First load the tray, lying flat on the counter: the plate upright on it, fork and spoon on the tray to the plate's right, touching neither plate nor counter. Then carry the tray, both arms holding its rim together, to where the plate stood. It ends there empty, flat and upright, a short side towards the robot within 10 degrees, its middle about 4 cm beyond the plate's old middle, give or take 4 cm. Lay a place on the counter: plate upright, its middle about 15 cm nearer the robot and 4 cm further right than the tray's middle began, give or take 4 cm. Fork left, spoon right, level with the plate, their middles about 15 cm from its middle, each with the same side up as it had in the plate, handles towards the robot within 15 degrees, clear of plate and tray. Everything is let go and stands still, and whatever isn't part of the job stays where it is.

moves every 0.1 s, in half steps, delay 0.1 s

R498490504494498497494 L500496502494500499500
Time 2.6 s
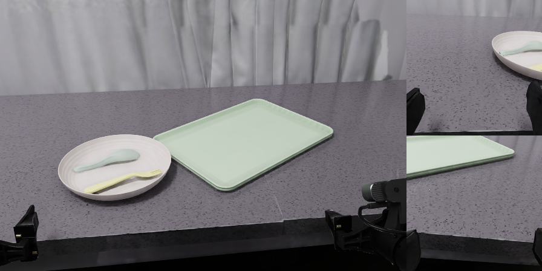C528 R566601376485532594599498517100 L426596365493517598600501507100

R493478505488496495494 L498492504486498499500
R488458519481494490484 L499482510474498495490
R483426530479490488486 L499464514468498495490
R477412546483488488484 L504458524465502492487
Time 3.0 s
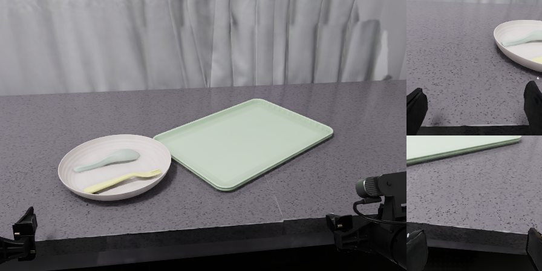C528 R565602376484543589598498519085 L425596365492528596600501508093

R476416554487484489489 L505458533461504490492
R476428560489484493487 L510464543459506486489
R478436562490482495491 L513466550459508484492
R477440564494482499489 L514470558462512480488
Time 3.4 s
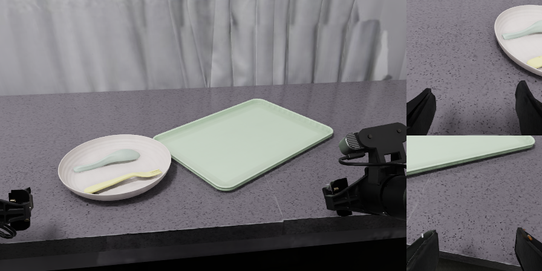C528 R562594383481555581596494526065 L426591370494550586600499508077

R477442564496482500492 L520472564464518478491
R480448562498486502490 L523476573466520476488
R480452560498486502493 L524480577469520473492
R482456556500488504492 L524486577471520471490
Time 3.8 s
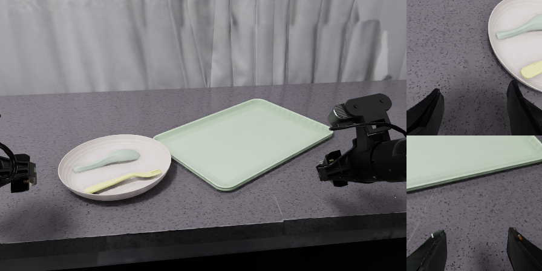C528 R559590393476561576594495534052 L426589381505568573600490502061

R482456555500488504495 L525488575475520469493
R483458551501488506493 L527490573479522470490
R483458549503488506495 L527490573481522468492
R484460543503488506495 L527492571486522464490
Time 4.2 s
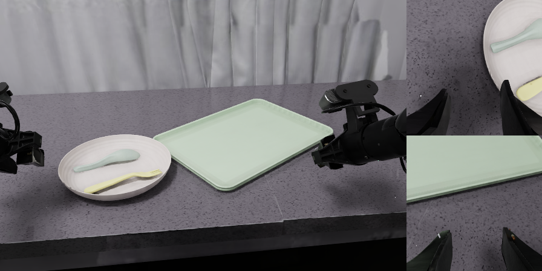C528 R558589401472564571592497539042 L426591395520578559597478497048

R482460534503490506500 L528490565490522465493
R484460522505492507500 L530484539495518471500
R484460515505492507500 L531478531497518474494
R485462509507492507500 L532474525499516474494
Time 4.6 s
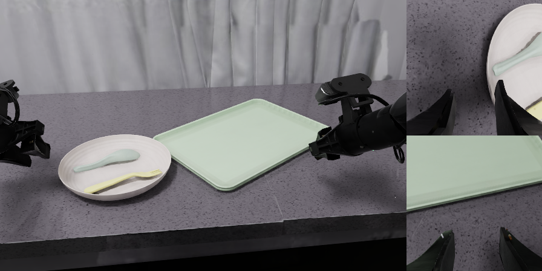C528 R558589406470565570591497541039 L425595407532580551594466493039

R485460509507494507500 L532472523501516472500
R485460507507494507500 L534468518503516474500
R485460507507494507500 L537462510502514476500
R485460505507494507500 L538458504504514478500
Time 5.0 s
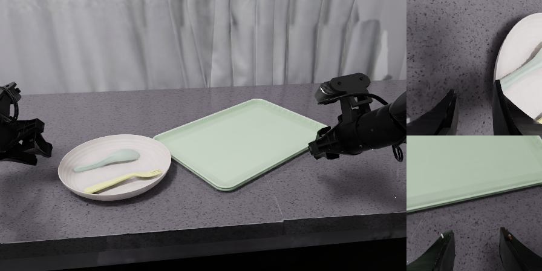C528 R558590407470566569591498542039 L424599413539579548591460491035

R485458505507494507500 L538456502504514478500
R485458505507496507500 L536456502504514478500
R485458505507496507500 L538454502504512478500
R488468501505496507500 L538454502506512479500
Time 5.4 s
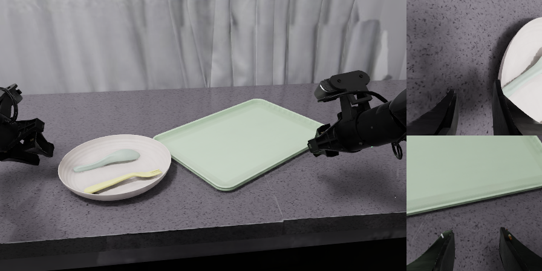C528 R557588408469565570590498543039 L423601415543578546590457490035

R492478499504496504500 L538450498506512479500
R496486498 L539446494506512481500
R498492500 L541444490508512483500
L542442486508510483500
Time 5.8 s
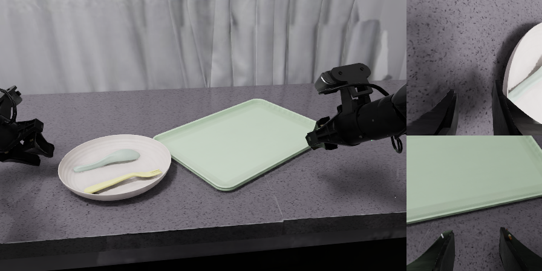C528 R556585408466563570590499544039 L423602417545577545589455489035

L542442486508510483500
L542442486506510482500
L538450486505510486500
L527464487503508490500
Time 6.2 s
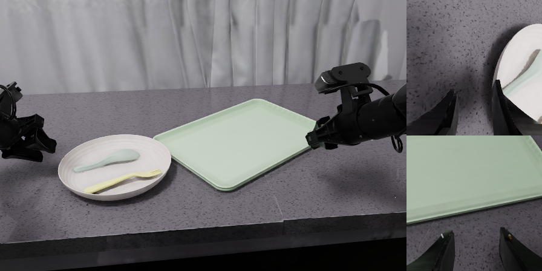C528 R556585408466563570590499544039 L425598417548575546587452487035

L519480490501506494500
L511492493
L506498497
hold
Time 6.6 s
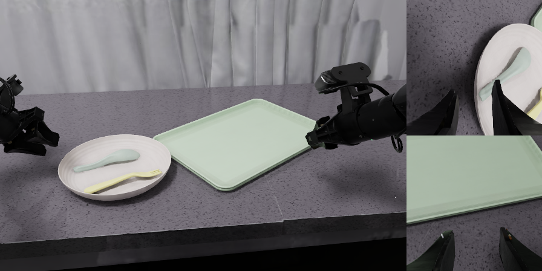C528 R556585408466563570590499544039 L427595416552573545585449485035

hold
hold
L510516501
L518530504
L514528503
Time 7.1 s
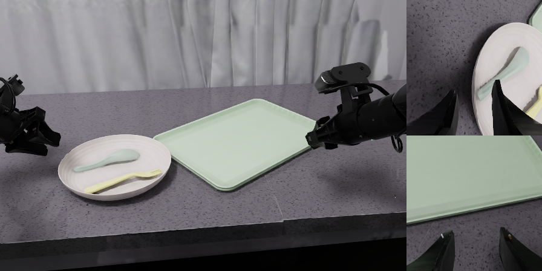C528 R556585408466563570590499544039 L429595416553572545584449484035

L511532507
L509534511
L511538511
L507536509
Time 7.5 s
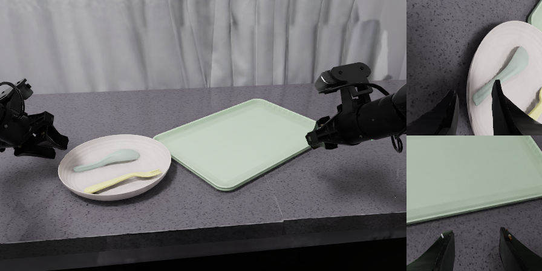C528 R556585408466563570590499544039 L432598417553572545584449482035

L505534509
L503532508
L505530509
L505530509
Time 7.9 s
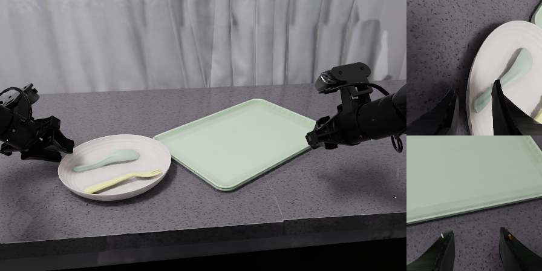C528 R556585408466563570590499544039 L433600418553572545584449483035

L503530508
L500526504
L498522502
L496518500498498502494
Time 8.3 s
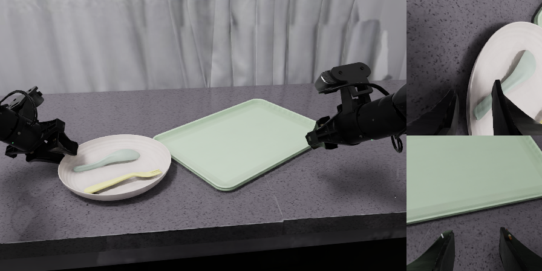C528 R556585408466563570590499544039 L435602420553572546584449483035

L496518500498498502494
L496518498498498502488
L496518498498498502488
L496514498498498500488
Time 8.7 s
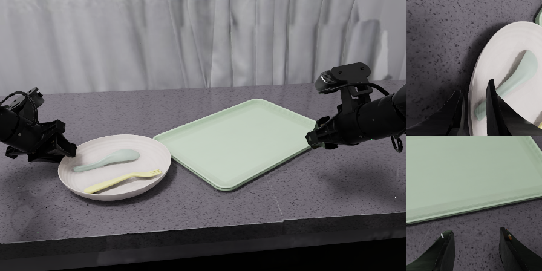C528 R556585408466563570590499544039 L434603419552572546584449483022

L498508500498500500489
L498504500500500500491
L498500500500500500494
L498498500500500500495
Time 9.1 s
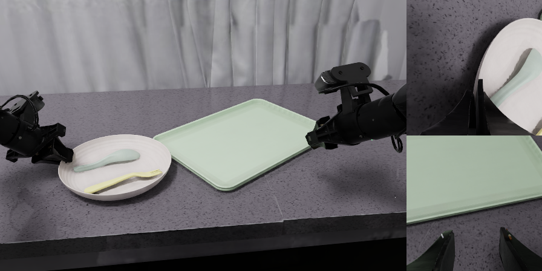C528 R556585408466563570590499544039 L434605419552572545584449484005

hold
hold
hold
L500498500500500500504
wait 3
L500478500
L500458498
L504430498
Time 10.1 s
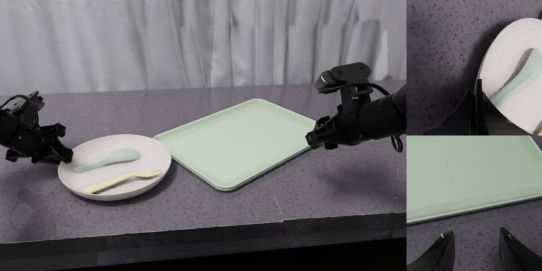C528 R556585408466563570590499544039 L434604419552573545585449484004

L510406499
L534412503502492498500
L558430506502484496500
L577456512502478496500
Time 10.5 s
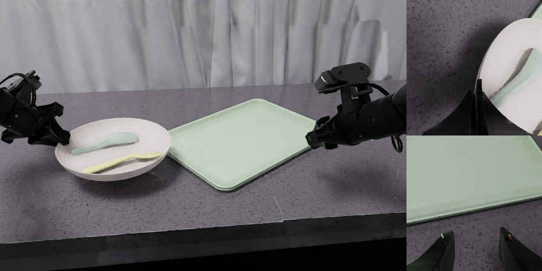C528 R556585408466563570590499544039 L436593420551573545585449486004

L582472520504474498500
L578484526504468498500
L576488526504468498500
L574486528506466499500
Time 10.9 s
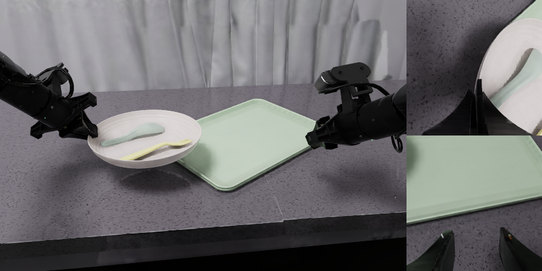C528 R556585408466563570590499544039 L451591421547574549586448496004

L573482530510466501500
L571478533512466501500
L571474535514468501500
L570470541516468500500
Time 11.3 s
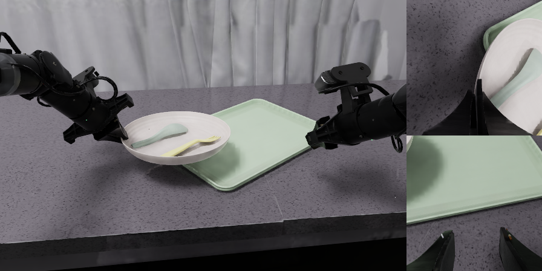C528 R556585408466563570590499544039 L465593421538577552586450511004

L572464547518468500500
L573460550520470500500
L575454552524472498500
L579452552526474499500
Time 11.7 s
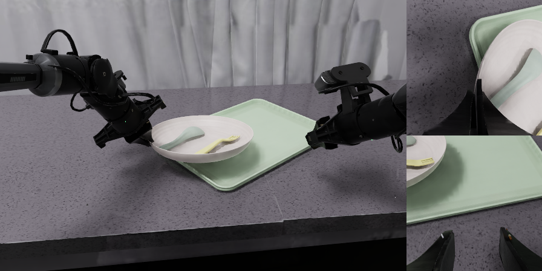C528 R556585408466563570590499544039 L477595423527579554584453528002

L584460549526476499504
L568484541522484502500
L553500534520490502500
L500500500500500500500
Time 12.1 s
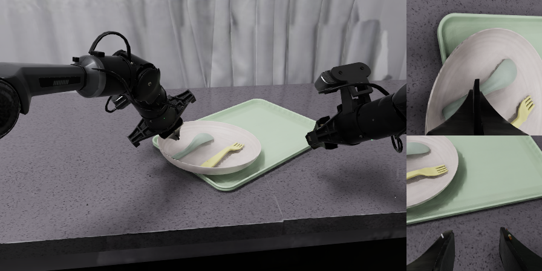C528 R556585408466563570590499544039 L489595427518578560578451540000

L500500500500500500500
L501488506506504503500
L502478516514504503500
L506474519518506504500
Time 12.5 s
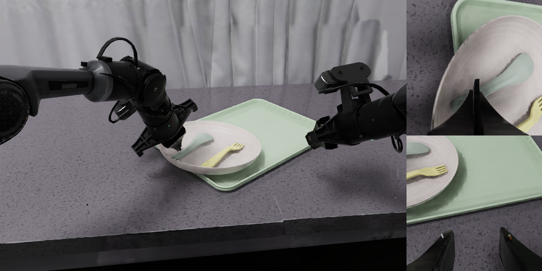C528 R556585408466563570590499544039 L488600424517582554575454547000

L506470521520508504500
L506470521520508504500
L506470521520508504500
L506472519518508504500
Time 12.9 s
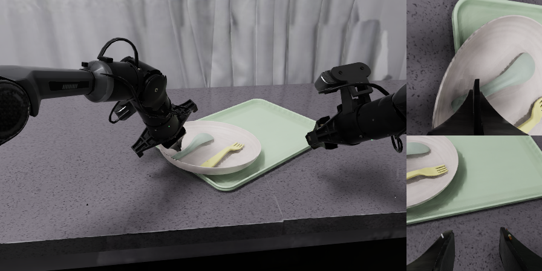C528 R556585408466563570590499544039 L488599425516582555576454546000

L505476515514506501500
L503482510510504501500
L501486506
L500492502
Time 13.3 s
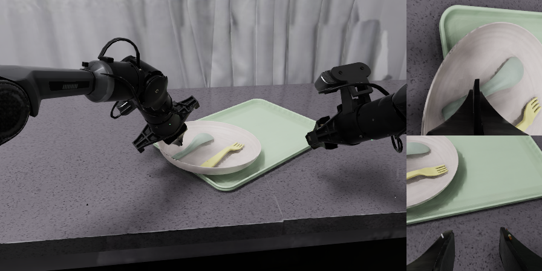C528 R556585408466563570590499544039 L489597427517579559577452541000

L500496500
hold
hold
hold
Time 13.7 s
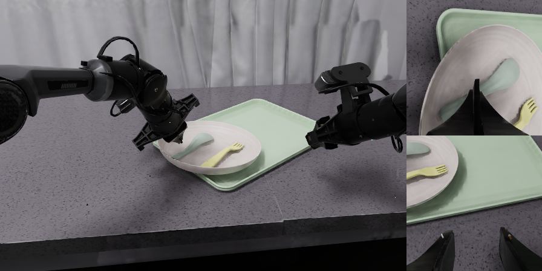C528 R556585408466563570590499544039 L489596427517578560578451540000

hold
L498488496
L497474492
L494452483498500500514
L490434479498502502505
L476450477497516506507
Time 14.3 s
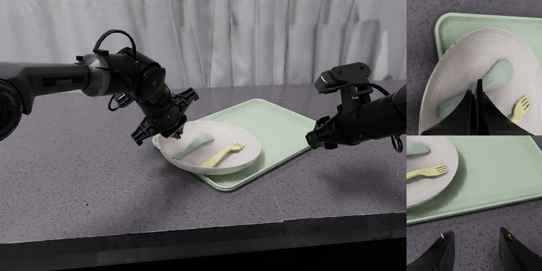C528 R556585408466563570590499544039 L489591426518577561577451540005

L466476480499528510507
L469498487499526508506
L469514491499522508513
L475516493501520506513
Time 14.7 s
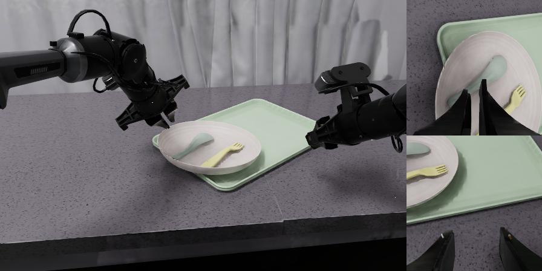C528 R556585408466563570590499544039 L484585424522577559584454529015

L480512496504520504506
L484510498502516502500
L488508501502512500500
L488508501502510500506
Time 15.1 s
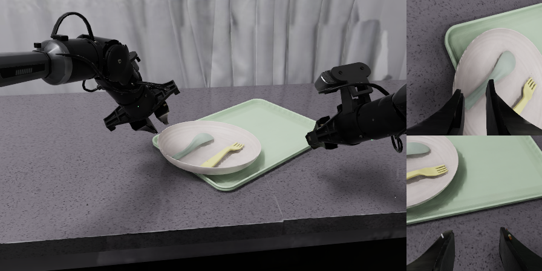C528 R556585408466563570590499544039 L480586423526577558588456519024

L488508501502510500506
L486508501502510500500
L492508501502508498500
L498506502
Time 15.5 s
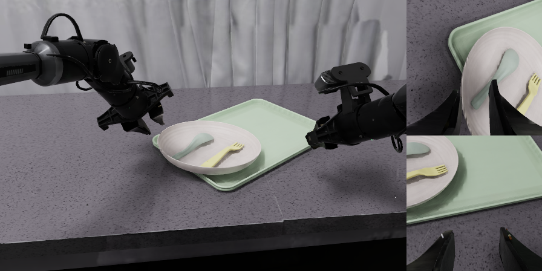C528 R556585408466563570590499544039 L478586422528576558590458513029

L502506502
L504506502
L504508502496498496500
L504508502496498496500
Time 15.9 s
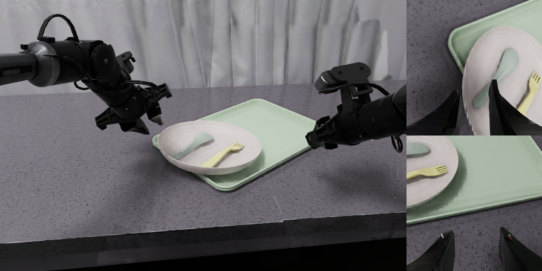C528 R556585408466563570590499544039 L478586422529576558590458510029

L502508502
L502508502
L502506502
L500508502
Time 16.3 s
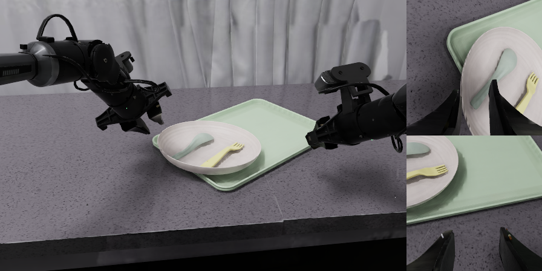C528 R556585408466563570590499544039 L478586422530576558589456511029

L500506502
hold
hold
hold
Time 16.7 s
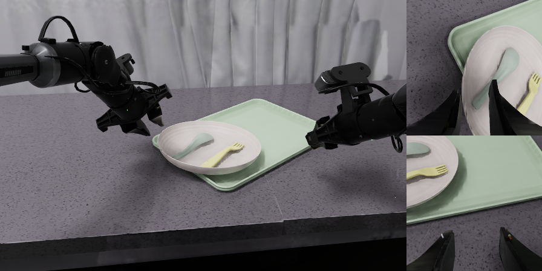C528 R556585408466563570590499544039 L478587422530576558589456512029

hold
L500514500496498498500
L502532500492496497500
L504546502488494497500
L506550505488494497500
L506536505492496497500
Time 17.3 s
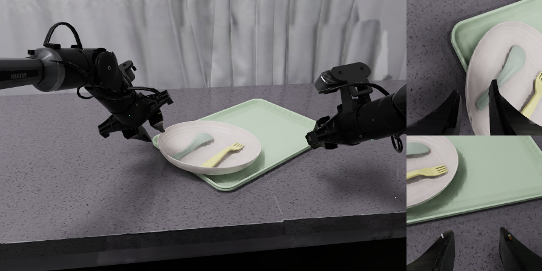C528 R556585408466563570590499544039 L478592423529578555589456514029

L505528507496496498500
L507522511
L507520511
L507514507
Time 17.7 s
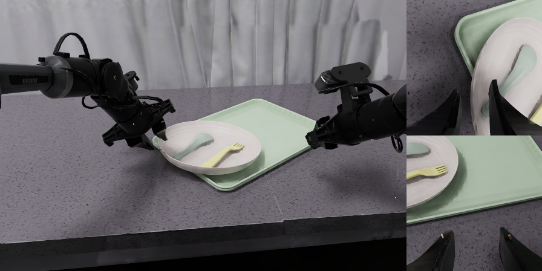C528 R556585408466563570590499544039 L479597424529579554588456517029

L507510507
L507508507
L509508507
L511506509
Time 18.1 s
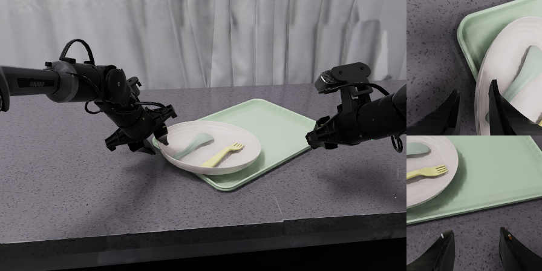C528 R556585408466563570590499544039 L479600426528580553588457518029

L509500507
L510494503
L508490501
L508488501502500496492
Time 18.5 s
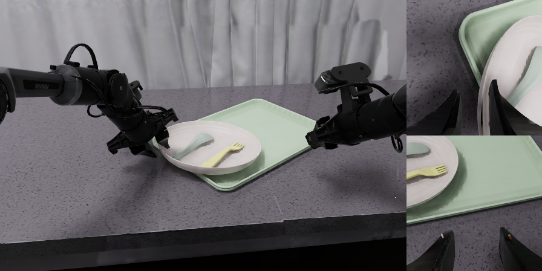C528 R556585408466563570590499544039 L480602426528580553588457518029

L508488501502500496492
L508488499500500498485
L506490499500500498486
L504492498500500498489
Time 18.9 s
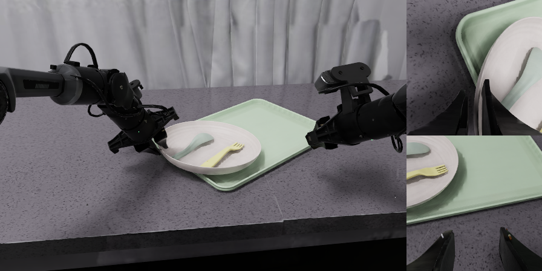C528 R556585408466563570590499544039 L481601427529579554588456518010

L500498496500500500492
L500498496500500500495
hold
hold
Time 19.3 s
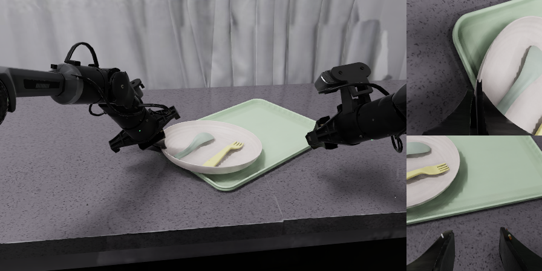C528 R556585408466563570590499544039 L481601427529579554588456518004

hold
L498498500500500500514
L498498500500500500496
L498498500500500500493
hold
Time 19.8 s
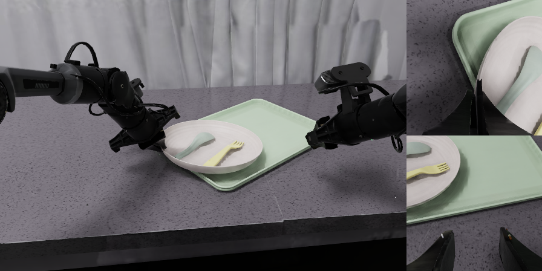C528 R556585408466563570590499544039 L481601427529579554588456518004

hold
hold
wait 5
L500482502
L502466500
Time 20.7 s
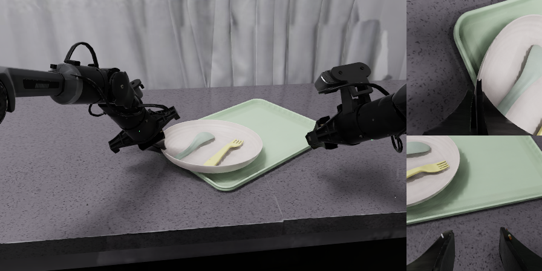C528 R556585408466563570590499544039 L481601426529580553588456518004

L514452503505492494497
L525442507509484491497
L543454508511474489497
L555468512513466489497
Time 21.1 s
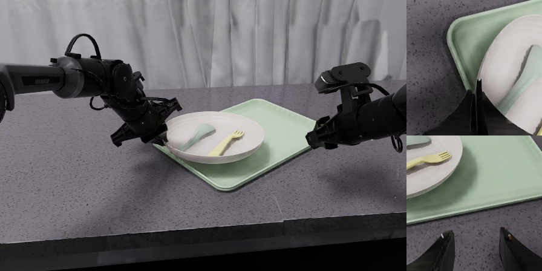C528 R556585408466563570590499544039 L483596427528579555586454523004

L553490513511468491497
L546508519509472495497
L530508517506484497497
L517512514508492499497
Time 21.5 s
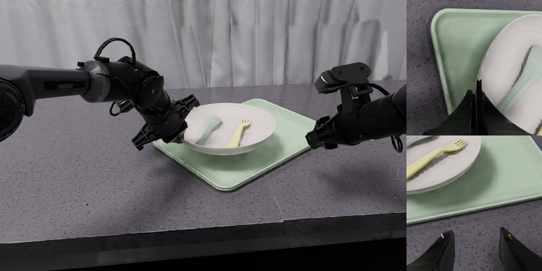C528 R556585408466563570590499544039 L490597427520576561579450537004

L509512511508498501497
L509514511508500503497
L507518507506502503497
L508518505506504505497
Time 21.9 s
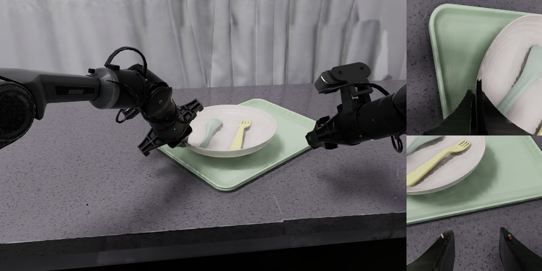C528 R556585408466563570590499544039 L491600428518576563577449539004

L506514505506504503497
L506512505506504503497
L506512505506504503497
L506510505506504505497
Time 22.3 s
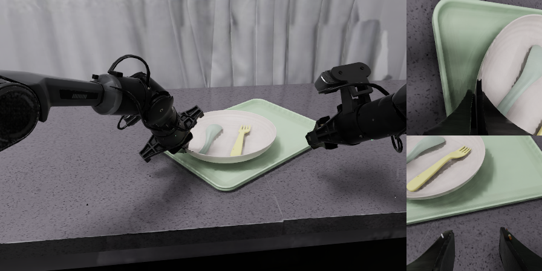C528 R556585408466563570590499544039 L492603428518576563576449540004

L504504504506504505497
L504500502506504503497
L506496503506504503497
L506496503506504503497
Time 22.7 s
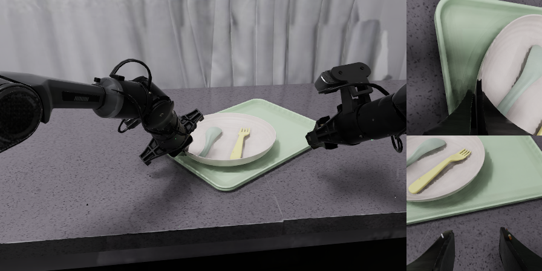C528 R556585408466563570590499544039 L491605429517576563576449540004

L504494502506504505497
L504494502506504505497
L504496502506504503497
L504496502
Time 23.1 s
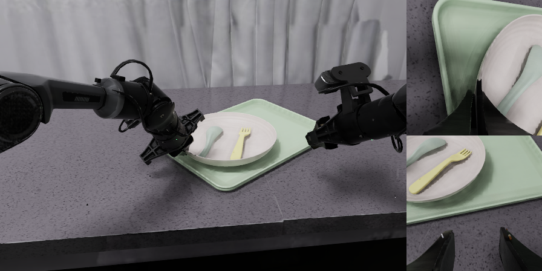C528 R556585408466563570590499544039 L492604429517575564577450538004

L502498502
hold
hold
hold
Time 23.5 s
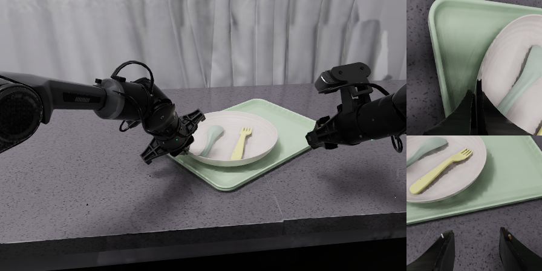C528 R556585408466563570590499544039 L492604429518574565578449537004

L500500500500500500521
L500500500500500500521
L498500498498500502513
L496502498
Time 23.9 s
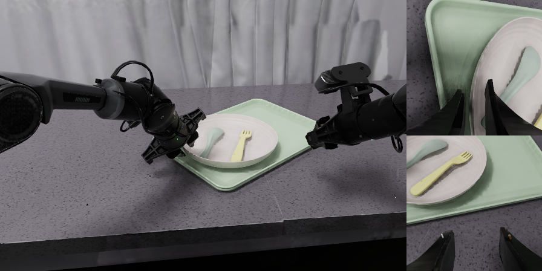C528 R556585408466563570590499544039 L493604429519573565577448537023

L496502498
L494506495
L493500491
L493492487
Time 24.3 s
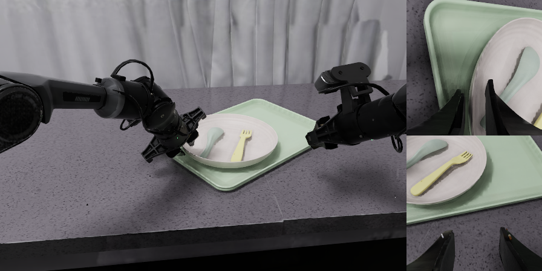C528 R556585408466563570590499544039 L492603430518574565578449536023

L492480479
L491470471
R489500505494500503500 L480464464498502504500
R479502510487500505500 L472462461495502506500
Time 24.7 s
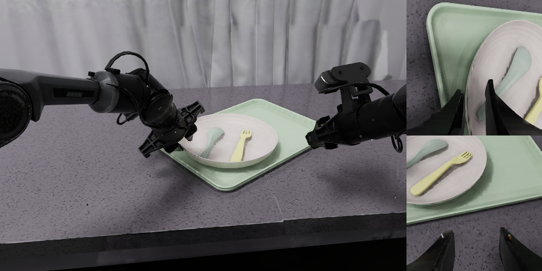C528 R556584408466563570590499544039 L492598427518573566577448536023

R458508518473500507500 L454480477493506513500
R443518524463500508500 L440500496492510519500
R435526528455504506500 L433516509490514521500
R435530530454510501500 L428520515490516521500
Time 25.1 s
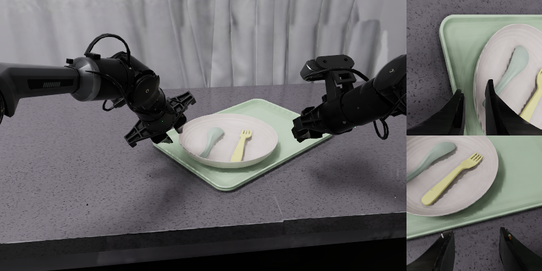C528 R548584412463569562590508544039 L486592424517575564582454533023

R438530532458516496500 L434518515490518519500
R442530532463522492500 L438512516492520519500
R446526537471528487500 L442506514494522516505
R448524537475530485500 L444506512495522514505
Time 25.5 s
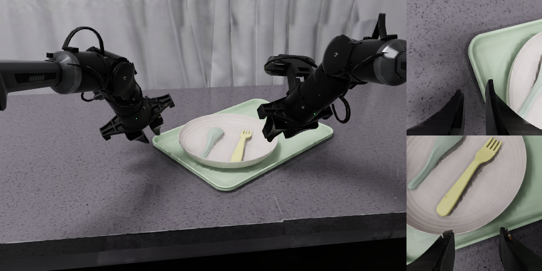C528 R536589418468583546593517533039 L474594426515580558590465526024

R450518539485534484500 L447506511495522512500
R450514539492536483500 L451502511495522510500
R450506539502538482500 L455500509495522508500
R452500541508540483500 L459498508497522506500
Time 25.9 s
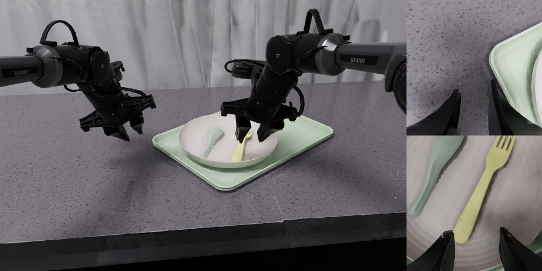C528 R523595425484590540599512511039 L464593428517583554595473512027

R454492540514540485500 L467502507498518504500
R460484534520538486500 L477502506498514500500
R477478526519528488500 L488502503498508498500
R488472521521524490500 L496504502498504496500
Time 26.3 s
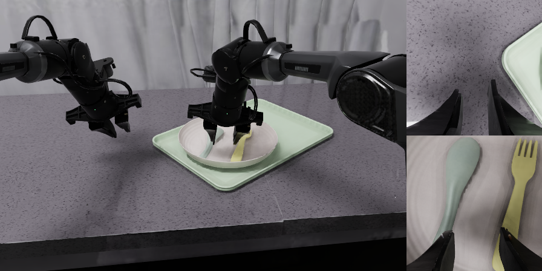C528 R512599429496589544600508494039 L459593429519583552597476503027

R492466519521520492500 L498504502
R498462520521518492500 L498504502497500494500
R502460518521516490500 L498504502497500494500
R508460517519512490500 L500504502497500494500
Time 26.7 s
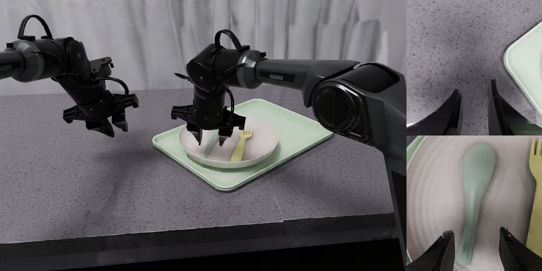C528 R506600431501587549598508483039 L458593429520583552597477500027

R517458514517510490500 L502504502497498494500
R517456514517508492500 L502504500497498494500
R515454514519508492500 L502506500497498494500
R515454514521510492500 L502506500497498494500
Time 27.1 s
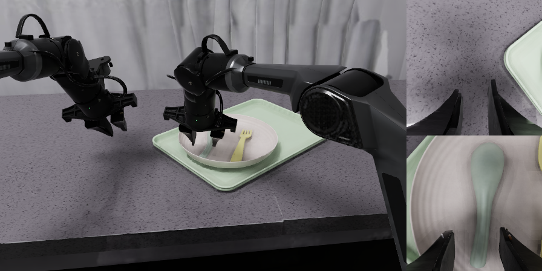C528 R503601432504586551597508479039 L458592429521583552597476499027

R515454514521510490500 L502506500
R519452512519506490500 L502506500
R525452513515504489500 L500506500
R529452511515502489500 L500506500
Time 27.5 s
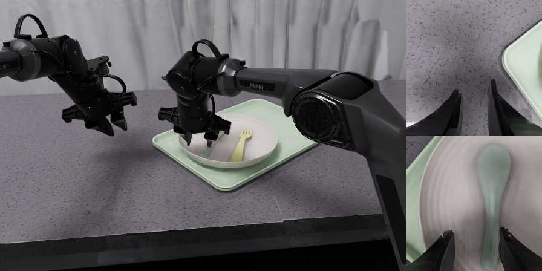C528 R500601433505585553597509476039 L458592429522583551597474500027

R533452511515502489500 L500506500
R533452511515502489500 L500504500
R533452511515502489500
R529456509513502491500
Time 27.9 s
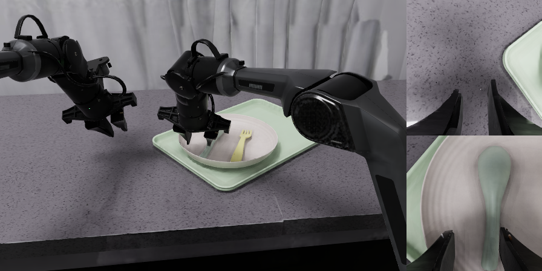C528 R501600433506584554597508476039 L458593430522583551597474501027

R521468506509502493500
R514482505507502495500
R508494503
hold
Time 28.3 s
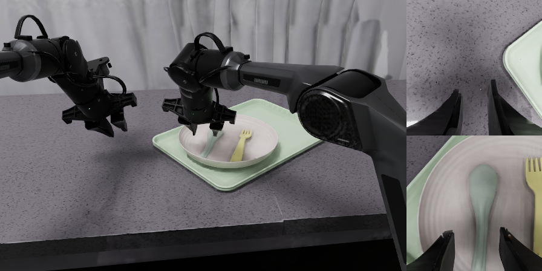C528 R504595434509581558597506476039 L458593429522583551597474501027

hold
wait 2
R503518510498502500500
R506536523498506498500
R508548525496508498500
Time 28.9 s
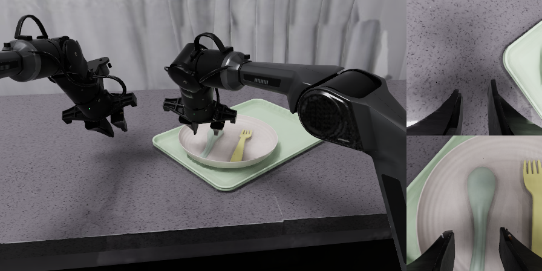C528 R504596434510581558597506475039 L458593429522583551597474501027

R505552527498508500500
R504542524
R502532522502504502500
R502528516
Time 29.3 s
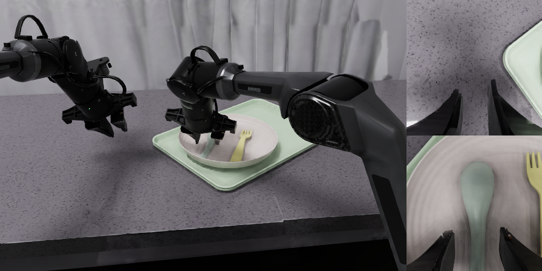C528 R505602437513581557596505472039 L458593429522583551597474501027

R503528510
R501528508
R501528506
R501528506
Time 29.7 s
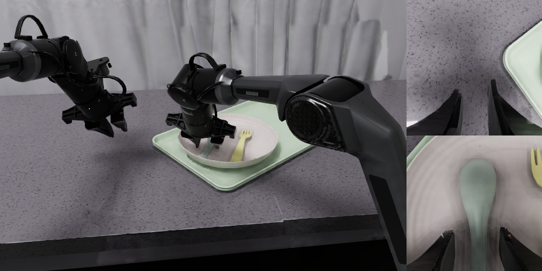C528 R505606438513581557596505471039 L458593429522583551597474501027

R501526506
R501518506
R501512506
R503512506498500500495
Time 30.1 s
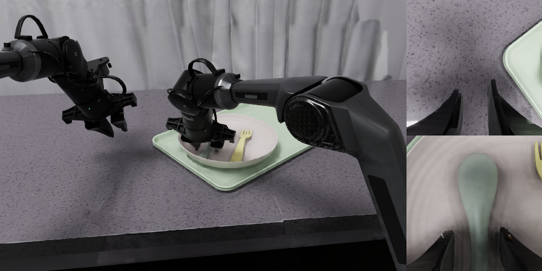C528 R505608438513581557595505471039 L458593429522583551597474501027

R503512506498500498495
R503510506498500500492
R502510504498500500492
R500508504498500500492
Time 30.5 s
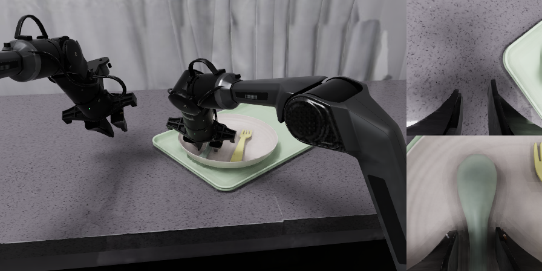C528 R506608438513581557595505471030 L458593429522583551597474501027

R498508502498498500492
R498508500498498500492
R498508498498500500492
R498506496498500500492
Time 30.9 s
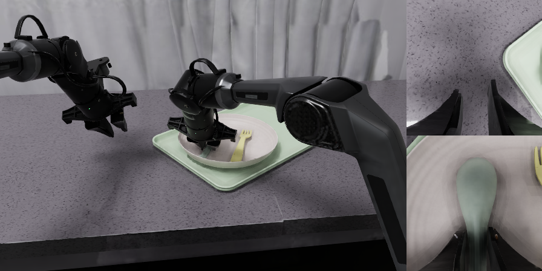C528 R506608439513581557596505471016 L458593429522583551597474501027

R496506496498500500493
R498506496498500500495
R498504496500500500495
R498504496500500500506
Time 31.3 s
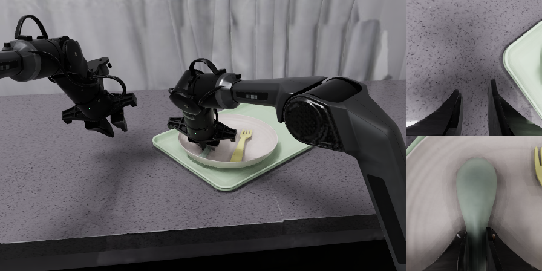C528 R506608439513581557596505471016 L458593429522583551597474501027

R498504496
R498504498
R500504498
R500504498
R500504498
R500504498
R502504498
R502488498
R502472498
R502444496500498500500
R504416496504498502500
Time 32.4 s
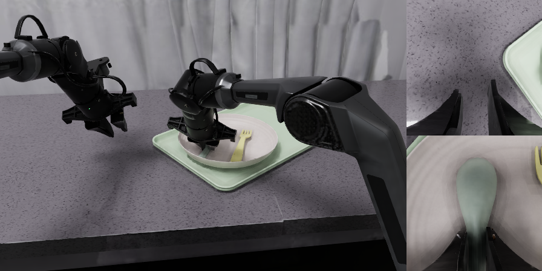C528 R506608439513581557596505471016 L458593429522583551597474501027

R512390501508494505500
R519370506512492505500
R547388515512492503500
R574416524508494501500
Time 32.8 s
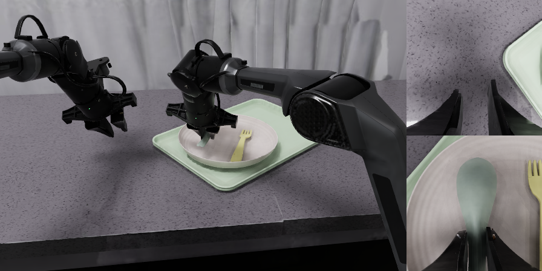C528 R506598438510582557596506474016 L458593429522583551597474501027

R590446527506494497500
R591462529506492497500
R585466531506490497500
R581462532508490499500
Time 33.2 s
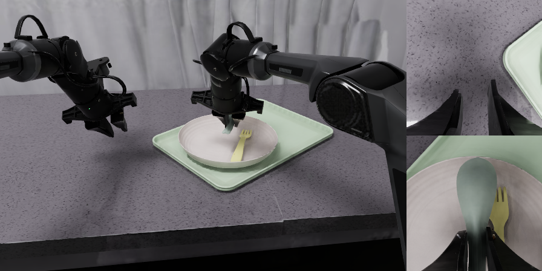C528 R520594442511582556597503476016 L458593429522583551597474501027

R581462532508490499500
R581462530508490499500
R581462530508490499500
R581462532508490499500
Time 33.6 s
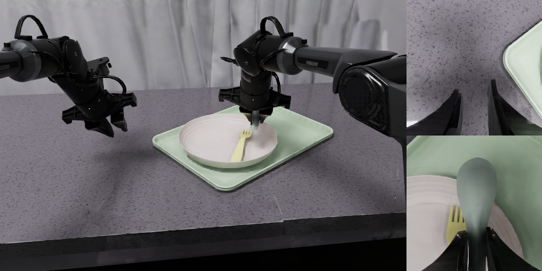C528 R534594446510583555598501480016 L458593429522583551597474501027

R579462532508490499500
R579464532510490499500
R577466532510490499500
R575468532510490499500
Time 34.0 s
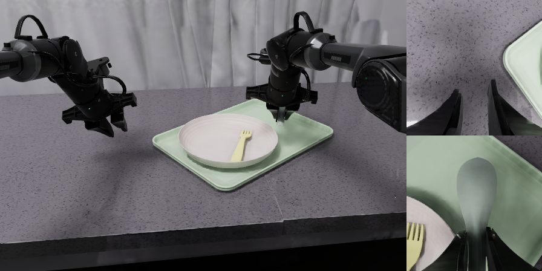C528 R548594449510584554599498484016 L458593429522583551597474501027

R553486528510492501500
R532500521512492501500
R508512517512494503500
R496518516514496503500
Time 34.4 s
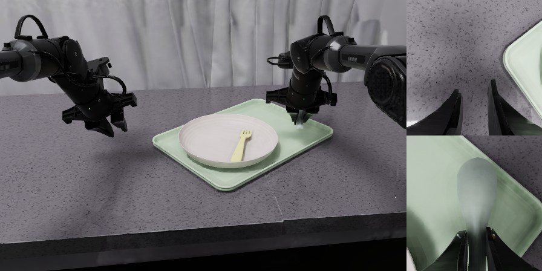C528 R557598451510584553599497487016 L458593429522583551597474501027

R494502518514498505500
R494502518512500505500
R492502517512498503500
R494502516512498503500
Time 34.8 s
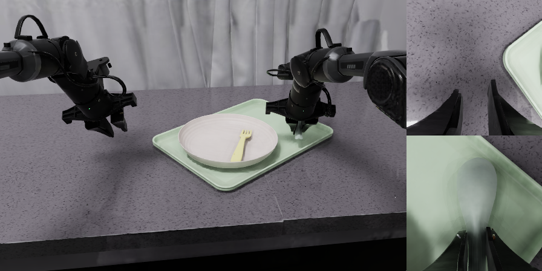C528 R557604451509584554599497487015 L458593429522583551597474501027

R492498515512498503500
R490492515512498503500
R490490517512500505500
R490490517512498505500
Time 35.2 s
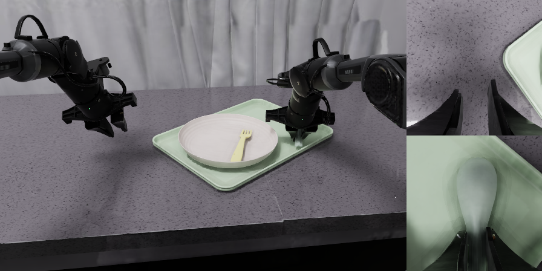C528 R558608451509584554599497487015 L458593429522583551597474501027

R490490515510498505500
R490492515510498503500
R491490513508498503500
R493488511508500503500
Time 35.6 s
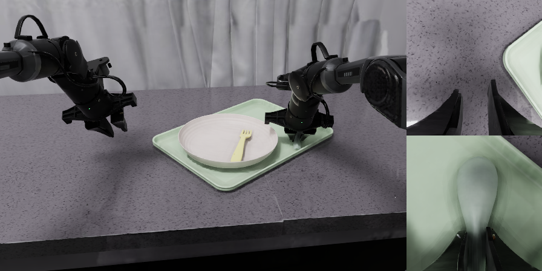C528 R557609452509583555599498487015 L458593429522583551597474501027

R493488509508500503500
R493488509508498503500
R493488509506498503500
R493488509506498505500
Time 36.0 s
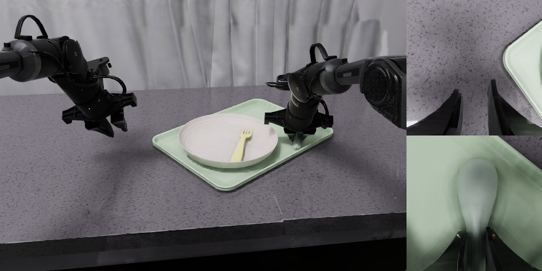C528 R557609452509582556599498487015 L458593429522583551597474501027

R493488507
R493488507
R497490506
R498490504
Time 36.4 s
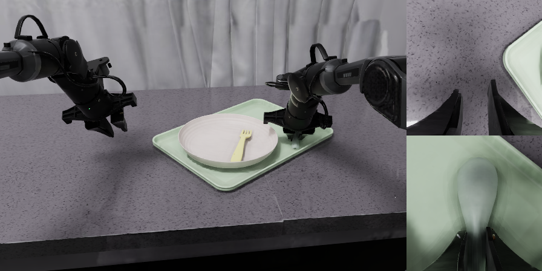C528 R556609452508582557599499488015 L458593429522583551597474501027

R500492504
R500492504
R502494502
R502494502
R502494502
R502494502
R502494502
R502494502
R502496502
R500496500
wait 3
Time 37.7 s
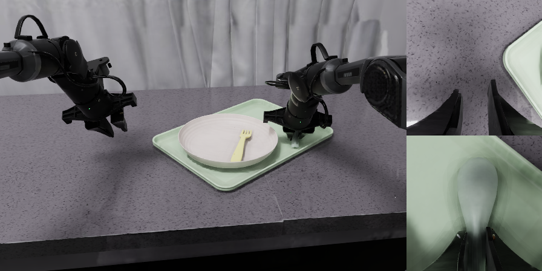C528 R556609453507581558599500488015 L458593429522583551597474501027

hold
hold
R500500500500500500518
R500500500500500500518
R500500500500500500510
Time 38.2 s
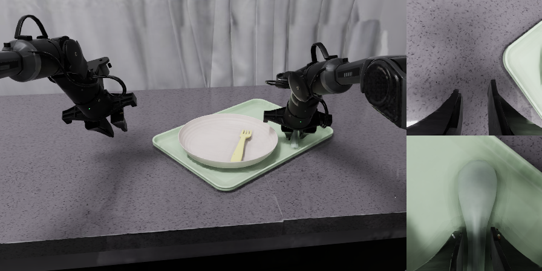C528 R556609453507581558599500488027 L458593429522583551597474501027

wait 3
R500494500
R500486500
R500468498
R500456496
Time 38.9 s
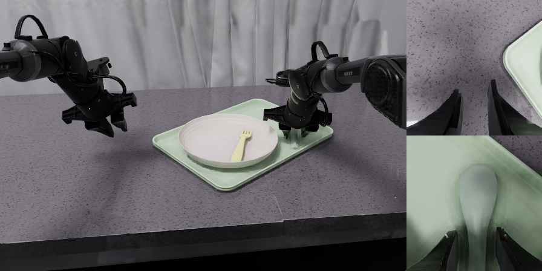C528 R556606453507581559599500488033 L458593429522583551597474501027

R493446487496502498500
R482440480494502499500
R461460466492504499500
R442482458490504501500
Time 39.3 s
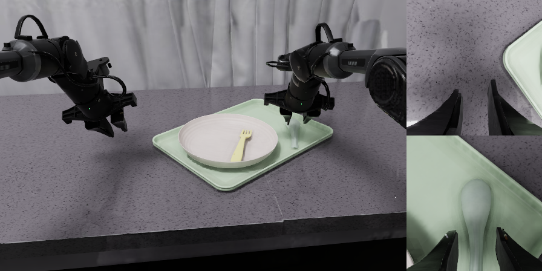C528 R555597453508581558599500487033 L458593429522583551597474501027

R432502453490506501500
R435508451490508499500
R439506452490508499500
R441506452490508497500
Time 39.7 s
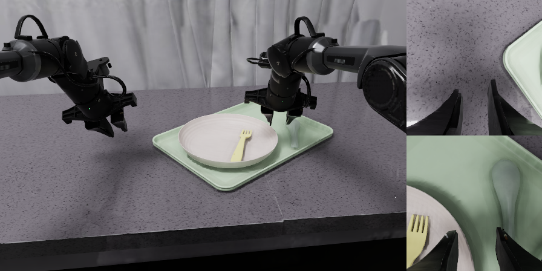C528 R543595446508583555599501484033 L458593429522583551597474501027

R441506452490508497500
R444506454490508497500
R465508466492508495500
R475512471493508493500
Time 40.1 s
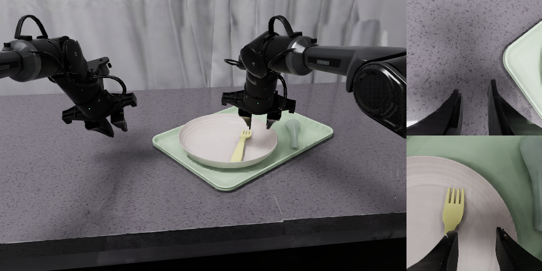C528 R531594439507585553598503481033 L458593429522583551597474501027

R481514474493506493500
R481516474491506491500
R482518476491504491500
R492518483491504491500
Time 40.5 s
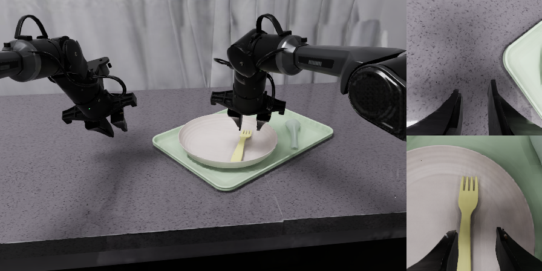C528 R526593435508585552598504479033 L458593429522583551597474501027

R497520486493504491500
R499520486493504491500
R498520484493504491500
R496518483493504489500
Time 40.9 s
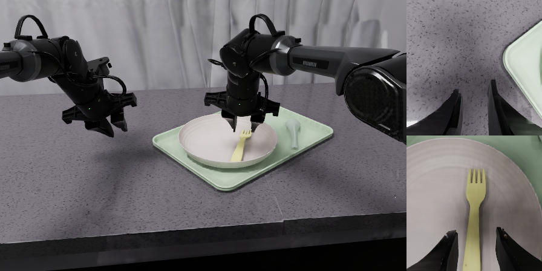C528 R524593434508586551597505477033 L458593429522583551597474501027

R495518485493504489500
R499518486493504489500
R505518490493504489500
R509518493493502489500
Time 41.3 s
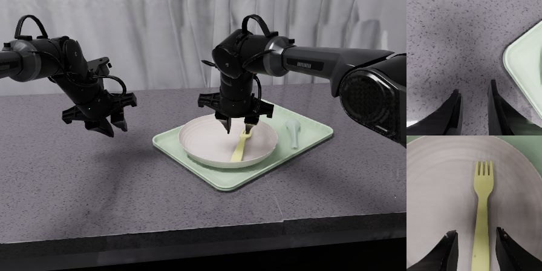C528 R521593432508586550597505477033 L458593429522583551597474501027

R513518493495502489500
R513518493495502489500
R513518493495502489500
R513518493495502489500
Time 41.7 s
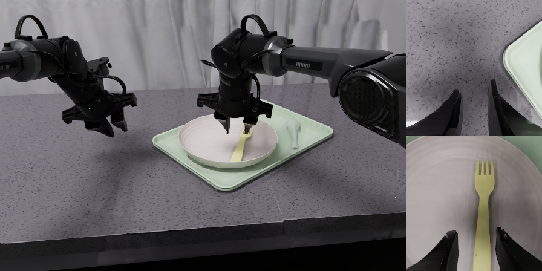C528 R521593432508586550597504477033 L458593429522583551597474501027

R513518495495502489500
R509514495495502491500
R506510497496500496500
R502504496
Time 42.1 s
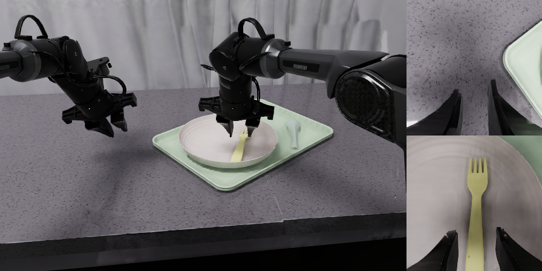C528 R522595431512587548597500476033 L458593429522583551597474501027

hold
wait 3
R501514510500502500500
R502530518
R502542522500504500500
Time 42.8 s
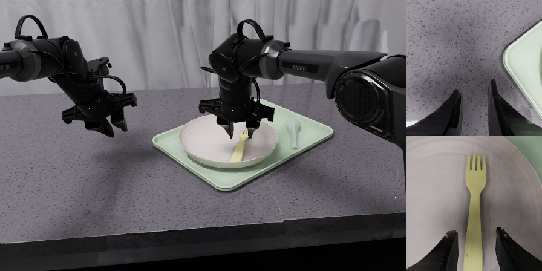C528 R522596431513587547597499476033 L458593429522583551597474501027

R502544522
R504538521
R504528517
R505518515
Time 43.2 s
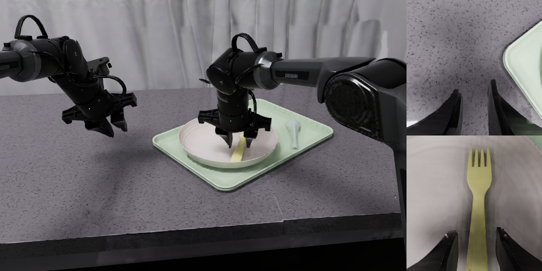C528 R522603433514587547597498475033 L458593429522583551597474501027

R505516511
R505516509
R503518508
R503520508
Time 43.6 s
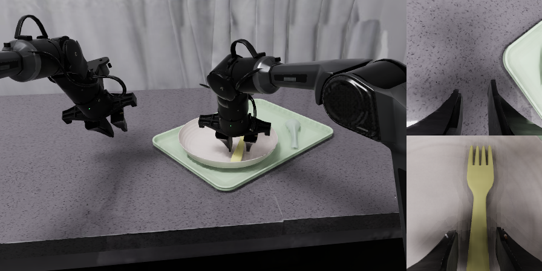C528 R522606434514587547597498475033 L458593429522583551597474501027

R503518508
R503512506
R505506507
R505502507502504502495
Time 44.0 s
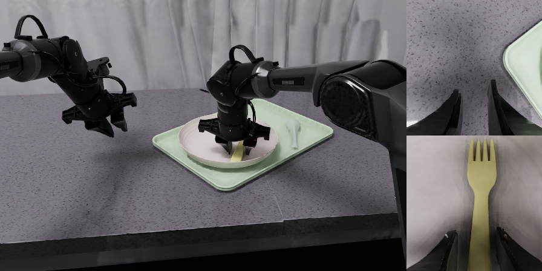C528 R522608434514587547597498475033 L458593429522583551597474501027

R505502507502504502495
R505500507502504502492
R504502504502502502492
R504502504502502500492
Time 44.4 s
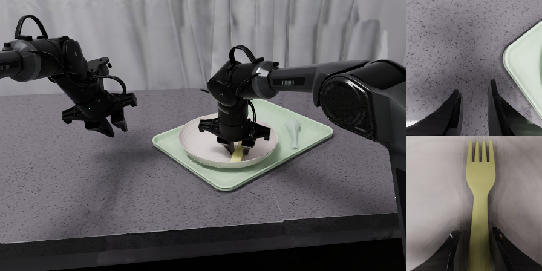C528 R522608435514587547597499474024 L458593429522583551597474501027

R502500502500502500492
R500500500500500500492
R500500500500500500493
R500500500500500500495
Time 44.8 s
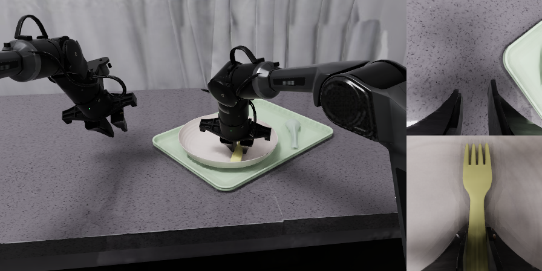C528 R523608435514587548596499474016 L458593429522583551597474501027

R500500500500500500495
R500500500500500500506
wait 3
R500486500
R500470500
R502440498502500502500
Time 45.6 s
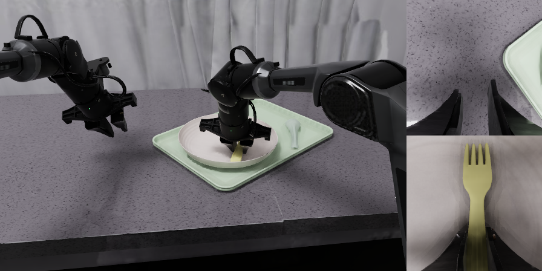C528 R523608435514587548596499474016 L458593429522583551597474501027

R502414496
R506398503504494504500
R511392511506492505500
R523422532506486505500
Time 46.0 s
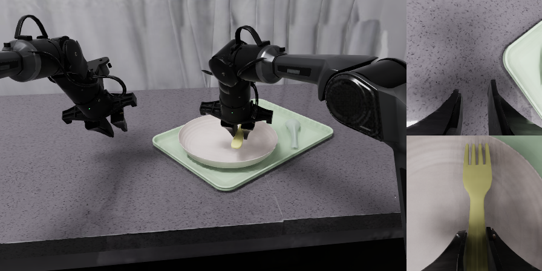C528 R523597436513587549597500474016 L458593429522583551597474501027

R533452550506484505500
R538472562506480505500
R533480570508478505500
R527484573510478505500
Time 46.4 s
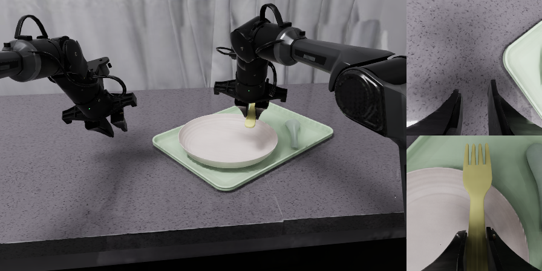C528 R530590444508586550598502481016 L458593429522583551597474501027

R525484575511478507500
R525480575511478509500
R524476577511478509500
R524472577511478509500
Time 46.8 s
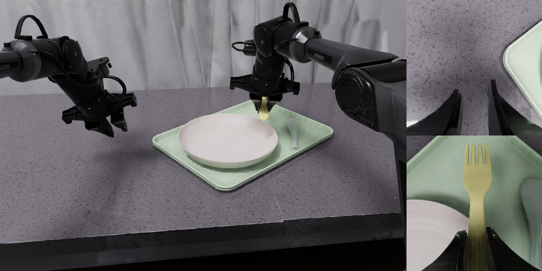C528 R537592455502586551599503490016 L458593429522583551597474501027

R522472577513478509500
R519478570511480509500
R516484564509482509500
R504500543507486509500
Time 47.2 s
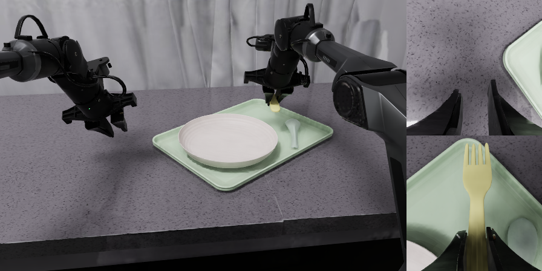C528 R544593468495585552600505500016 L458593429522583551597474501027

R492510523505490507500
R481516512505494507500
R475516510505494509500
R475502508507496509500
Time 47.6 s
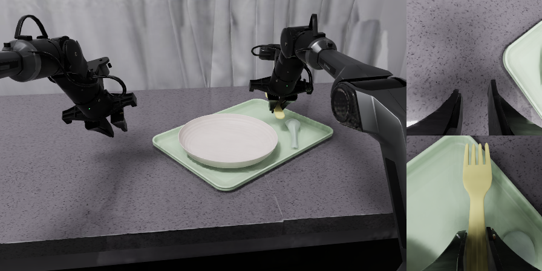C528 R547600470494587549600505503016 L458593429522583551597474501027

R475498508507496509500
R475494508509496509500
R475494508509496509500
R475490508509496509500
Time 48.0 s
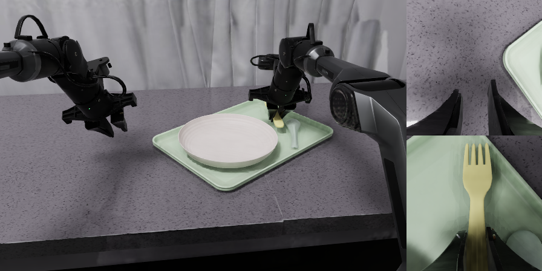C528 R547606470495588547600504503016 L458593429522583551597474501027

R473486509509496509500
R473484509509496509500
R473486507509496509500
R475488508507498509500
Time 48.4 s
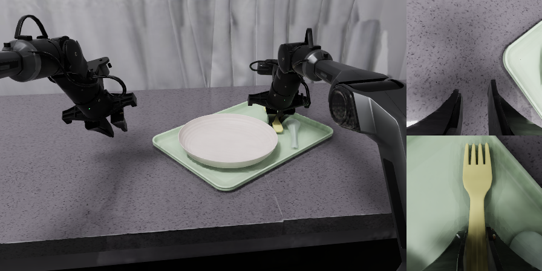C528 R546609470495588547600504503016 L458593429522583551597474501027

R475488508507498509500
R477484506507498509500
R477484506507498509500
R477484506507498509500
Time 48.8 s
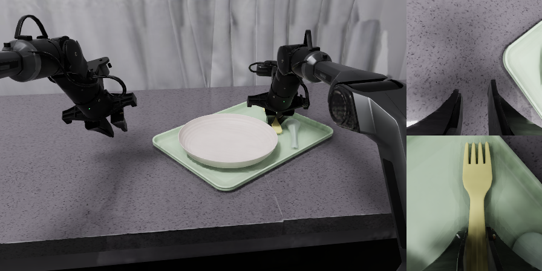C528 R546609470494588547600504504016 L458593429522583551597474501027

R477484506507498509500
R479484504505498509500
R482486502505498509500
R484486500503498506500
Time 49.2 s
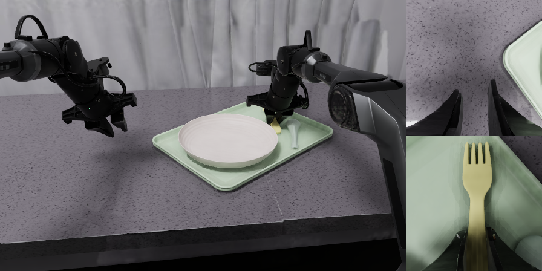C528 R545609471493587548600506504016 L458593429522583551597474501027

R490488501
R494488501
R498490502
R500490502
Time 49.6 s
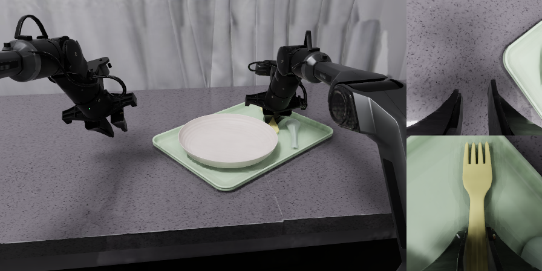C528 R544609471491587548600508504016 L458593429522583551597474501027

R500490502
R500490502
R502492502
R502494500
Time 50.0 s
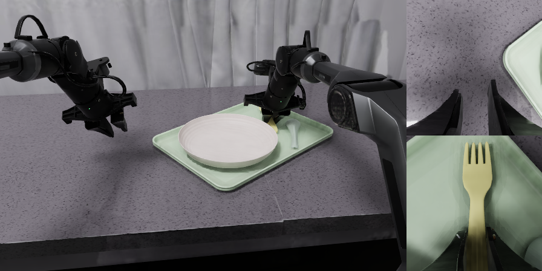C528 R543609471491587549600508505016 L458593429522583551597474501027

R502496500
R502496500
hold
hold
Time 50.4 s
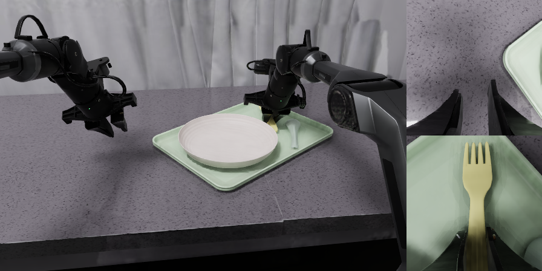C528 R543608471491587549600508505016 L458593429522583551597474501027

hold
hold
R502500500500500500517 L509502509500502502500
R502500500500500500517 L520502520500504502500
R502490500500500500510 L531506527500506500500
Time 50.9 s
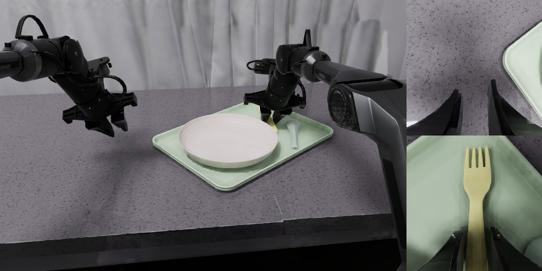C528 R543608471491587549600508505027 L459593430522583551597474500027

R502480498 L539508530500508500500
R502458498504500500500 L539508530502508502500
R502442496506500501500 L539506528502506500500
R511432493508510503500 L538504524500506500500
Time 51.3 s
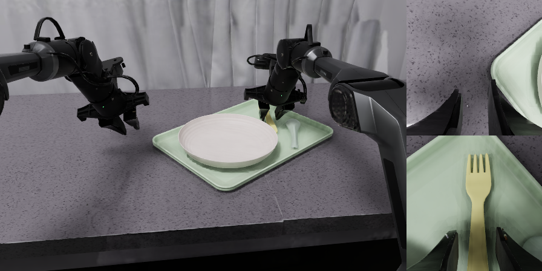C528 R543604471490586550600508505032 L465595436524583550596474497027

R521430488510518503500 L534502520
R536462482504534504500 L529500515502504502500
R547494477500544502500 L525498513
R553522469496550502500 L519496510502504502500
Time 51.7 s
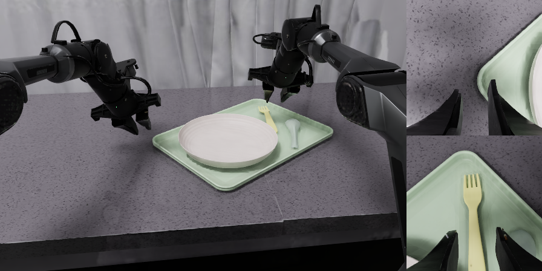C528 R546592469494583555599511495032 L470597440526583549596474494027

R554534467496550502500 L515494508
R553530469500548502500 L512492505
R551522469504548500500 L510490503
R554520467508548501500 L508488501
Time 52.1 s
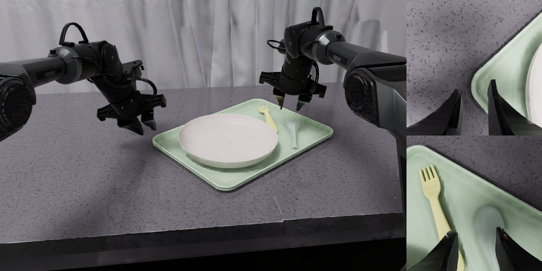C528 R555595463508585553594512467032 L472598441526584548596474493027

R554522465510548499500 L506488499
R554522461512546499500 L504488498
R550522463512542499500 L504488498
R539520474510530497500 L504488498
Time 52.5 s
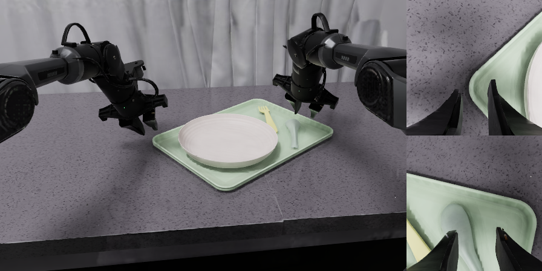C528 R563595456521582554581517443032 L473598442526584548596474493027

R532520479509524495500 L502488498
R528522481507520495500 L502488498
R528524481505518494500 L500488498
R524522482505516494500 L500490498
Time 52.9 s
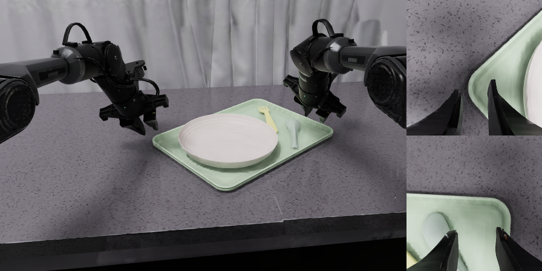C528 R568595452528579555570523432032 L473598442525584548597475493027

R522522484503512492500 L500490500
R522524486503510492500 L500494500
R520524486501508492500
R520524486501508492500
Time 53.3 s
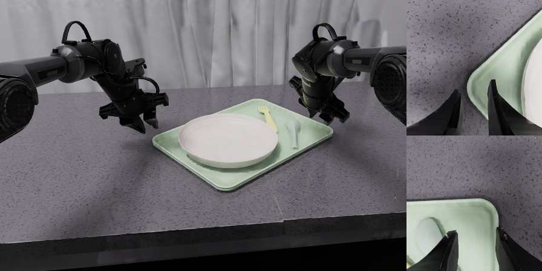C528 R570595450531576557564527428032 L473597442526583549596475493027

R517524490499508490500
R517524494497504490500
R512524497495502489500
R510524497493500489500
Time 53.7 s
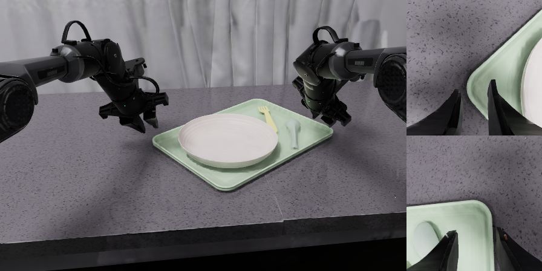C528 R571595448533575557560530426032 L473597442526583549596475493027

R510524497493498487500
R510524499493498487500
R510522499493500489500
R506520499495500493500
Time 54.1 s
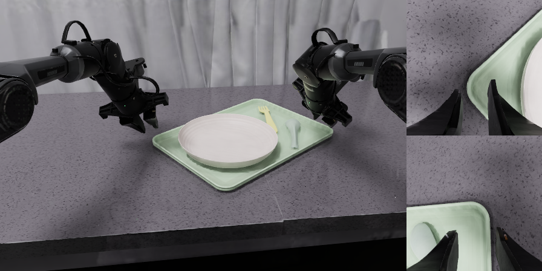C528 R572595448534574557562528427032 L473597442526583549596475493027

R504516496
R504508496
R502504498
hold
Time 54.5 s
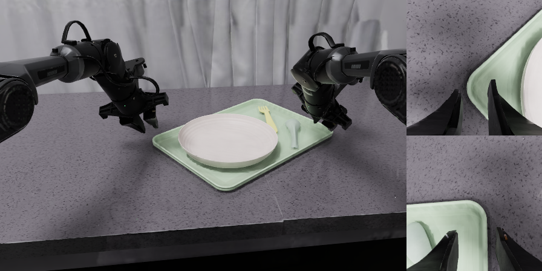C528 R572597448535575556563526426032 L473597442526583549596475493027

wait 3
R509514511 L507514513
R516528522 L514528524
R514524520 L512524521
R512524519 L510530521
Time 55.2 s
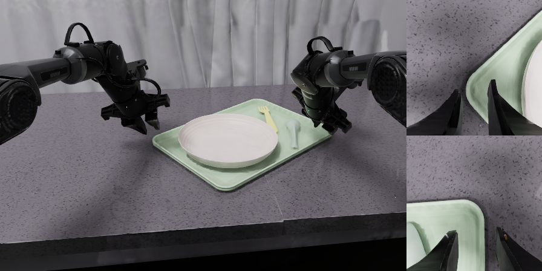C528 R573601449536575555563523426032 L474599443526584548597475492027

R508522517 L508530519
R509524515 L508528521
R509524513 L506528517
R507514509 L505520511
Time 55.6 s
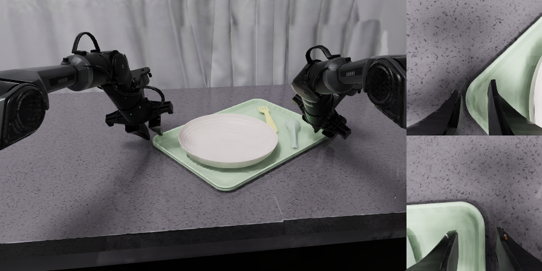C528 R574606451536575555563524426032 L475604445525584549597475493027

R505510507 L503516508
R504510504 L504518504
R504512504 L504524504
R504514502 L504526504
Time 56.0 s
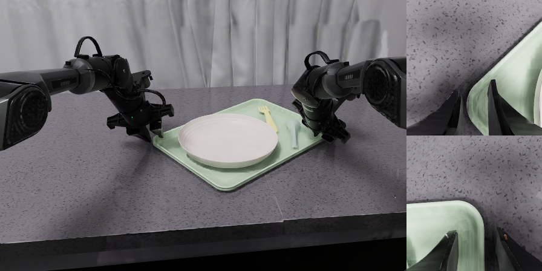C528 R575608451536575555563524426032 L475606446525583549597475493027

R504514502 L504526502
R504512502 L504520502
R504510500 L504514502
R504510498 L504508502
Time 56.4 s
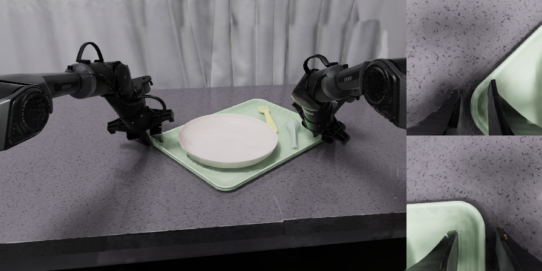C528 R575609452536574557563525427032 L475608446525583549597475493027

R504512498500502502491 L504510502500502498491
R504512498500502502491 L504510502500502498491
R502510498498502504482 L502508500500502498484
R502508498498502504484 L500506500498500498486
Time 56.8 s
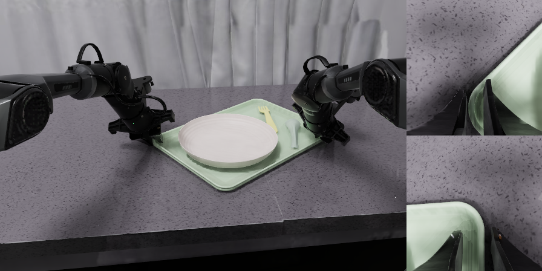C528 R575609452537574557563525427021 L475609446526583550596475492016

R502506498498500502488 L498506500498500500490
R498504500500500502492 L498504500498496498491
R498504498498500500492 L498504500498496498495
R498504498498500500495 L498504500498496498495
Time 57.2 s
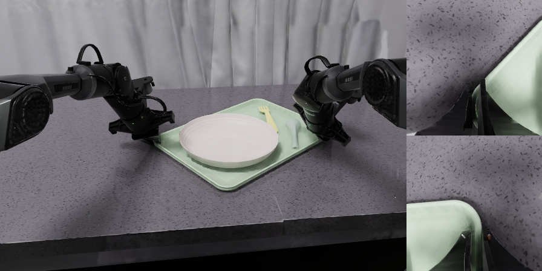C528 R575610452536574557563525427009 L476609446526583550596476490010

R498504498 L498504500498496498495
R498504498
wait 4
R500482498 L500480500
R500460498 L500460498
R496440500 L497440494
R494422497502500500492 L493422491
R480422502506494501492 L478422476502490498490
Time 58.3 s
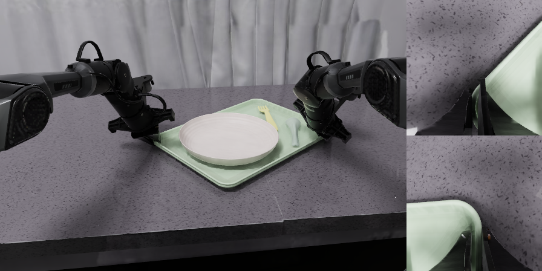C528 R575608452536576554564523426009 L476607445526584547596475492010

R463422506508488501492 L466424460506486499490
R446432513512484501492 L455434451510482499490
R438440516512480501492 L449442451514480501490
R434446517514480503493 L447448452516480502490
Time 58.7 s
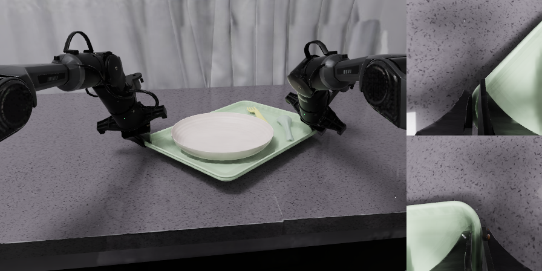C528 R569604452532578554569520431008 L470604435522587544597474503010

R432448519514478503493 L448452455518480502490
R430448521514478503493 L448456457518480502490
R425450525514476503493 L448460459518480502491
R421452524514476503493 L448462459518480502490
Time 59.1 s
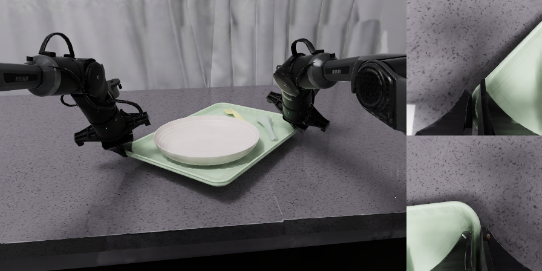C528 R558603453524578558578520440008 L462602423515587546595475516010

R421454522514476505493 L448464459518480504491
R419454522514476505493 L450464459516480504491
R417454522514476505493 L452464459516480504491
R417452522514476503493 L454466459516478504491
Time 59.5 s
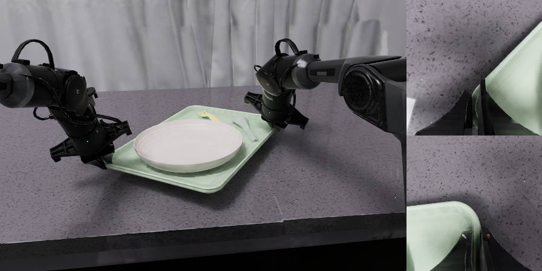C528 R544603454515578560585521452008 L454602411507587548592476530010

R417452522514476503493 L456470459516478504491
R418452520514476505493 L458470462516478504490
R418452520514476505493 L459472464514480505491
R418452518514476505493 L461474464512480505491
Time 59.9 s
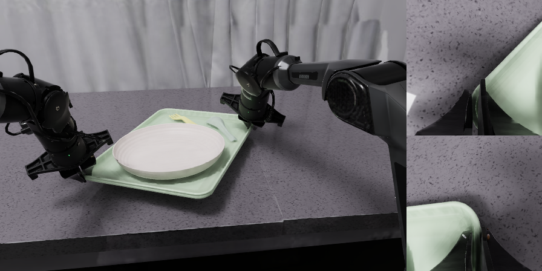C528 R530603455506578562591522465008 L446601399500587550587475543010

R416450518514476505493 L459474464512482505490
R416448516514476503493 L461476464509480507490
R416448514514476505493 L461478466509482507490
R418446512512476505493 L463480466507482509490
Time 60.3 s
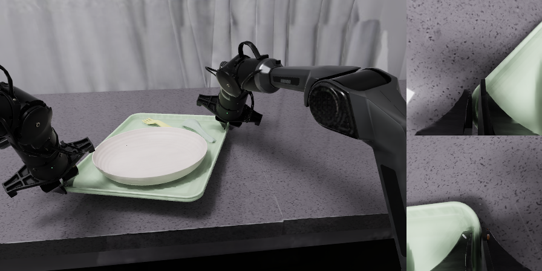C528 R515604456496578562595522478007 L440600389493586551579474555010

R416444512512478505494 L463482468507484511490
R416442512514478505494 L465482468507484511490
R417440510513478507494 L463482470505484513490
R417440508513478507494 L465484472505486515490
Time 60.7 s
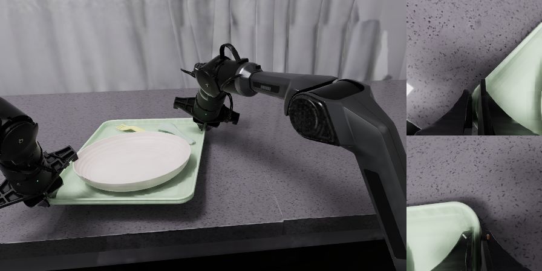C528 R501605456488579561597522490007 L436600380487586550570472566010

R421442508513480507494 L466490476503488514490
R445442506513486509494 L473490489502494516490
R457452508513490509494 L476502496502498516490
R463460506513492509494 L478512500500500516490
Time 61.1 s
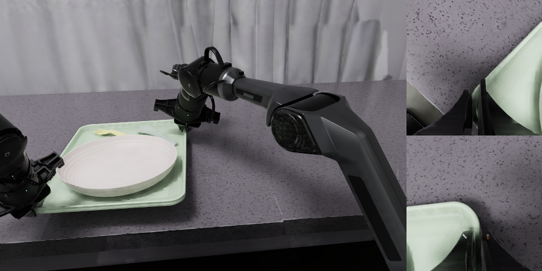C528 R490606456482579559598522500007 L433600374483585550563471572010

R471456507513494509494 L479510504500500518490
R479462508513494509494 L483516508498502518490
R483466508513496509494 L485520509496502516490
R483468508513496509494 L483524510496502516490
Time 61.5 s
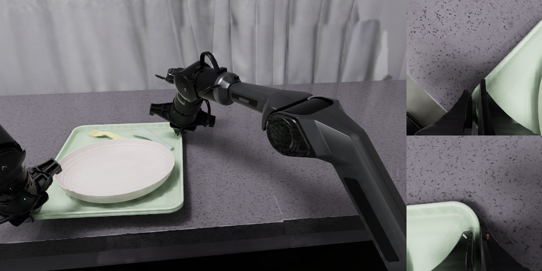C528 R488608456481578559598522503007 L432602373481584551562470572010

R485468507511498509494 L483522510496502516490
R489472505511498509494 L483522508494502518490
R490476503509500509494 L483522508494502518490
R492482503507500509494 L483524508492502517490
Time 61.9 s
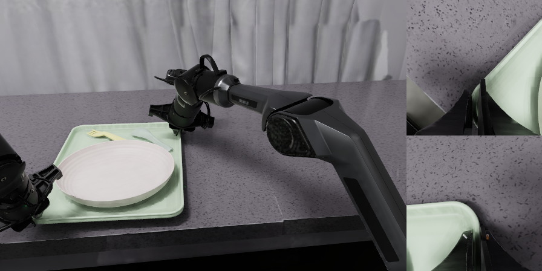C528 R487609457479577561597523505006 L432604373482583553562468572010

R492486501505500507494 L481526508492504519490
R494486499505502507495 L481520508492504519490
R494484499503502506495 L481516506492504519490
R494484497503502506495 L481512506490504519490
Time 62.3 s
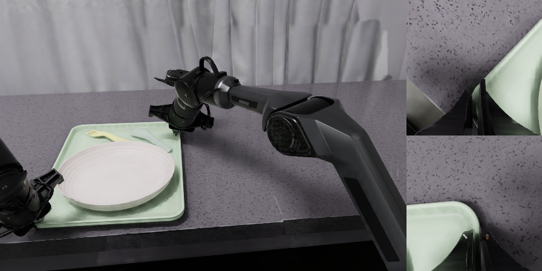C528 R487609458478575562597523506006 L432606373483583553561467572010

R496484498503502506495 L481510506490504519491
R496484498501502506495 L481510506490504519491
R496484498501502506495 L481508506492504519491
R496484498501502506495 L483506506492502517491
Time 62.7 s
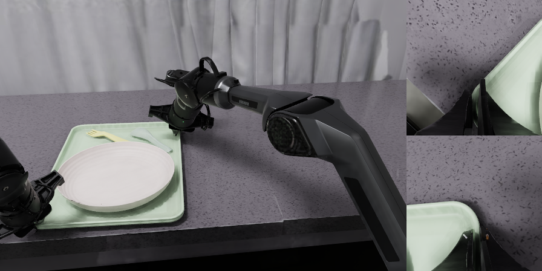C528 R487609458478575562597523506006 L432607373481583552562469572010

R496484498501502506495 L487500505495502514491
R496486498 L492496503497502510491
R498486500 L494494501
R498486500 L498496502
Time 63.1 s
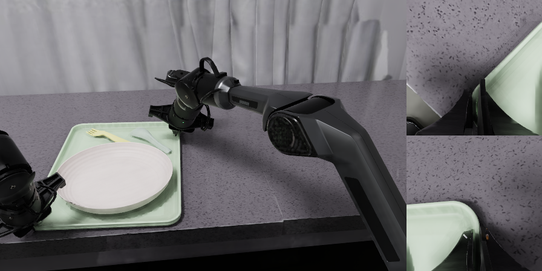C528 R487609458478575562597524505006 L431608374478584550564474572009

R498488500
R498488500
R498490500
R498490500
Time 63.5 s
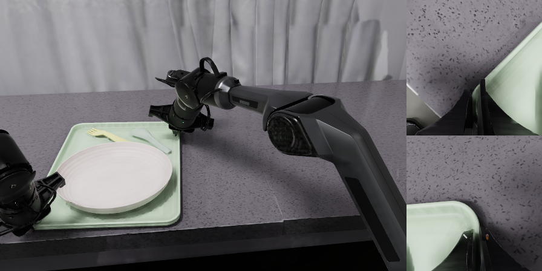C528 R487609458478575562597525505006 L430608374477583550565475572009

R498490500
R498490500
R498492500
R498492500
R498492500
R498492502
R498494502
R498492502
R498494502
R498494502
R498494502502500500525 L500500500500500498521
R498494502502500500525 L500500500500500498521
R498494502502500500517 L498500498500500500515
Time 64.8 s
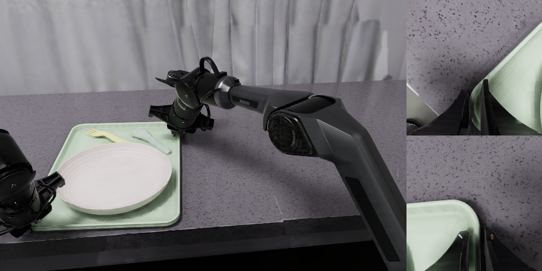C528 R486609457478576562597525504020 L430607374476583550564475572021

R501496506 L498504496
R501496508 L500504496
R503496508 L500504496
R503498506 L500504496
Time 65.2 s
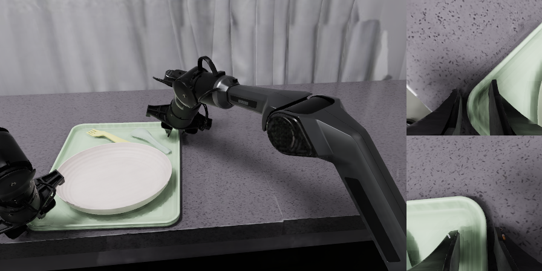C528 R485608456478575562597525505030 L430607375476583550564474572029

R504492504 L498494496
R504480504 L498484496
R506458503 L498464496
R508442501 L500448496
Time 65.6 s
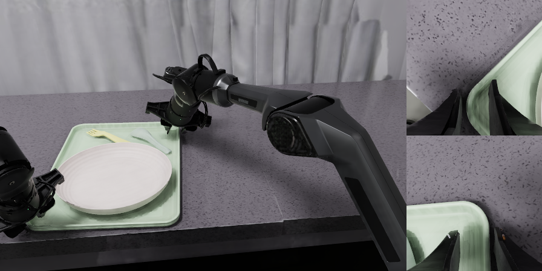C528 R485606457477575563597526505030 L430606375476583551565474572029

R505432492499490494500 L507432511498498496500
R500426484499484490500 L514426524497498494500
R492458475498472484500 L524436543497498492500
R485492468496462478500 L528456557495496491500
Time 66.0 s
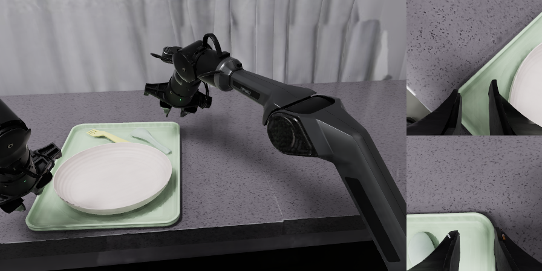C528 R485594456476575562597523510030 L431594377477583551563473573029

R480516464496456476500 L529470567493496489500
R478520464496454478500 L531474573495496487500
R476520459496454479500 L531476575497498488500
R474518457498452480500 L528476577497498486500
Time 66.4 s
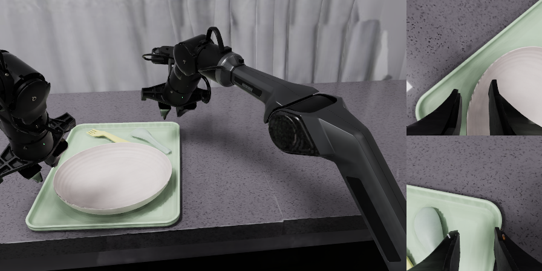C528 R483594452471579555594512531030 L435589388480586547560473575029

R472518455498452482500 L526478579499498486500
R470518455498450482500 L526478579499498486500
R471516453498452484505 L522480581502498484500
R473516453499452486505 L520480582504498484500
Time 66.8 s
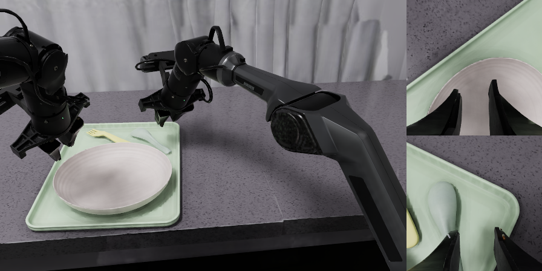C528 R480596447467582547584503554031 L439587401483588544557472577029

R474514457499460490500 L520482582504498484500
R477512466497470494500 L518480584506498482500
R483510474496482500500 L514480584506498482500
R488508481494490501500 L512480580508498483500
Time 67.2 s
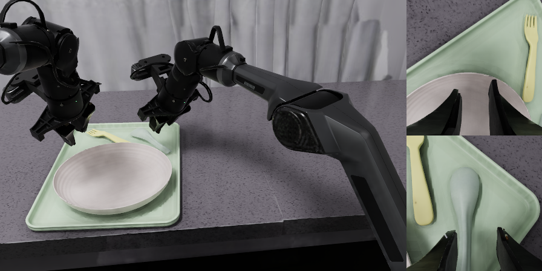C528 R478597442463583541572497570034 L440588415488590543554470579029

R488508483494494501500 L510478555509500487500
R489506487496496502500 L509476547509500487505
R489506487496496502500 L509472545511500487505
R491506489 L507468545512500485500
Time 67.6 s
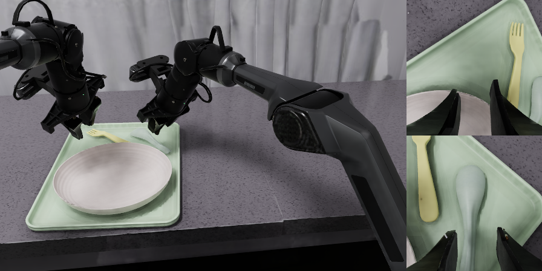C528 R478597441462584540570497572034 L441590425491590541552469580032

R495506491 L508468537511500487500
R499506494 L508464525511500489500
R498504496 L508462519513500489500
L510462519513500489500
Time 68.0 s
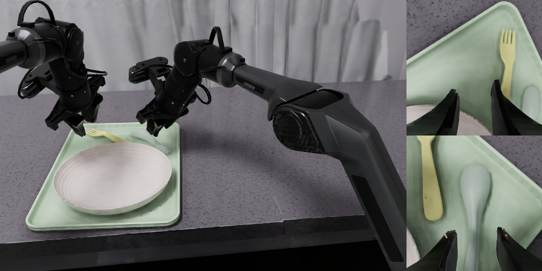C528 R477598440462584538569499572034 L440592431492591541551468580033

L510460521513500489500
L510460523513502489500
L508460521513502487500
L508458521513500487500
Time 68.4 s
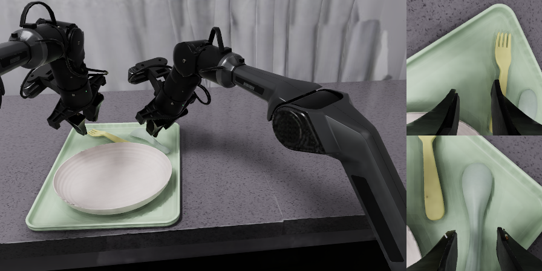C528 R477598440462584538569499572034 L440593433493591541550467580033

L511456515513500489500
L511454509515500491500
L512454505515500491500
L512452505515500491500
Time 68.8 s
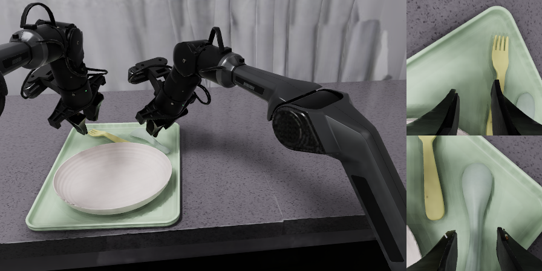C528 R477598440462584538569499572034 L440593435494591541550467580033

L512454505515500491500
L512454505515500491500
L510456505513500491500
L508466505511500493500
L504480504506500497500
L502490504
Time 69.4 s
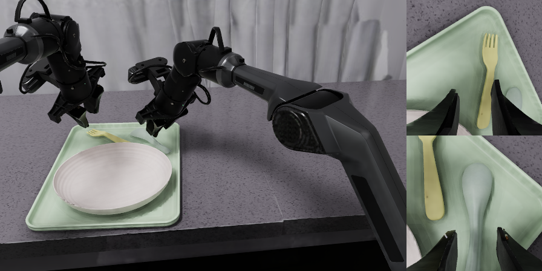C528 R477598440462584538569499572034 L441589435497589545548462579033

L500496504
hold
hold
hold
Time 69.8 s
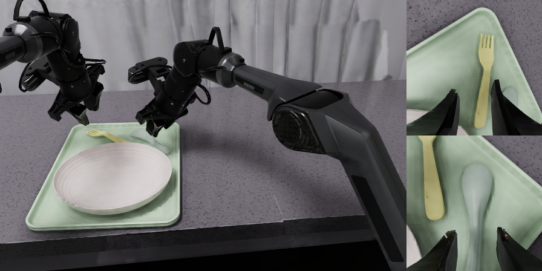C528 R477598440462584538569499572034 L441588436497589546548461578033

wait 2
R493514507500502502500
R487526513500504502500
R484538515
R484544515500504500500
R487540513
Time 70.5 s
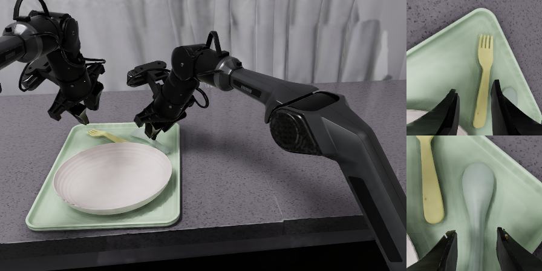C528 R475601441462584538570500571034 L441588436497589546548460578033

R491534511502504500500
R493528511
R497528510
R499530508
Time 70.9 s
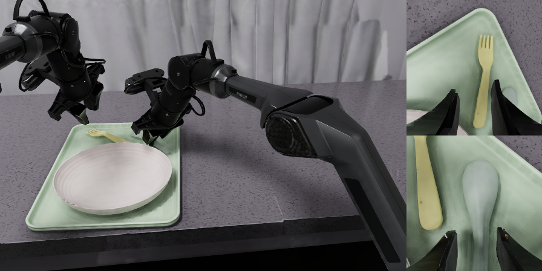C528 R474605441462584539571500571034 L441588436497589546548460578033

R499530506
R497528506
R497522506
R499516506
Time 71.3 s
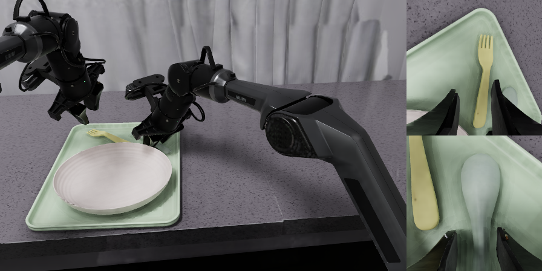C528 R474608441462584539571500570034 L441588436497589546548460578033

R499514506500500500495
R499512506500500500495
R497512506500500500492
R498510504502500500492
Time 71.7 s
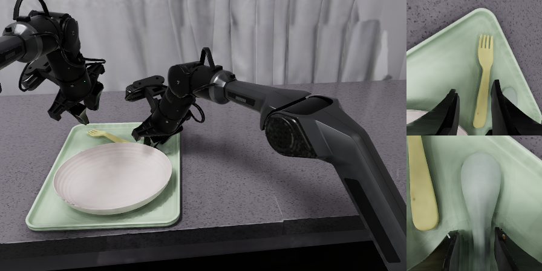C528 R474609441462584539571500570028 L441588436497589546548460578033

R498506504502500500492
R500506504500500500492
R500504502500500498492
R500504500500500498492
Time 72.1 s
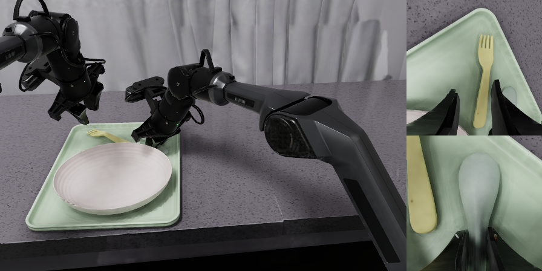C528 R474609442462584539571500570017 L441588436497589546548461578033

R500504498500500498494
R502504500498500500495
R502504500498500500495
R502502498498500500506
R500504498
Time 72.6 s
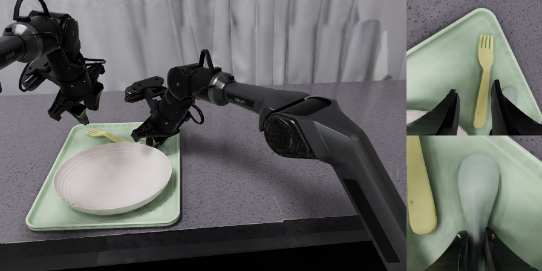C528 R474609442462584539571500570015 L441588436497589546548461578033

hold
hold
R502486498
R502470498
R502442496502500500500
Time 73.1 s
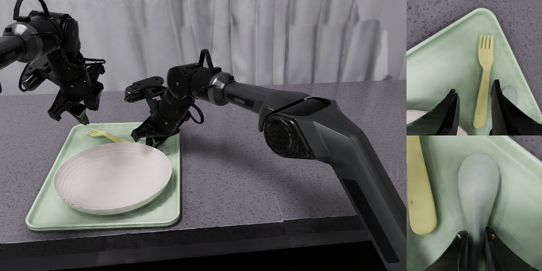C528 R474609442462584539571500570015 L441588436497589546548461578033

R502416496506500505500
R502422498506500505500
R525428494506506505500 L512510505500500504500
R545430489506510505500 L521518512499500508500
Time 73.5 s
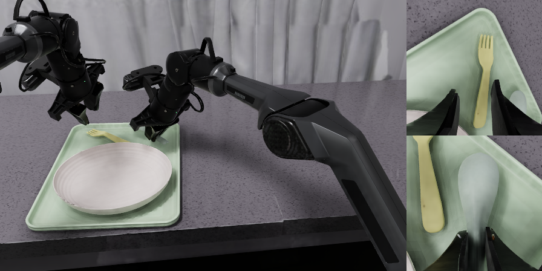C528 R474602441462584538571500571015 L441588436497589546548461578033

R568448485506516505500 L533526515499500512500
R581462490505520507500 L538530518499498514500
R587476493505522507500 L534526518501498514500
R589482495506522505500 L531522515501498514500
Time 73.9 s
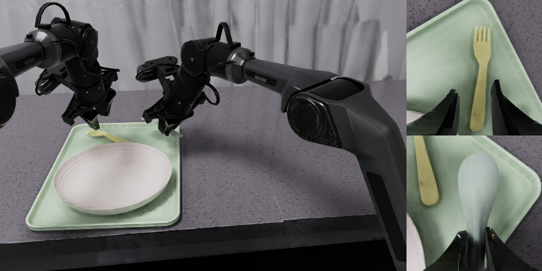C528 R484596437465584540575500566015 L446593439493589545551464578033

R587486493506522505500 L523516510501498512500
R587486493506522505500 L519510508501498512500
R587490493506522503500 L512506505501498510500
R587492493504522502500 L508502501501498508500
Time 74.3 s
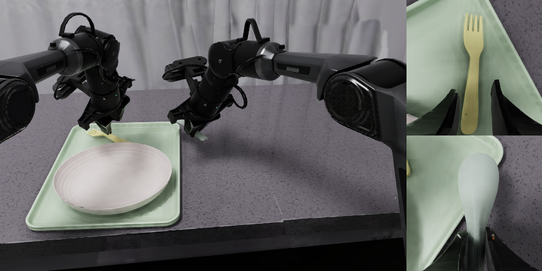C528 R498595434469584544582500558015 L451596441489588546552466578033

R587496491504520502500 L502500498499498508500
R587498491504520502500 L500498496499498508500
R587500491504520500500 L498496496499498508500
R587502491502520500500 L497498494499498506500
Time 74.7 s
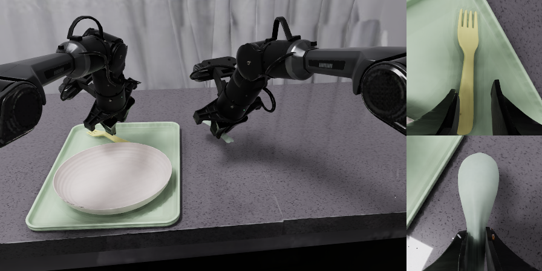C528 R512594430473584548587500549015 L453597442487588546553467578033

R589504491502520500500 L495496493499498506500
R589506491502520500500 L493496493499498506500
R587508491502520500500 L493496493499498506500
R587508491500518500500 L495496493499500506500
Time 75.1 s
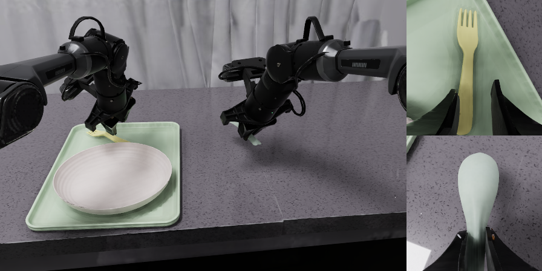C528 R526593427478584550592500540015 L453597442487588546552467578033

R587510491500518500500 L495498491
R586512489500516498500 L497498494
R584514488500516498500 L497498494
R584514488498514500500 L496498496
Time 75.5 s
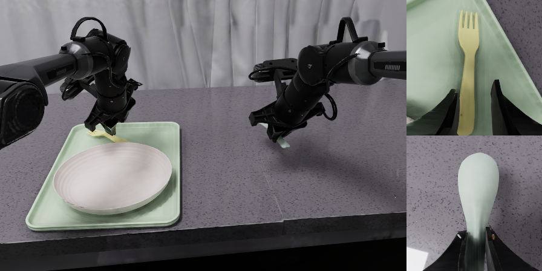C528 R541593424484583553595499531015 L453597442485588546553468578033

R586514489498516500500 L498498496
R586516487498514500500
R584518486498516500500
R584520486496514500500
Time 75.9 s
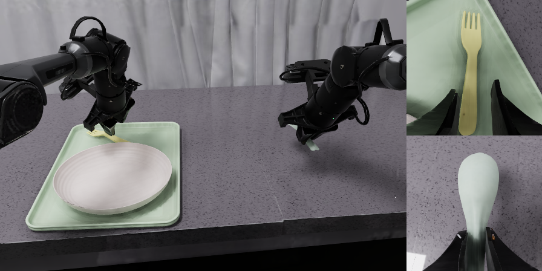C528 R555592420488583554597499523015 L452597441485588546553468578033

R584520486496516500500
R586522485496516500500
R580530484494514499500
R574538485494512499500
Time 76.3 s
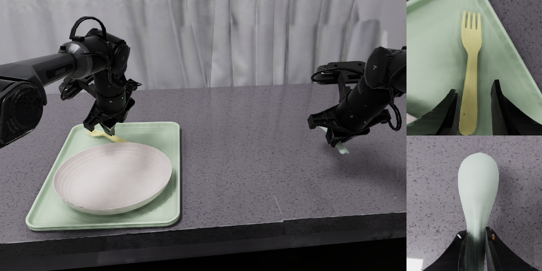C528 R569591417493583556599499514015 L452597441485588546553468578033

R549556493494508501500
R530568499494506501500
R516556506496504502500
R509554509496504502500
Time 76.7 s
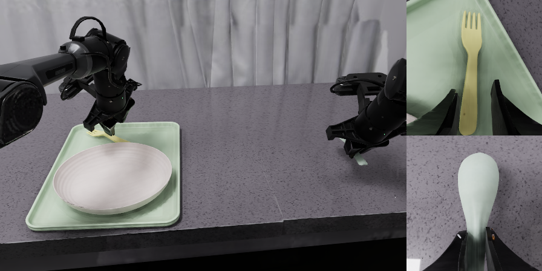C528 R576596414495583556599498511015 L452597441485588546553468578033

R507556509496504502500
R507560509494504503500
R505556507494504503500
R505550507494504503500
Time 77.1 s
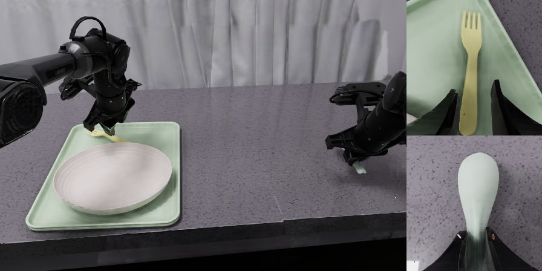C528 R576601415496583556599498511015 L452597441485588546553468579033

R505546507494504501500
R505546507494504501500
R506546505494504501500
R504548504492502503500
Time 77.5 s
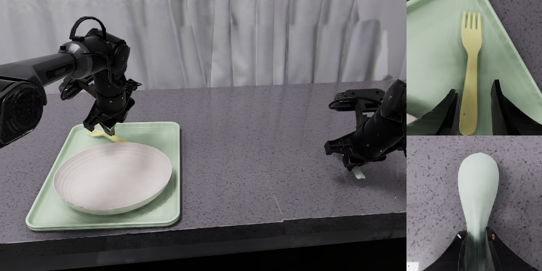C528 R576604415496582557599498510015 L452597441485588546553468579033

R502542504492502503500
R504536504492502501500
R504532502494504501500
R504532502494504501500
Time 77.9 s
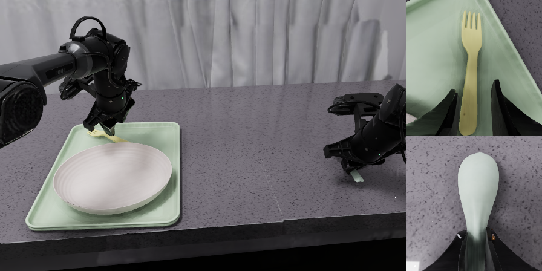C528 R576606415496582556599498510015 L452597441485588546553468579033

R504530502494504501500
R504530502492502503500
R502524500494502501500
R502514500
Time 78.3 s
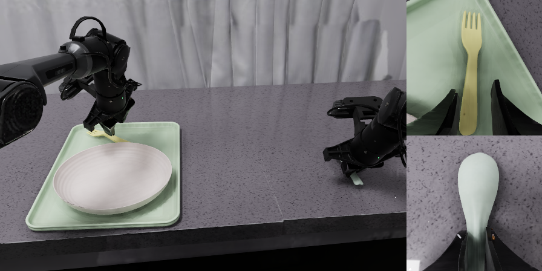C528 R577608415496584555600499510015 L452597441485588546553468579034

R502506500
hold
hold
hold
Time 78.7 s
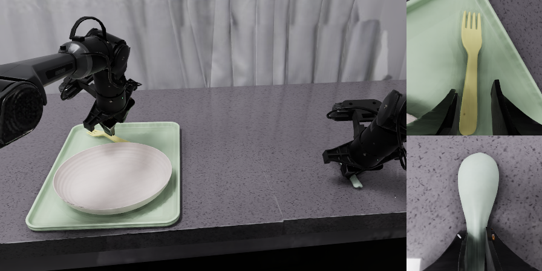C528 R577609416496584554600499509015 L452597441485588546553468579034

hold
R500500498500500500519 L495512510496500502500
R500500498500500500519 L490526519492502503500
R500490500500500500510 L490546523489502505500
R500478500 L486562519487502505500
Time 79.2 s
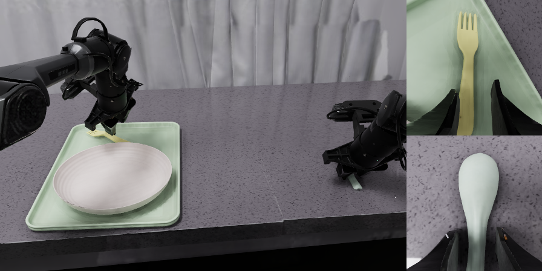C528 R577610415496584554600499509032 L452598443484588545554469578034

R500456500 L489562511490500503500
R500436500 L493552507
R507418491 L497530506
R514414483 L498518502
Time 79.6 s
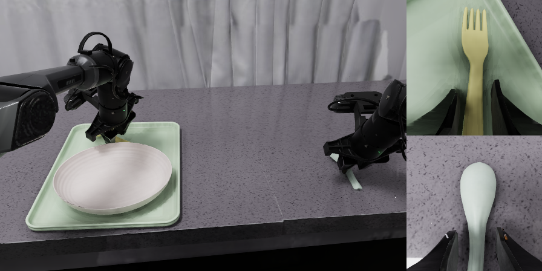C528 R577604416496584554600500509032 L451607445483589542555474579034

R516426480 L496512502
R519440476 L496512500498498500495
R521454474 L496512500498498500495
R521462476 L494512499498498500492
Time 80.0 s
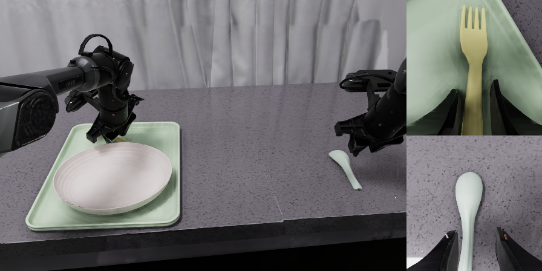C528 R580593413496584554600499508032 L451607445483589542555473579031

R516466480 L496510500498498500492
R507474487 L496510500498500500492
R505476488 L498508500498500500492
R503478490 L498506498498500500492
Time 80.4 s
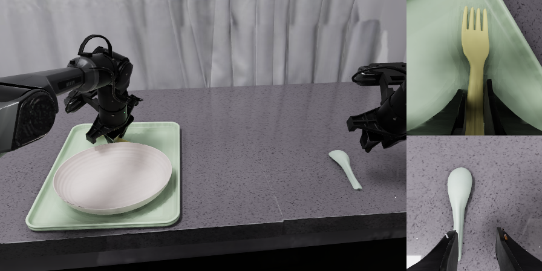C528 R583589410497584554600499508032 L451608445483589542555473579019

R505478490 L500506498498500500492
R505478490 L500504498498500500493
R505478490 L500504498498500500495
R503478490 L500504498498500500495
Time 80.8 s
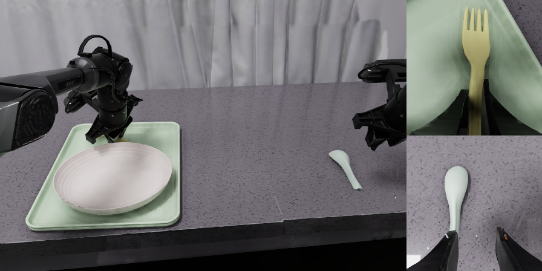C528 R585587408497584554600498508032 L451608445483589542555473579015

R499482494 L500504498498500500506
R496486498 L500504498
R494490499
R494490499 L500504498
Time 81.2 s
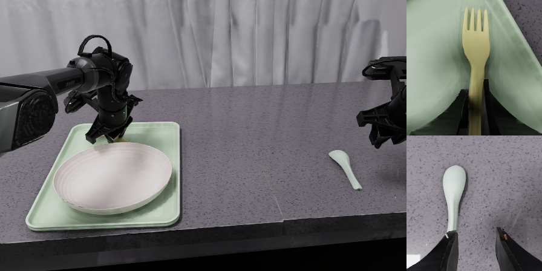C528 R586586408497584554600498508032 L451608445483589542555473579015

R494490499
R494490499
R496492500
R498496500
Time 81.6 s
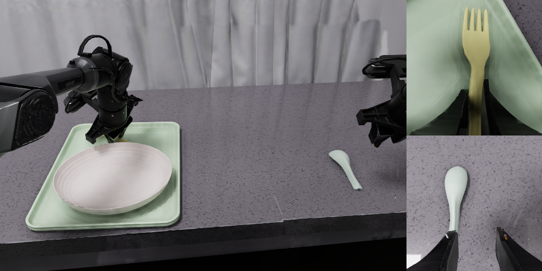C528 R585585408496584554600499509032 L451608445483589542555473579015

hold
hold
hold
L500486498
L500468498
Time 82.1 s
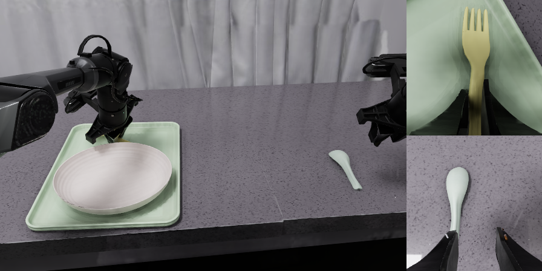C528 R585585407496584554600499509032 L451608445483589542555473579015

L498438498506502499500
L498406496517504496500
L507382495524508496500
L515366491528514497500
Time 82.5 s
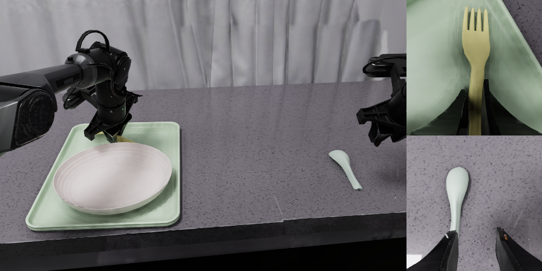C528 R585585407496584554600499509032 L451604444484590541556473579015

L539398476520524500500
L562432464514534505500
L577458456507538509500
L583466456507540509500
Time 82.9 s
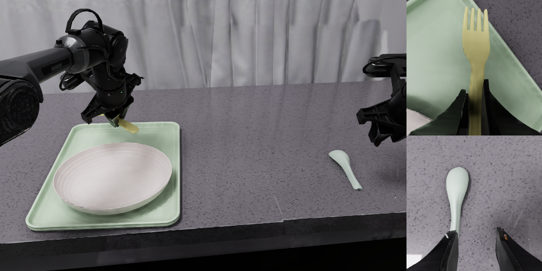C528 R585585407496584554600499509032 L456593440489587547565471570015

L583464458509540507500
L580464460509540507500
L580464460509538507500
L580464460509538507500
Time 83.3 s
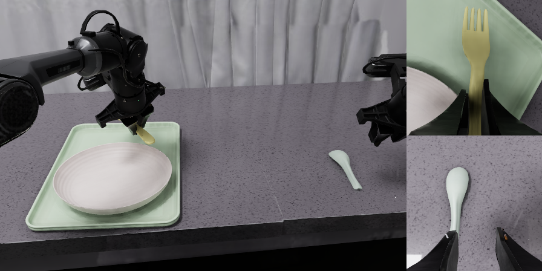C528 R585585407496584554600499509032 L468593431494588547580476555015

L581466458510536505500
L579468458508536505500
L577468456508534505500
L577468456505534507500
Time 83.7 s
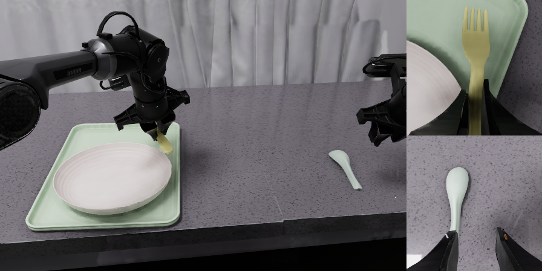C528 R585585407496584554600499509032 L481592424499588547590480538015

L575470451505532507500
L575470451505532507500
L575472453506530505500
L575472455506530505500
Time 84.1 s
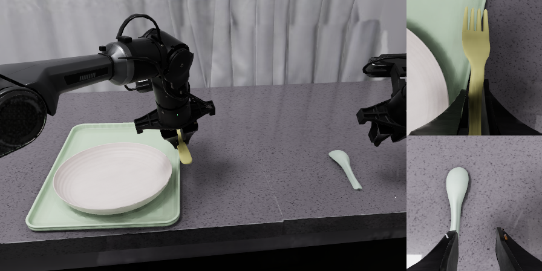C528 R585585407496584554600499509032 L493592415504589545597485521015

L560492468504524504500
L544510480504518504500
L527528493504510502500
L516534500504504500500
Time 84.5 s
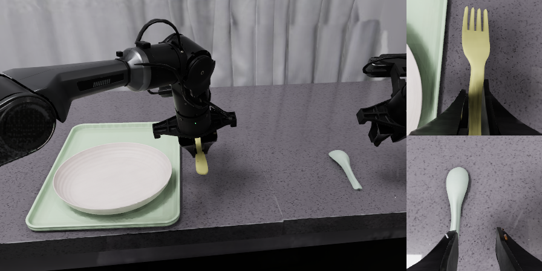C528 R585585407496584554600499509032 L501595409506590542599489510015

L512520505506502499500
L511514509506500499500
L511510509508500497500
L511510509508502497500
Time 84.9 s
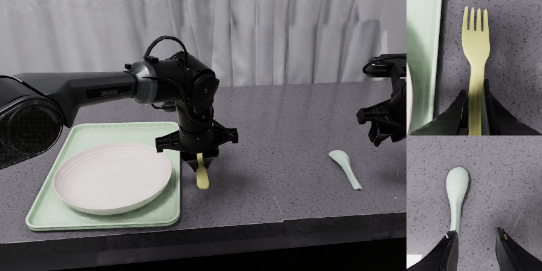C528 R585585407496584554600499509032 L502602409504591540599492509015

L511506507508502497500
L511502507506502499500
L511498507506502499500
L511498507508502497500
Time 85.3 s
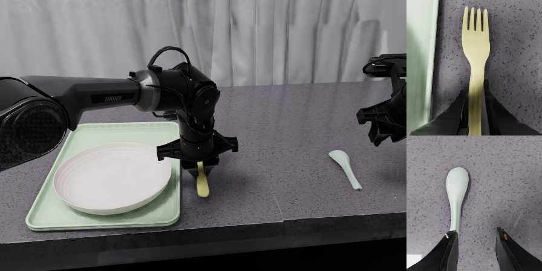C528 R585585407496584554600499509032 L502606409503592540599493509015

L511498509508500497500
L511498507508500497500
L509494507508502497500
L509490507506502497500
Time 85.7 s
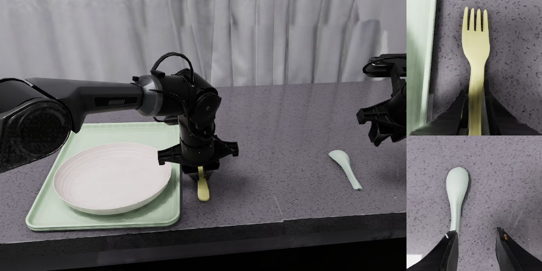C528 R585585407496584554600499509032 L502608409503592540599493510015

L510490505506502497500
L508488505506502499500
L508488505506502499500
L508488505506502499500
L508488505506502499500
L508490505506502499500
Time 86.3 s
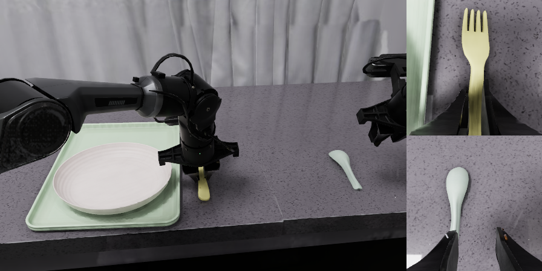C528 R585585407496584554600499509032 L502609409503591541599493509015

L506490505
L504492502
L502494502
L500494500
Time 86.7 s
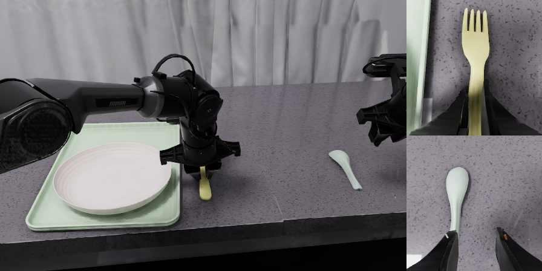C528 R585585407496584554600499509032 L503608410504591542599492508015

L500496500
L500496500
L500496500
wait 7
L500500500500500500518
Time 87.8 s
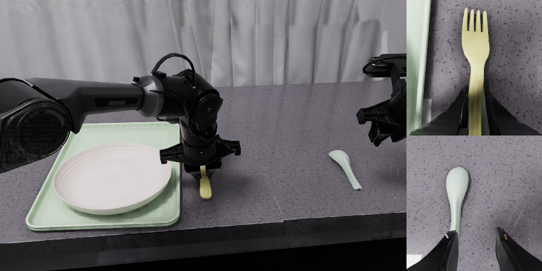C528 R585585407496584554600499509032 L503608410504590543599492508015

L500500500500500500518
L500500500500500500509
hold
hold
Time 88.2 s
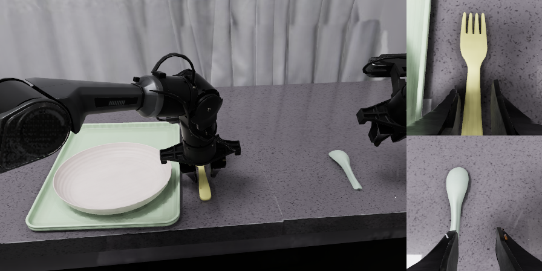C528 R585585407496584554600499509032 L503608410504590543599492508032

hold
L500490500
L498480498
L498458498500500498500
L498440498502500496500
L493424487506508501500
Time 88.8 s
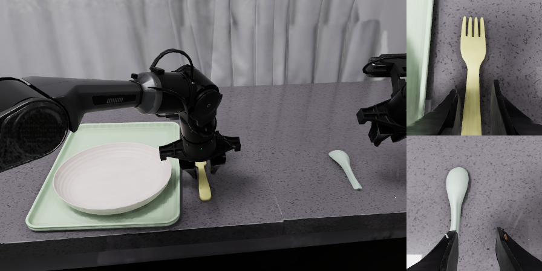C528 R585585407496584554600499509032 L503604410504590544599491508032

L487420475508516505500
L480444458509526515500
L475468449508532525500
L467494444507534531500
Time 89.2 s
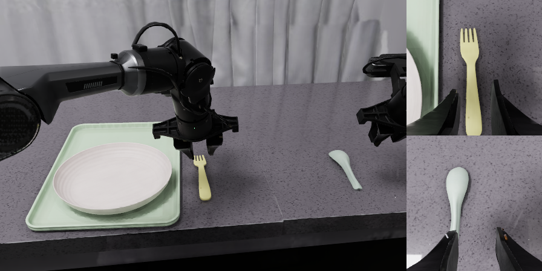C528 R585585407496584554600499509032 L501592406507587548600493498032

L463506446507534535500
L461508450509534535500
L462506454510536535500
L462508456511536533500
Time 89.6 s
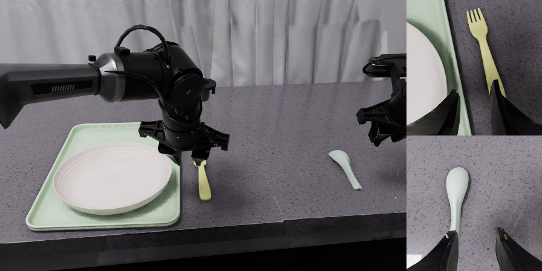C528 R585585407496584554600499509032 L496590396503586551597509478032

L462510458511538533500
L462512462511538533500
L463514464510538535500
L463516466510536535500
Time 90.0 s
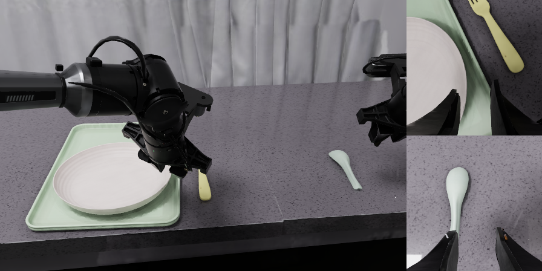C528 R585585407496584554600499509032 L489590388501583556587526459032

L467518470509532531500
L474518481507524527500
L479518488506520523500
L481518490506518523500
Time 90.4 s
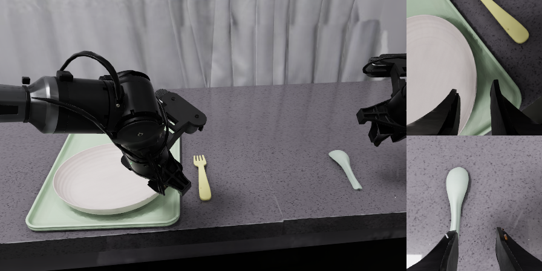C528 R585585407496584554600499509032 L484590382501580560575539447032

L483518492504516521500
L484518494504514521500
L486518495504512519500
L486520495504512519500
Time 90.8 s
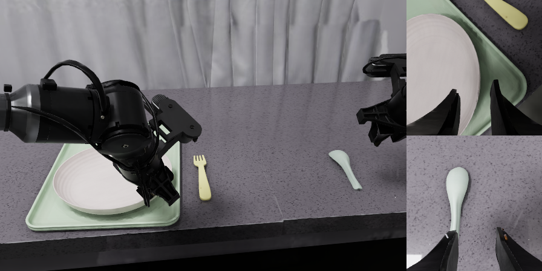C528 R585585407496584554600499509032 L482590380502578562568545442032

L484520496504512519500
L488518499502510518500
L492518503500506516500
L495518506499502512500
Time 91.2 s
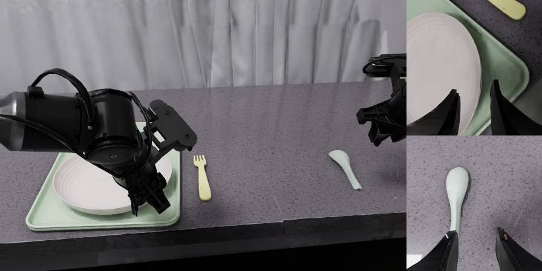C528 R585585407496584554600499509032 L480590378502577564562549439032

L495518506499500512500
L495518506499500512500
L495518506499500512500
L497518506499500510500
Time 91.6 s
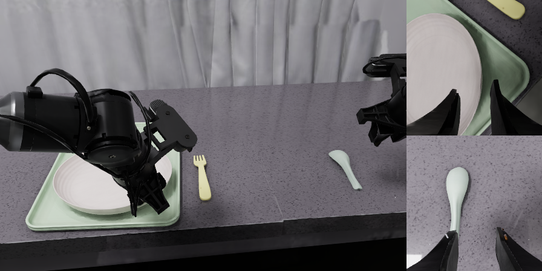C528 R585585407496584554600499509032 L480590378502577564561549438032

L496514504499500508500
L496508502
L496504500
hold
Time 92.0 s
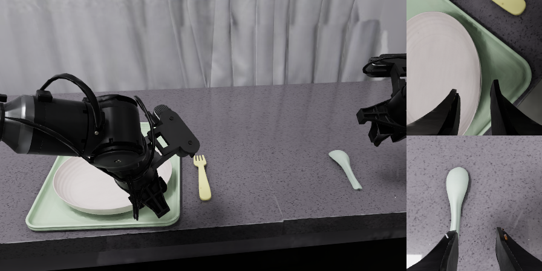C528 R585585407496584554600499509032 L480592379500577564559551438032

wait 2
L499518508
L500534516
L500530516
L504526519
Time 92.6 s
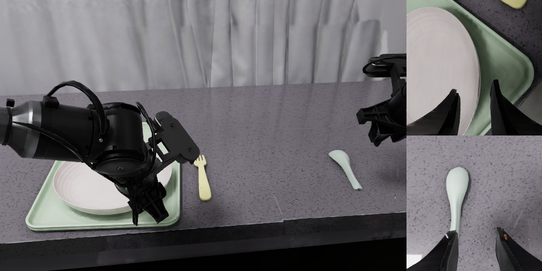C528 R585585407496584554600499509032 L479596380498577563558553438032

L504522521
L506524521
L504520519
L504514517
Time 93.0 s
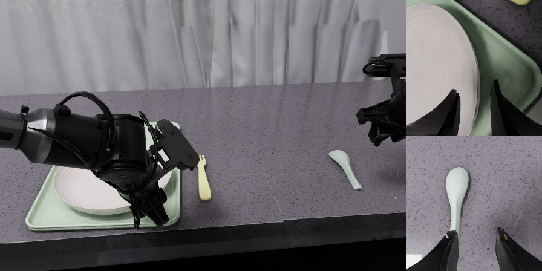C528 R585585407496584554600499509032 L479600382498577563558553438032

L505512515
L505510515
L503510512
L503510512
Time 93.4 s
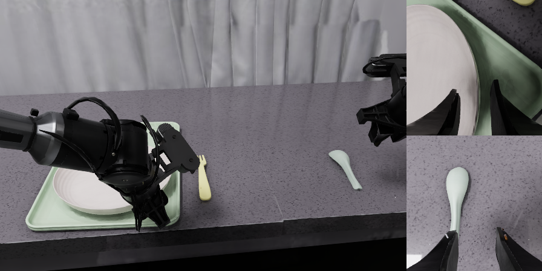C528 R585585407496584554600499509032 L479603385498577563557553437032

L503508510
L503504506
L504500504
L502498502501498494494
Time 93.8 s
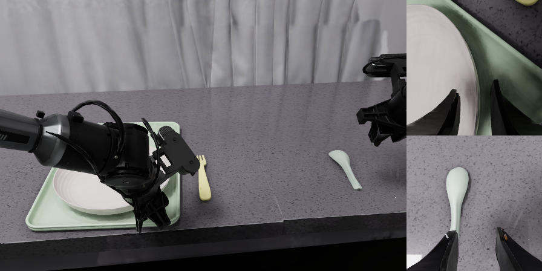C528 R585585407496584554600499509032 L479604386498577563557553437032

L502496502500496496494
L502496502500496496488
L502496500500498496488
L502494500500498496488
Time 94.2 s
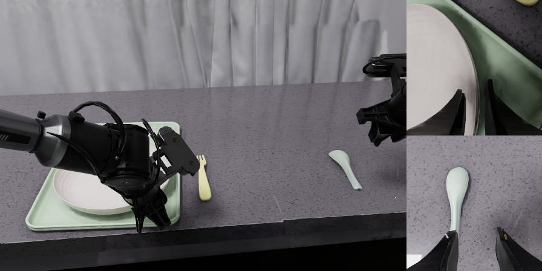C528 R585585407496584554600499509032 L479605386498577563558553438019

L502494502500498496490
L502496502500498496492
L502496500500500496495
L502496500
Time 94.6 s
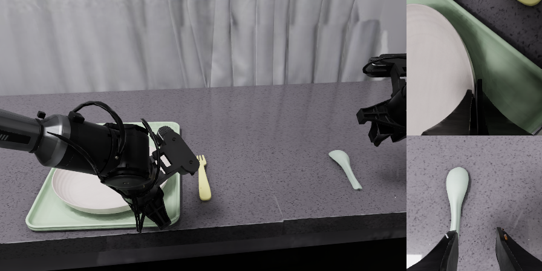C528 R585585407496584554600499509032 L479605386498577563559552438004

L502496500
L502496500
L500496500500500500504
hold
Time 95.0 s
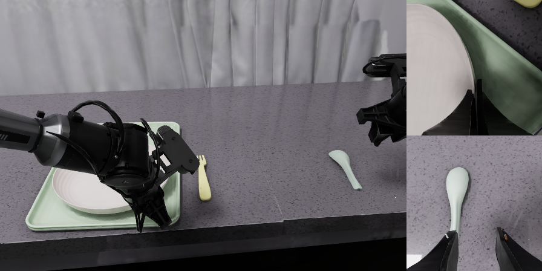C528 R585585407496584554600499509032 L479604386499577563559551438004

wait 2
L500478500
L498460500
L502436500
L502422500502502502500
L524430498502510502500
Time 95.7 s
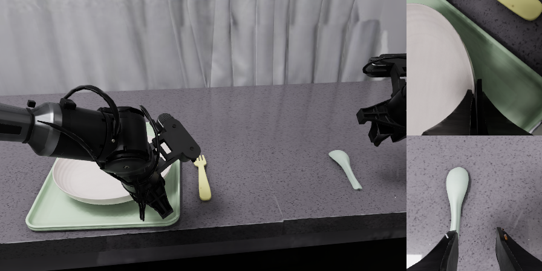C528 R585585407496584554600499509032 L480598386500577563560551438004

L546446499500516502500
L570470499500524502500
L582488500500526502500
L587500499502528504500
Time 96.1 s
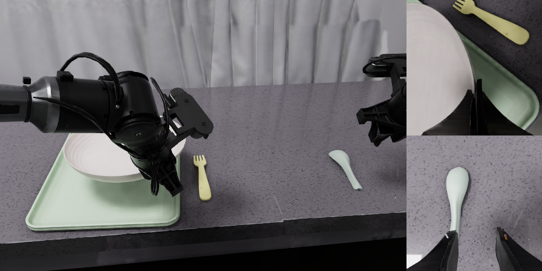C528 R585585407496584554600499509032 L487589386505577563555551434004

L590500501502528502500
L594496502502530500500
L598494504502532496500
L600492504502532496500
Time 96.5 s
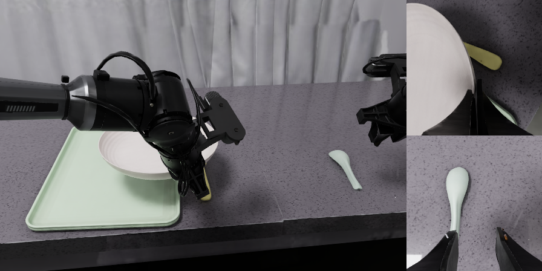C528 R585585407496584554600499509032 L500589387511578561544552427004

L600490504505532494500
L602488504505532494500
L602486502505532492500
L602482504503532492500
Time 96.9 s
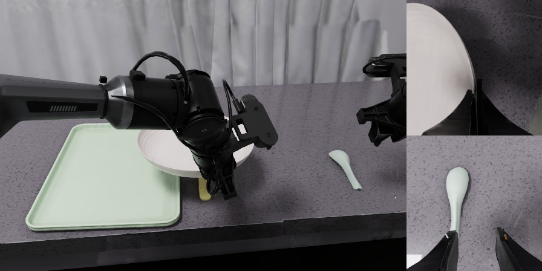C528 R585585407496584554600499509033 L513591388518579559532552421004

L602480504503534492500
L604476505505534490500
L604474503505534488500
L604476503505532486500
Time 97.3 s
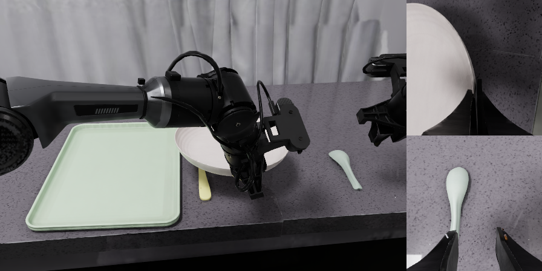C528 R585585407496584554600499509033 L527592389526580554518551416004

L602478502505532486500
L584492501506526484500
L567502497506520484500
L547492495504512482500
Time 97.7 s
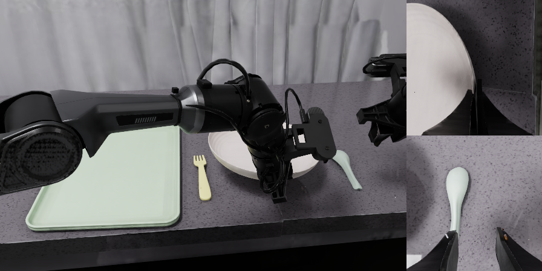C528 R585585407496584554600499509033 L538597390531581550506551414004

L537488496504508482500
L531488495506508482500
L527490495506506482500
L525488494504504482500
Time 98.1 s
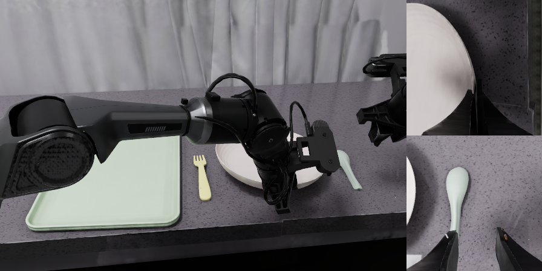C528 R585585407496584554600499509033 L540602390533581548503550414004

L524482496504504482500
L526478497506504482500
L524480496506504482500
L522484496506504484500
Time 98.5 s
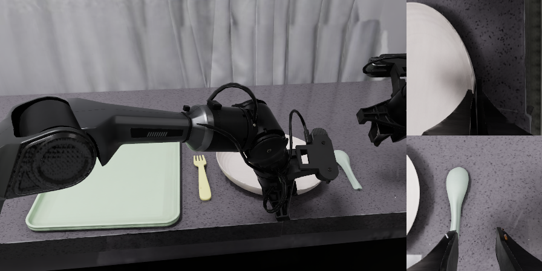C528 R585585407496584554600499509033 L541605390534581549504550414004

L523486494504504484500
L521486494503504486500
L519484492501504486500
L517482492501504488500
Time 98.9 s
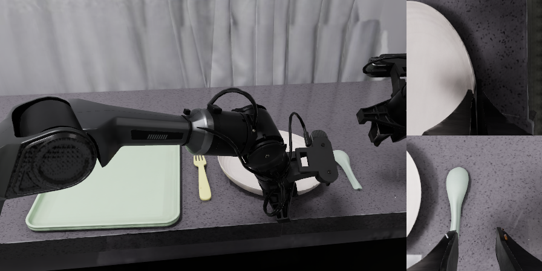C528 R585585407496584554600499509033 L542606391535579550505552415004

L517482492501504488500
L517482492501504488500
L517482492501504490500
L513482491501504490500
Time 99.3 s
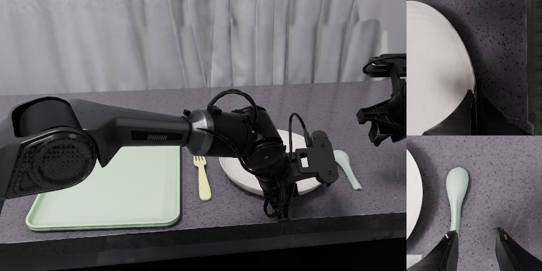C528 R585585407496584554600499509033 L542606391536579550505552415003

L511484493501502492500
L511484493501502494500
L508484497
L506486499
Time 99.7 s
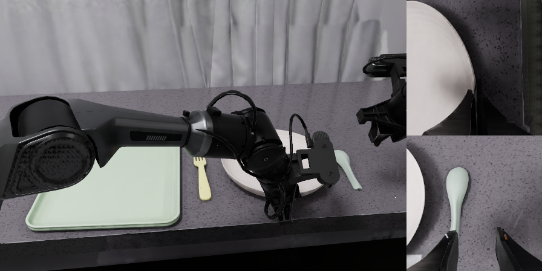C528 R585585407496584554600499509033 L543606390538578549504552415003

L504486502
L504488502
L502488502
L502490504
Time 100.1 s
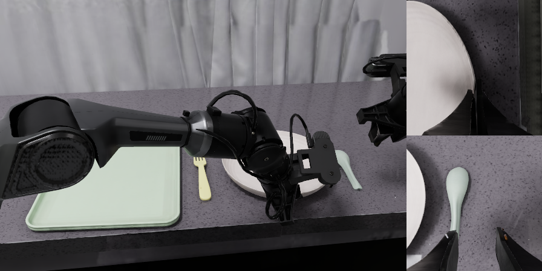C528 R585585407496584554600499509033 L543606389539578549505551414003

L502492502
L502494502
hold
hold
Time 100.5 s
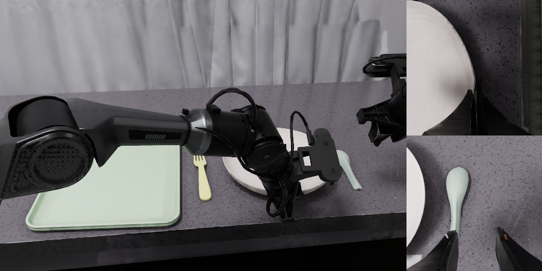C528 R585585407496584554600499509033 L544604390539578549505552415003

hold
hold
L498502500500500500521
L498502502500500500520
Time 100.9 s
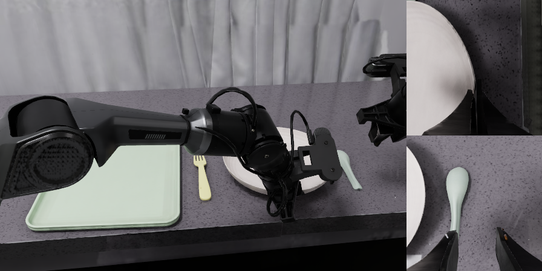C528 R585585407496584554600499509033 L544604390540577549505552415008

L498504500500500500511
L498510502
L496512502
L496512500
L494506497
L492500495
L487488487
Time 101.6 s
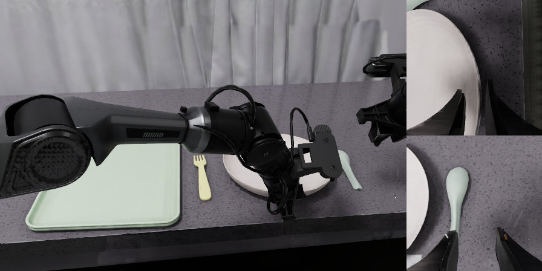C528 R585585407496584554600499509033 L544603390541577550505552415022

L482474480
L469452469
L460438458
L450430455495498506500
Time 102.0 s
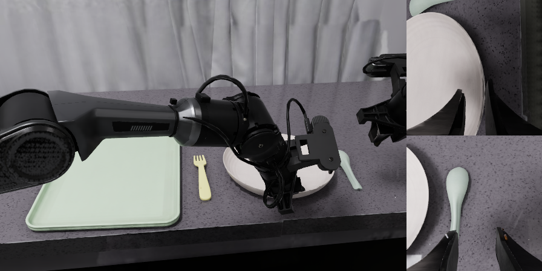C528 R585585407496584554600499509033 L542596387542575551506553416022

L446428454495498506500
L453448463495498506500
L463468472495500506500
L478496482493500507500
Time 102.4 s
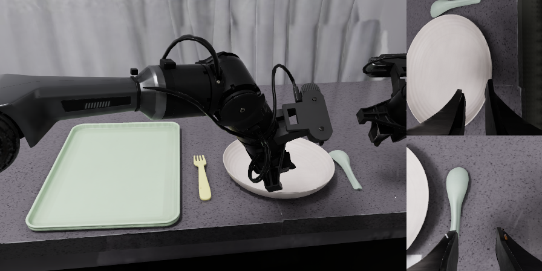C528 R585585407496584554600499509033 L535581382542575552507554416022

L487514487493500507500
L495520491493500507500
L497518494495500506500
L497518494495500506500
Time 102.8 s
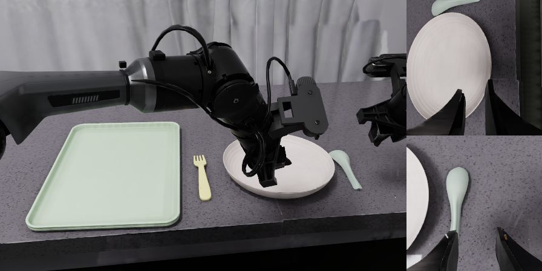C528 R585585407496584554600499509033 L533580381542575551506553416022

L497518494495498506500
L496516496496498504500
L498514496
L500512498
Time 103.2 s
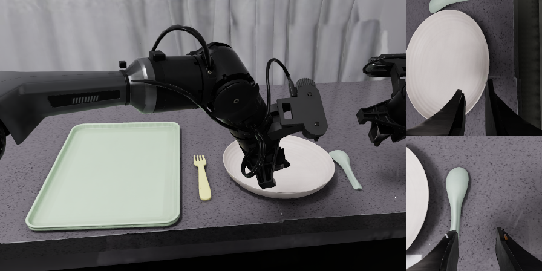C528 R585585407496584554600499509033 L533581380541576550506553415022

L500508498
L502506498
L500504500
hold
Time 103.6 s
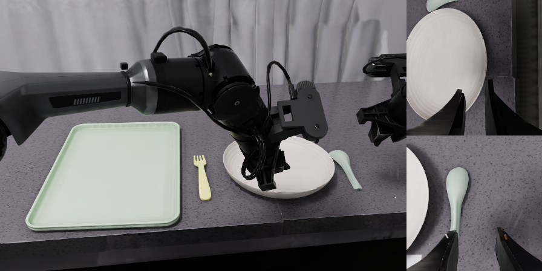C528 R585585407496584554600499509033 L533581380540577550506552415022

hold
hold
hold
hold
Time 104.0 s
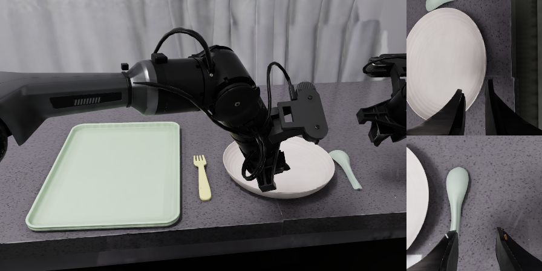C528 R585585407496584554600499509033 L533582380540577550506552415022

hold
hold
hold
hold
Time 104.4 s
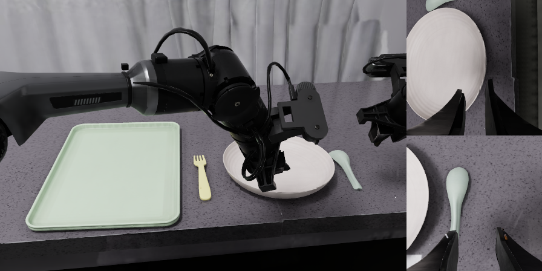C528 R585585407496584554600499509033 L533582380540577550506552415022

hold
hold
hold
hold
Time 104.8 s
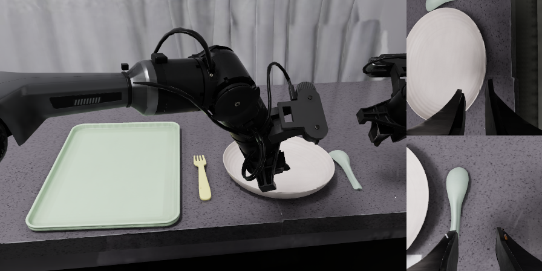C528 R585585407496584554600499509033 L533582380540577550506552415022

done
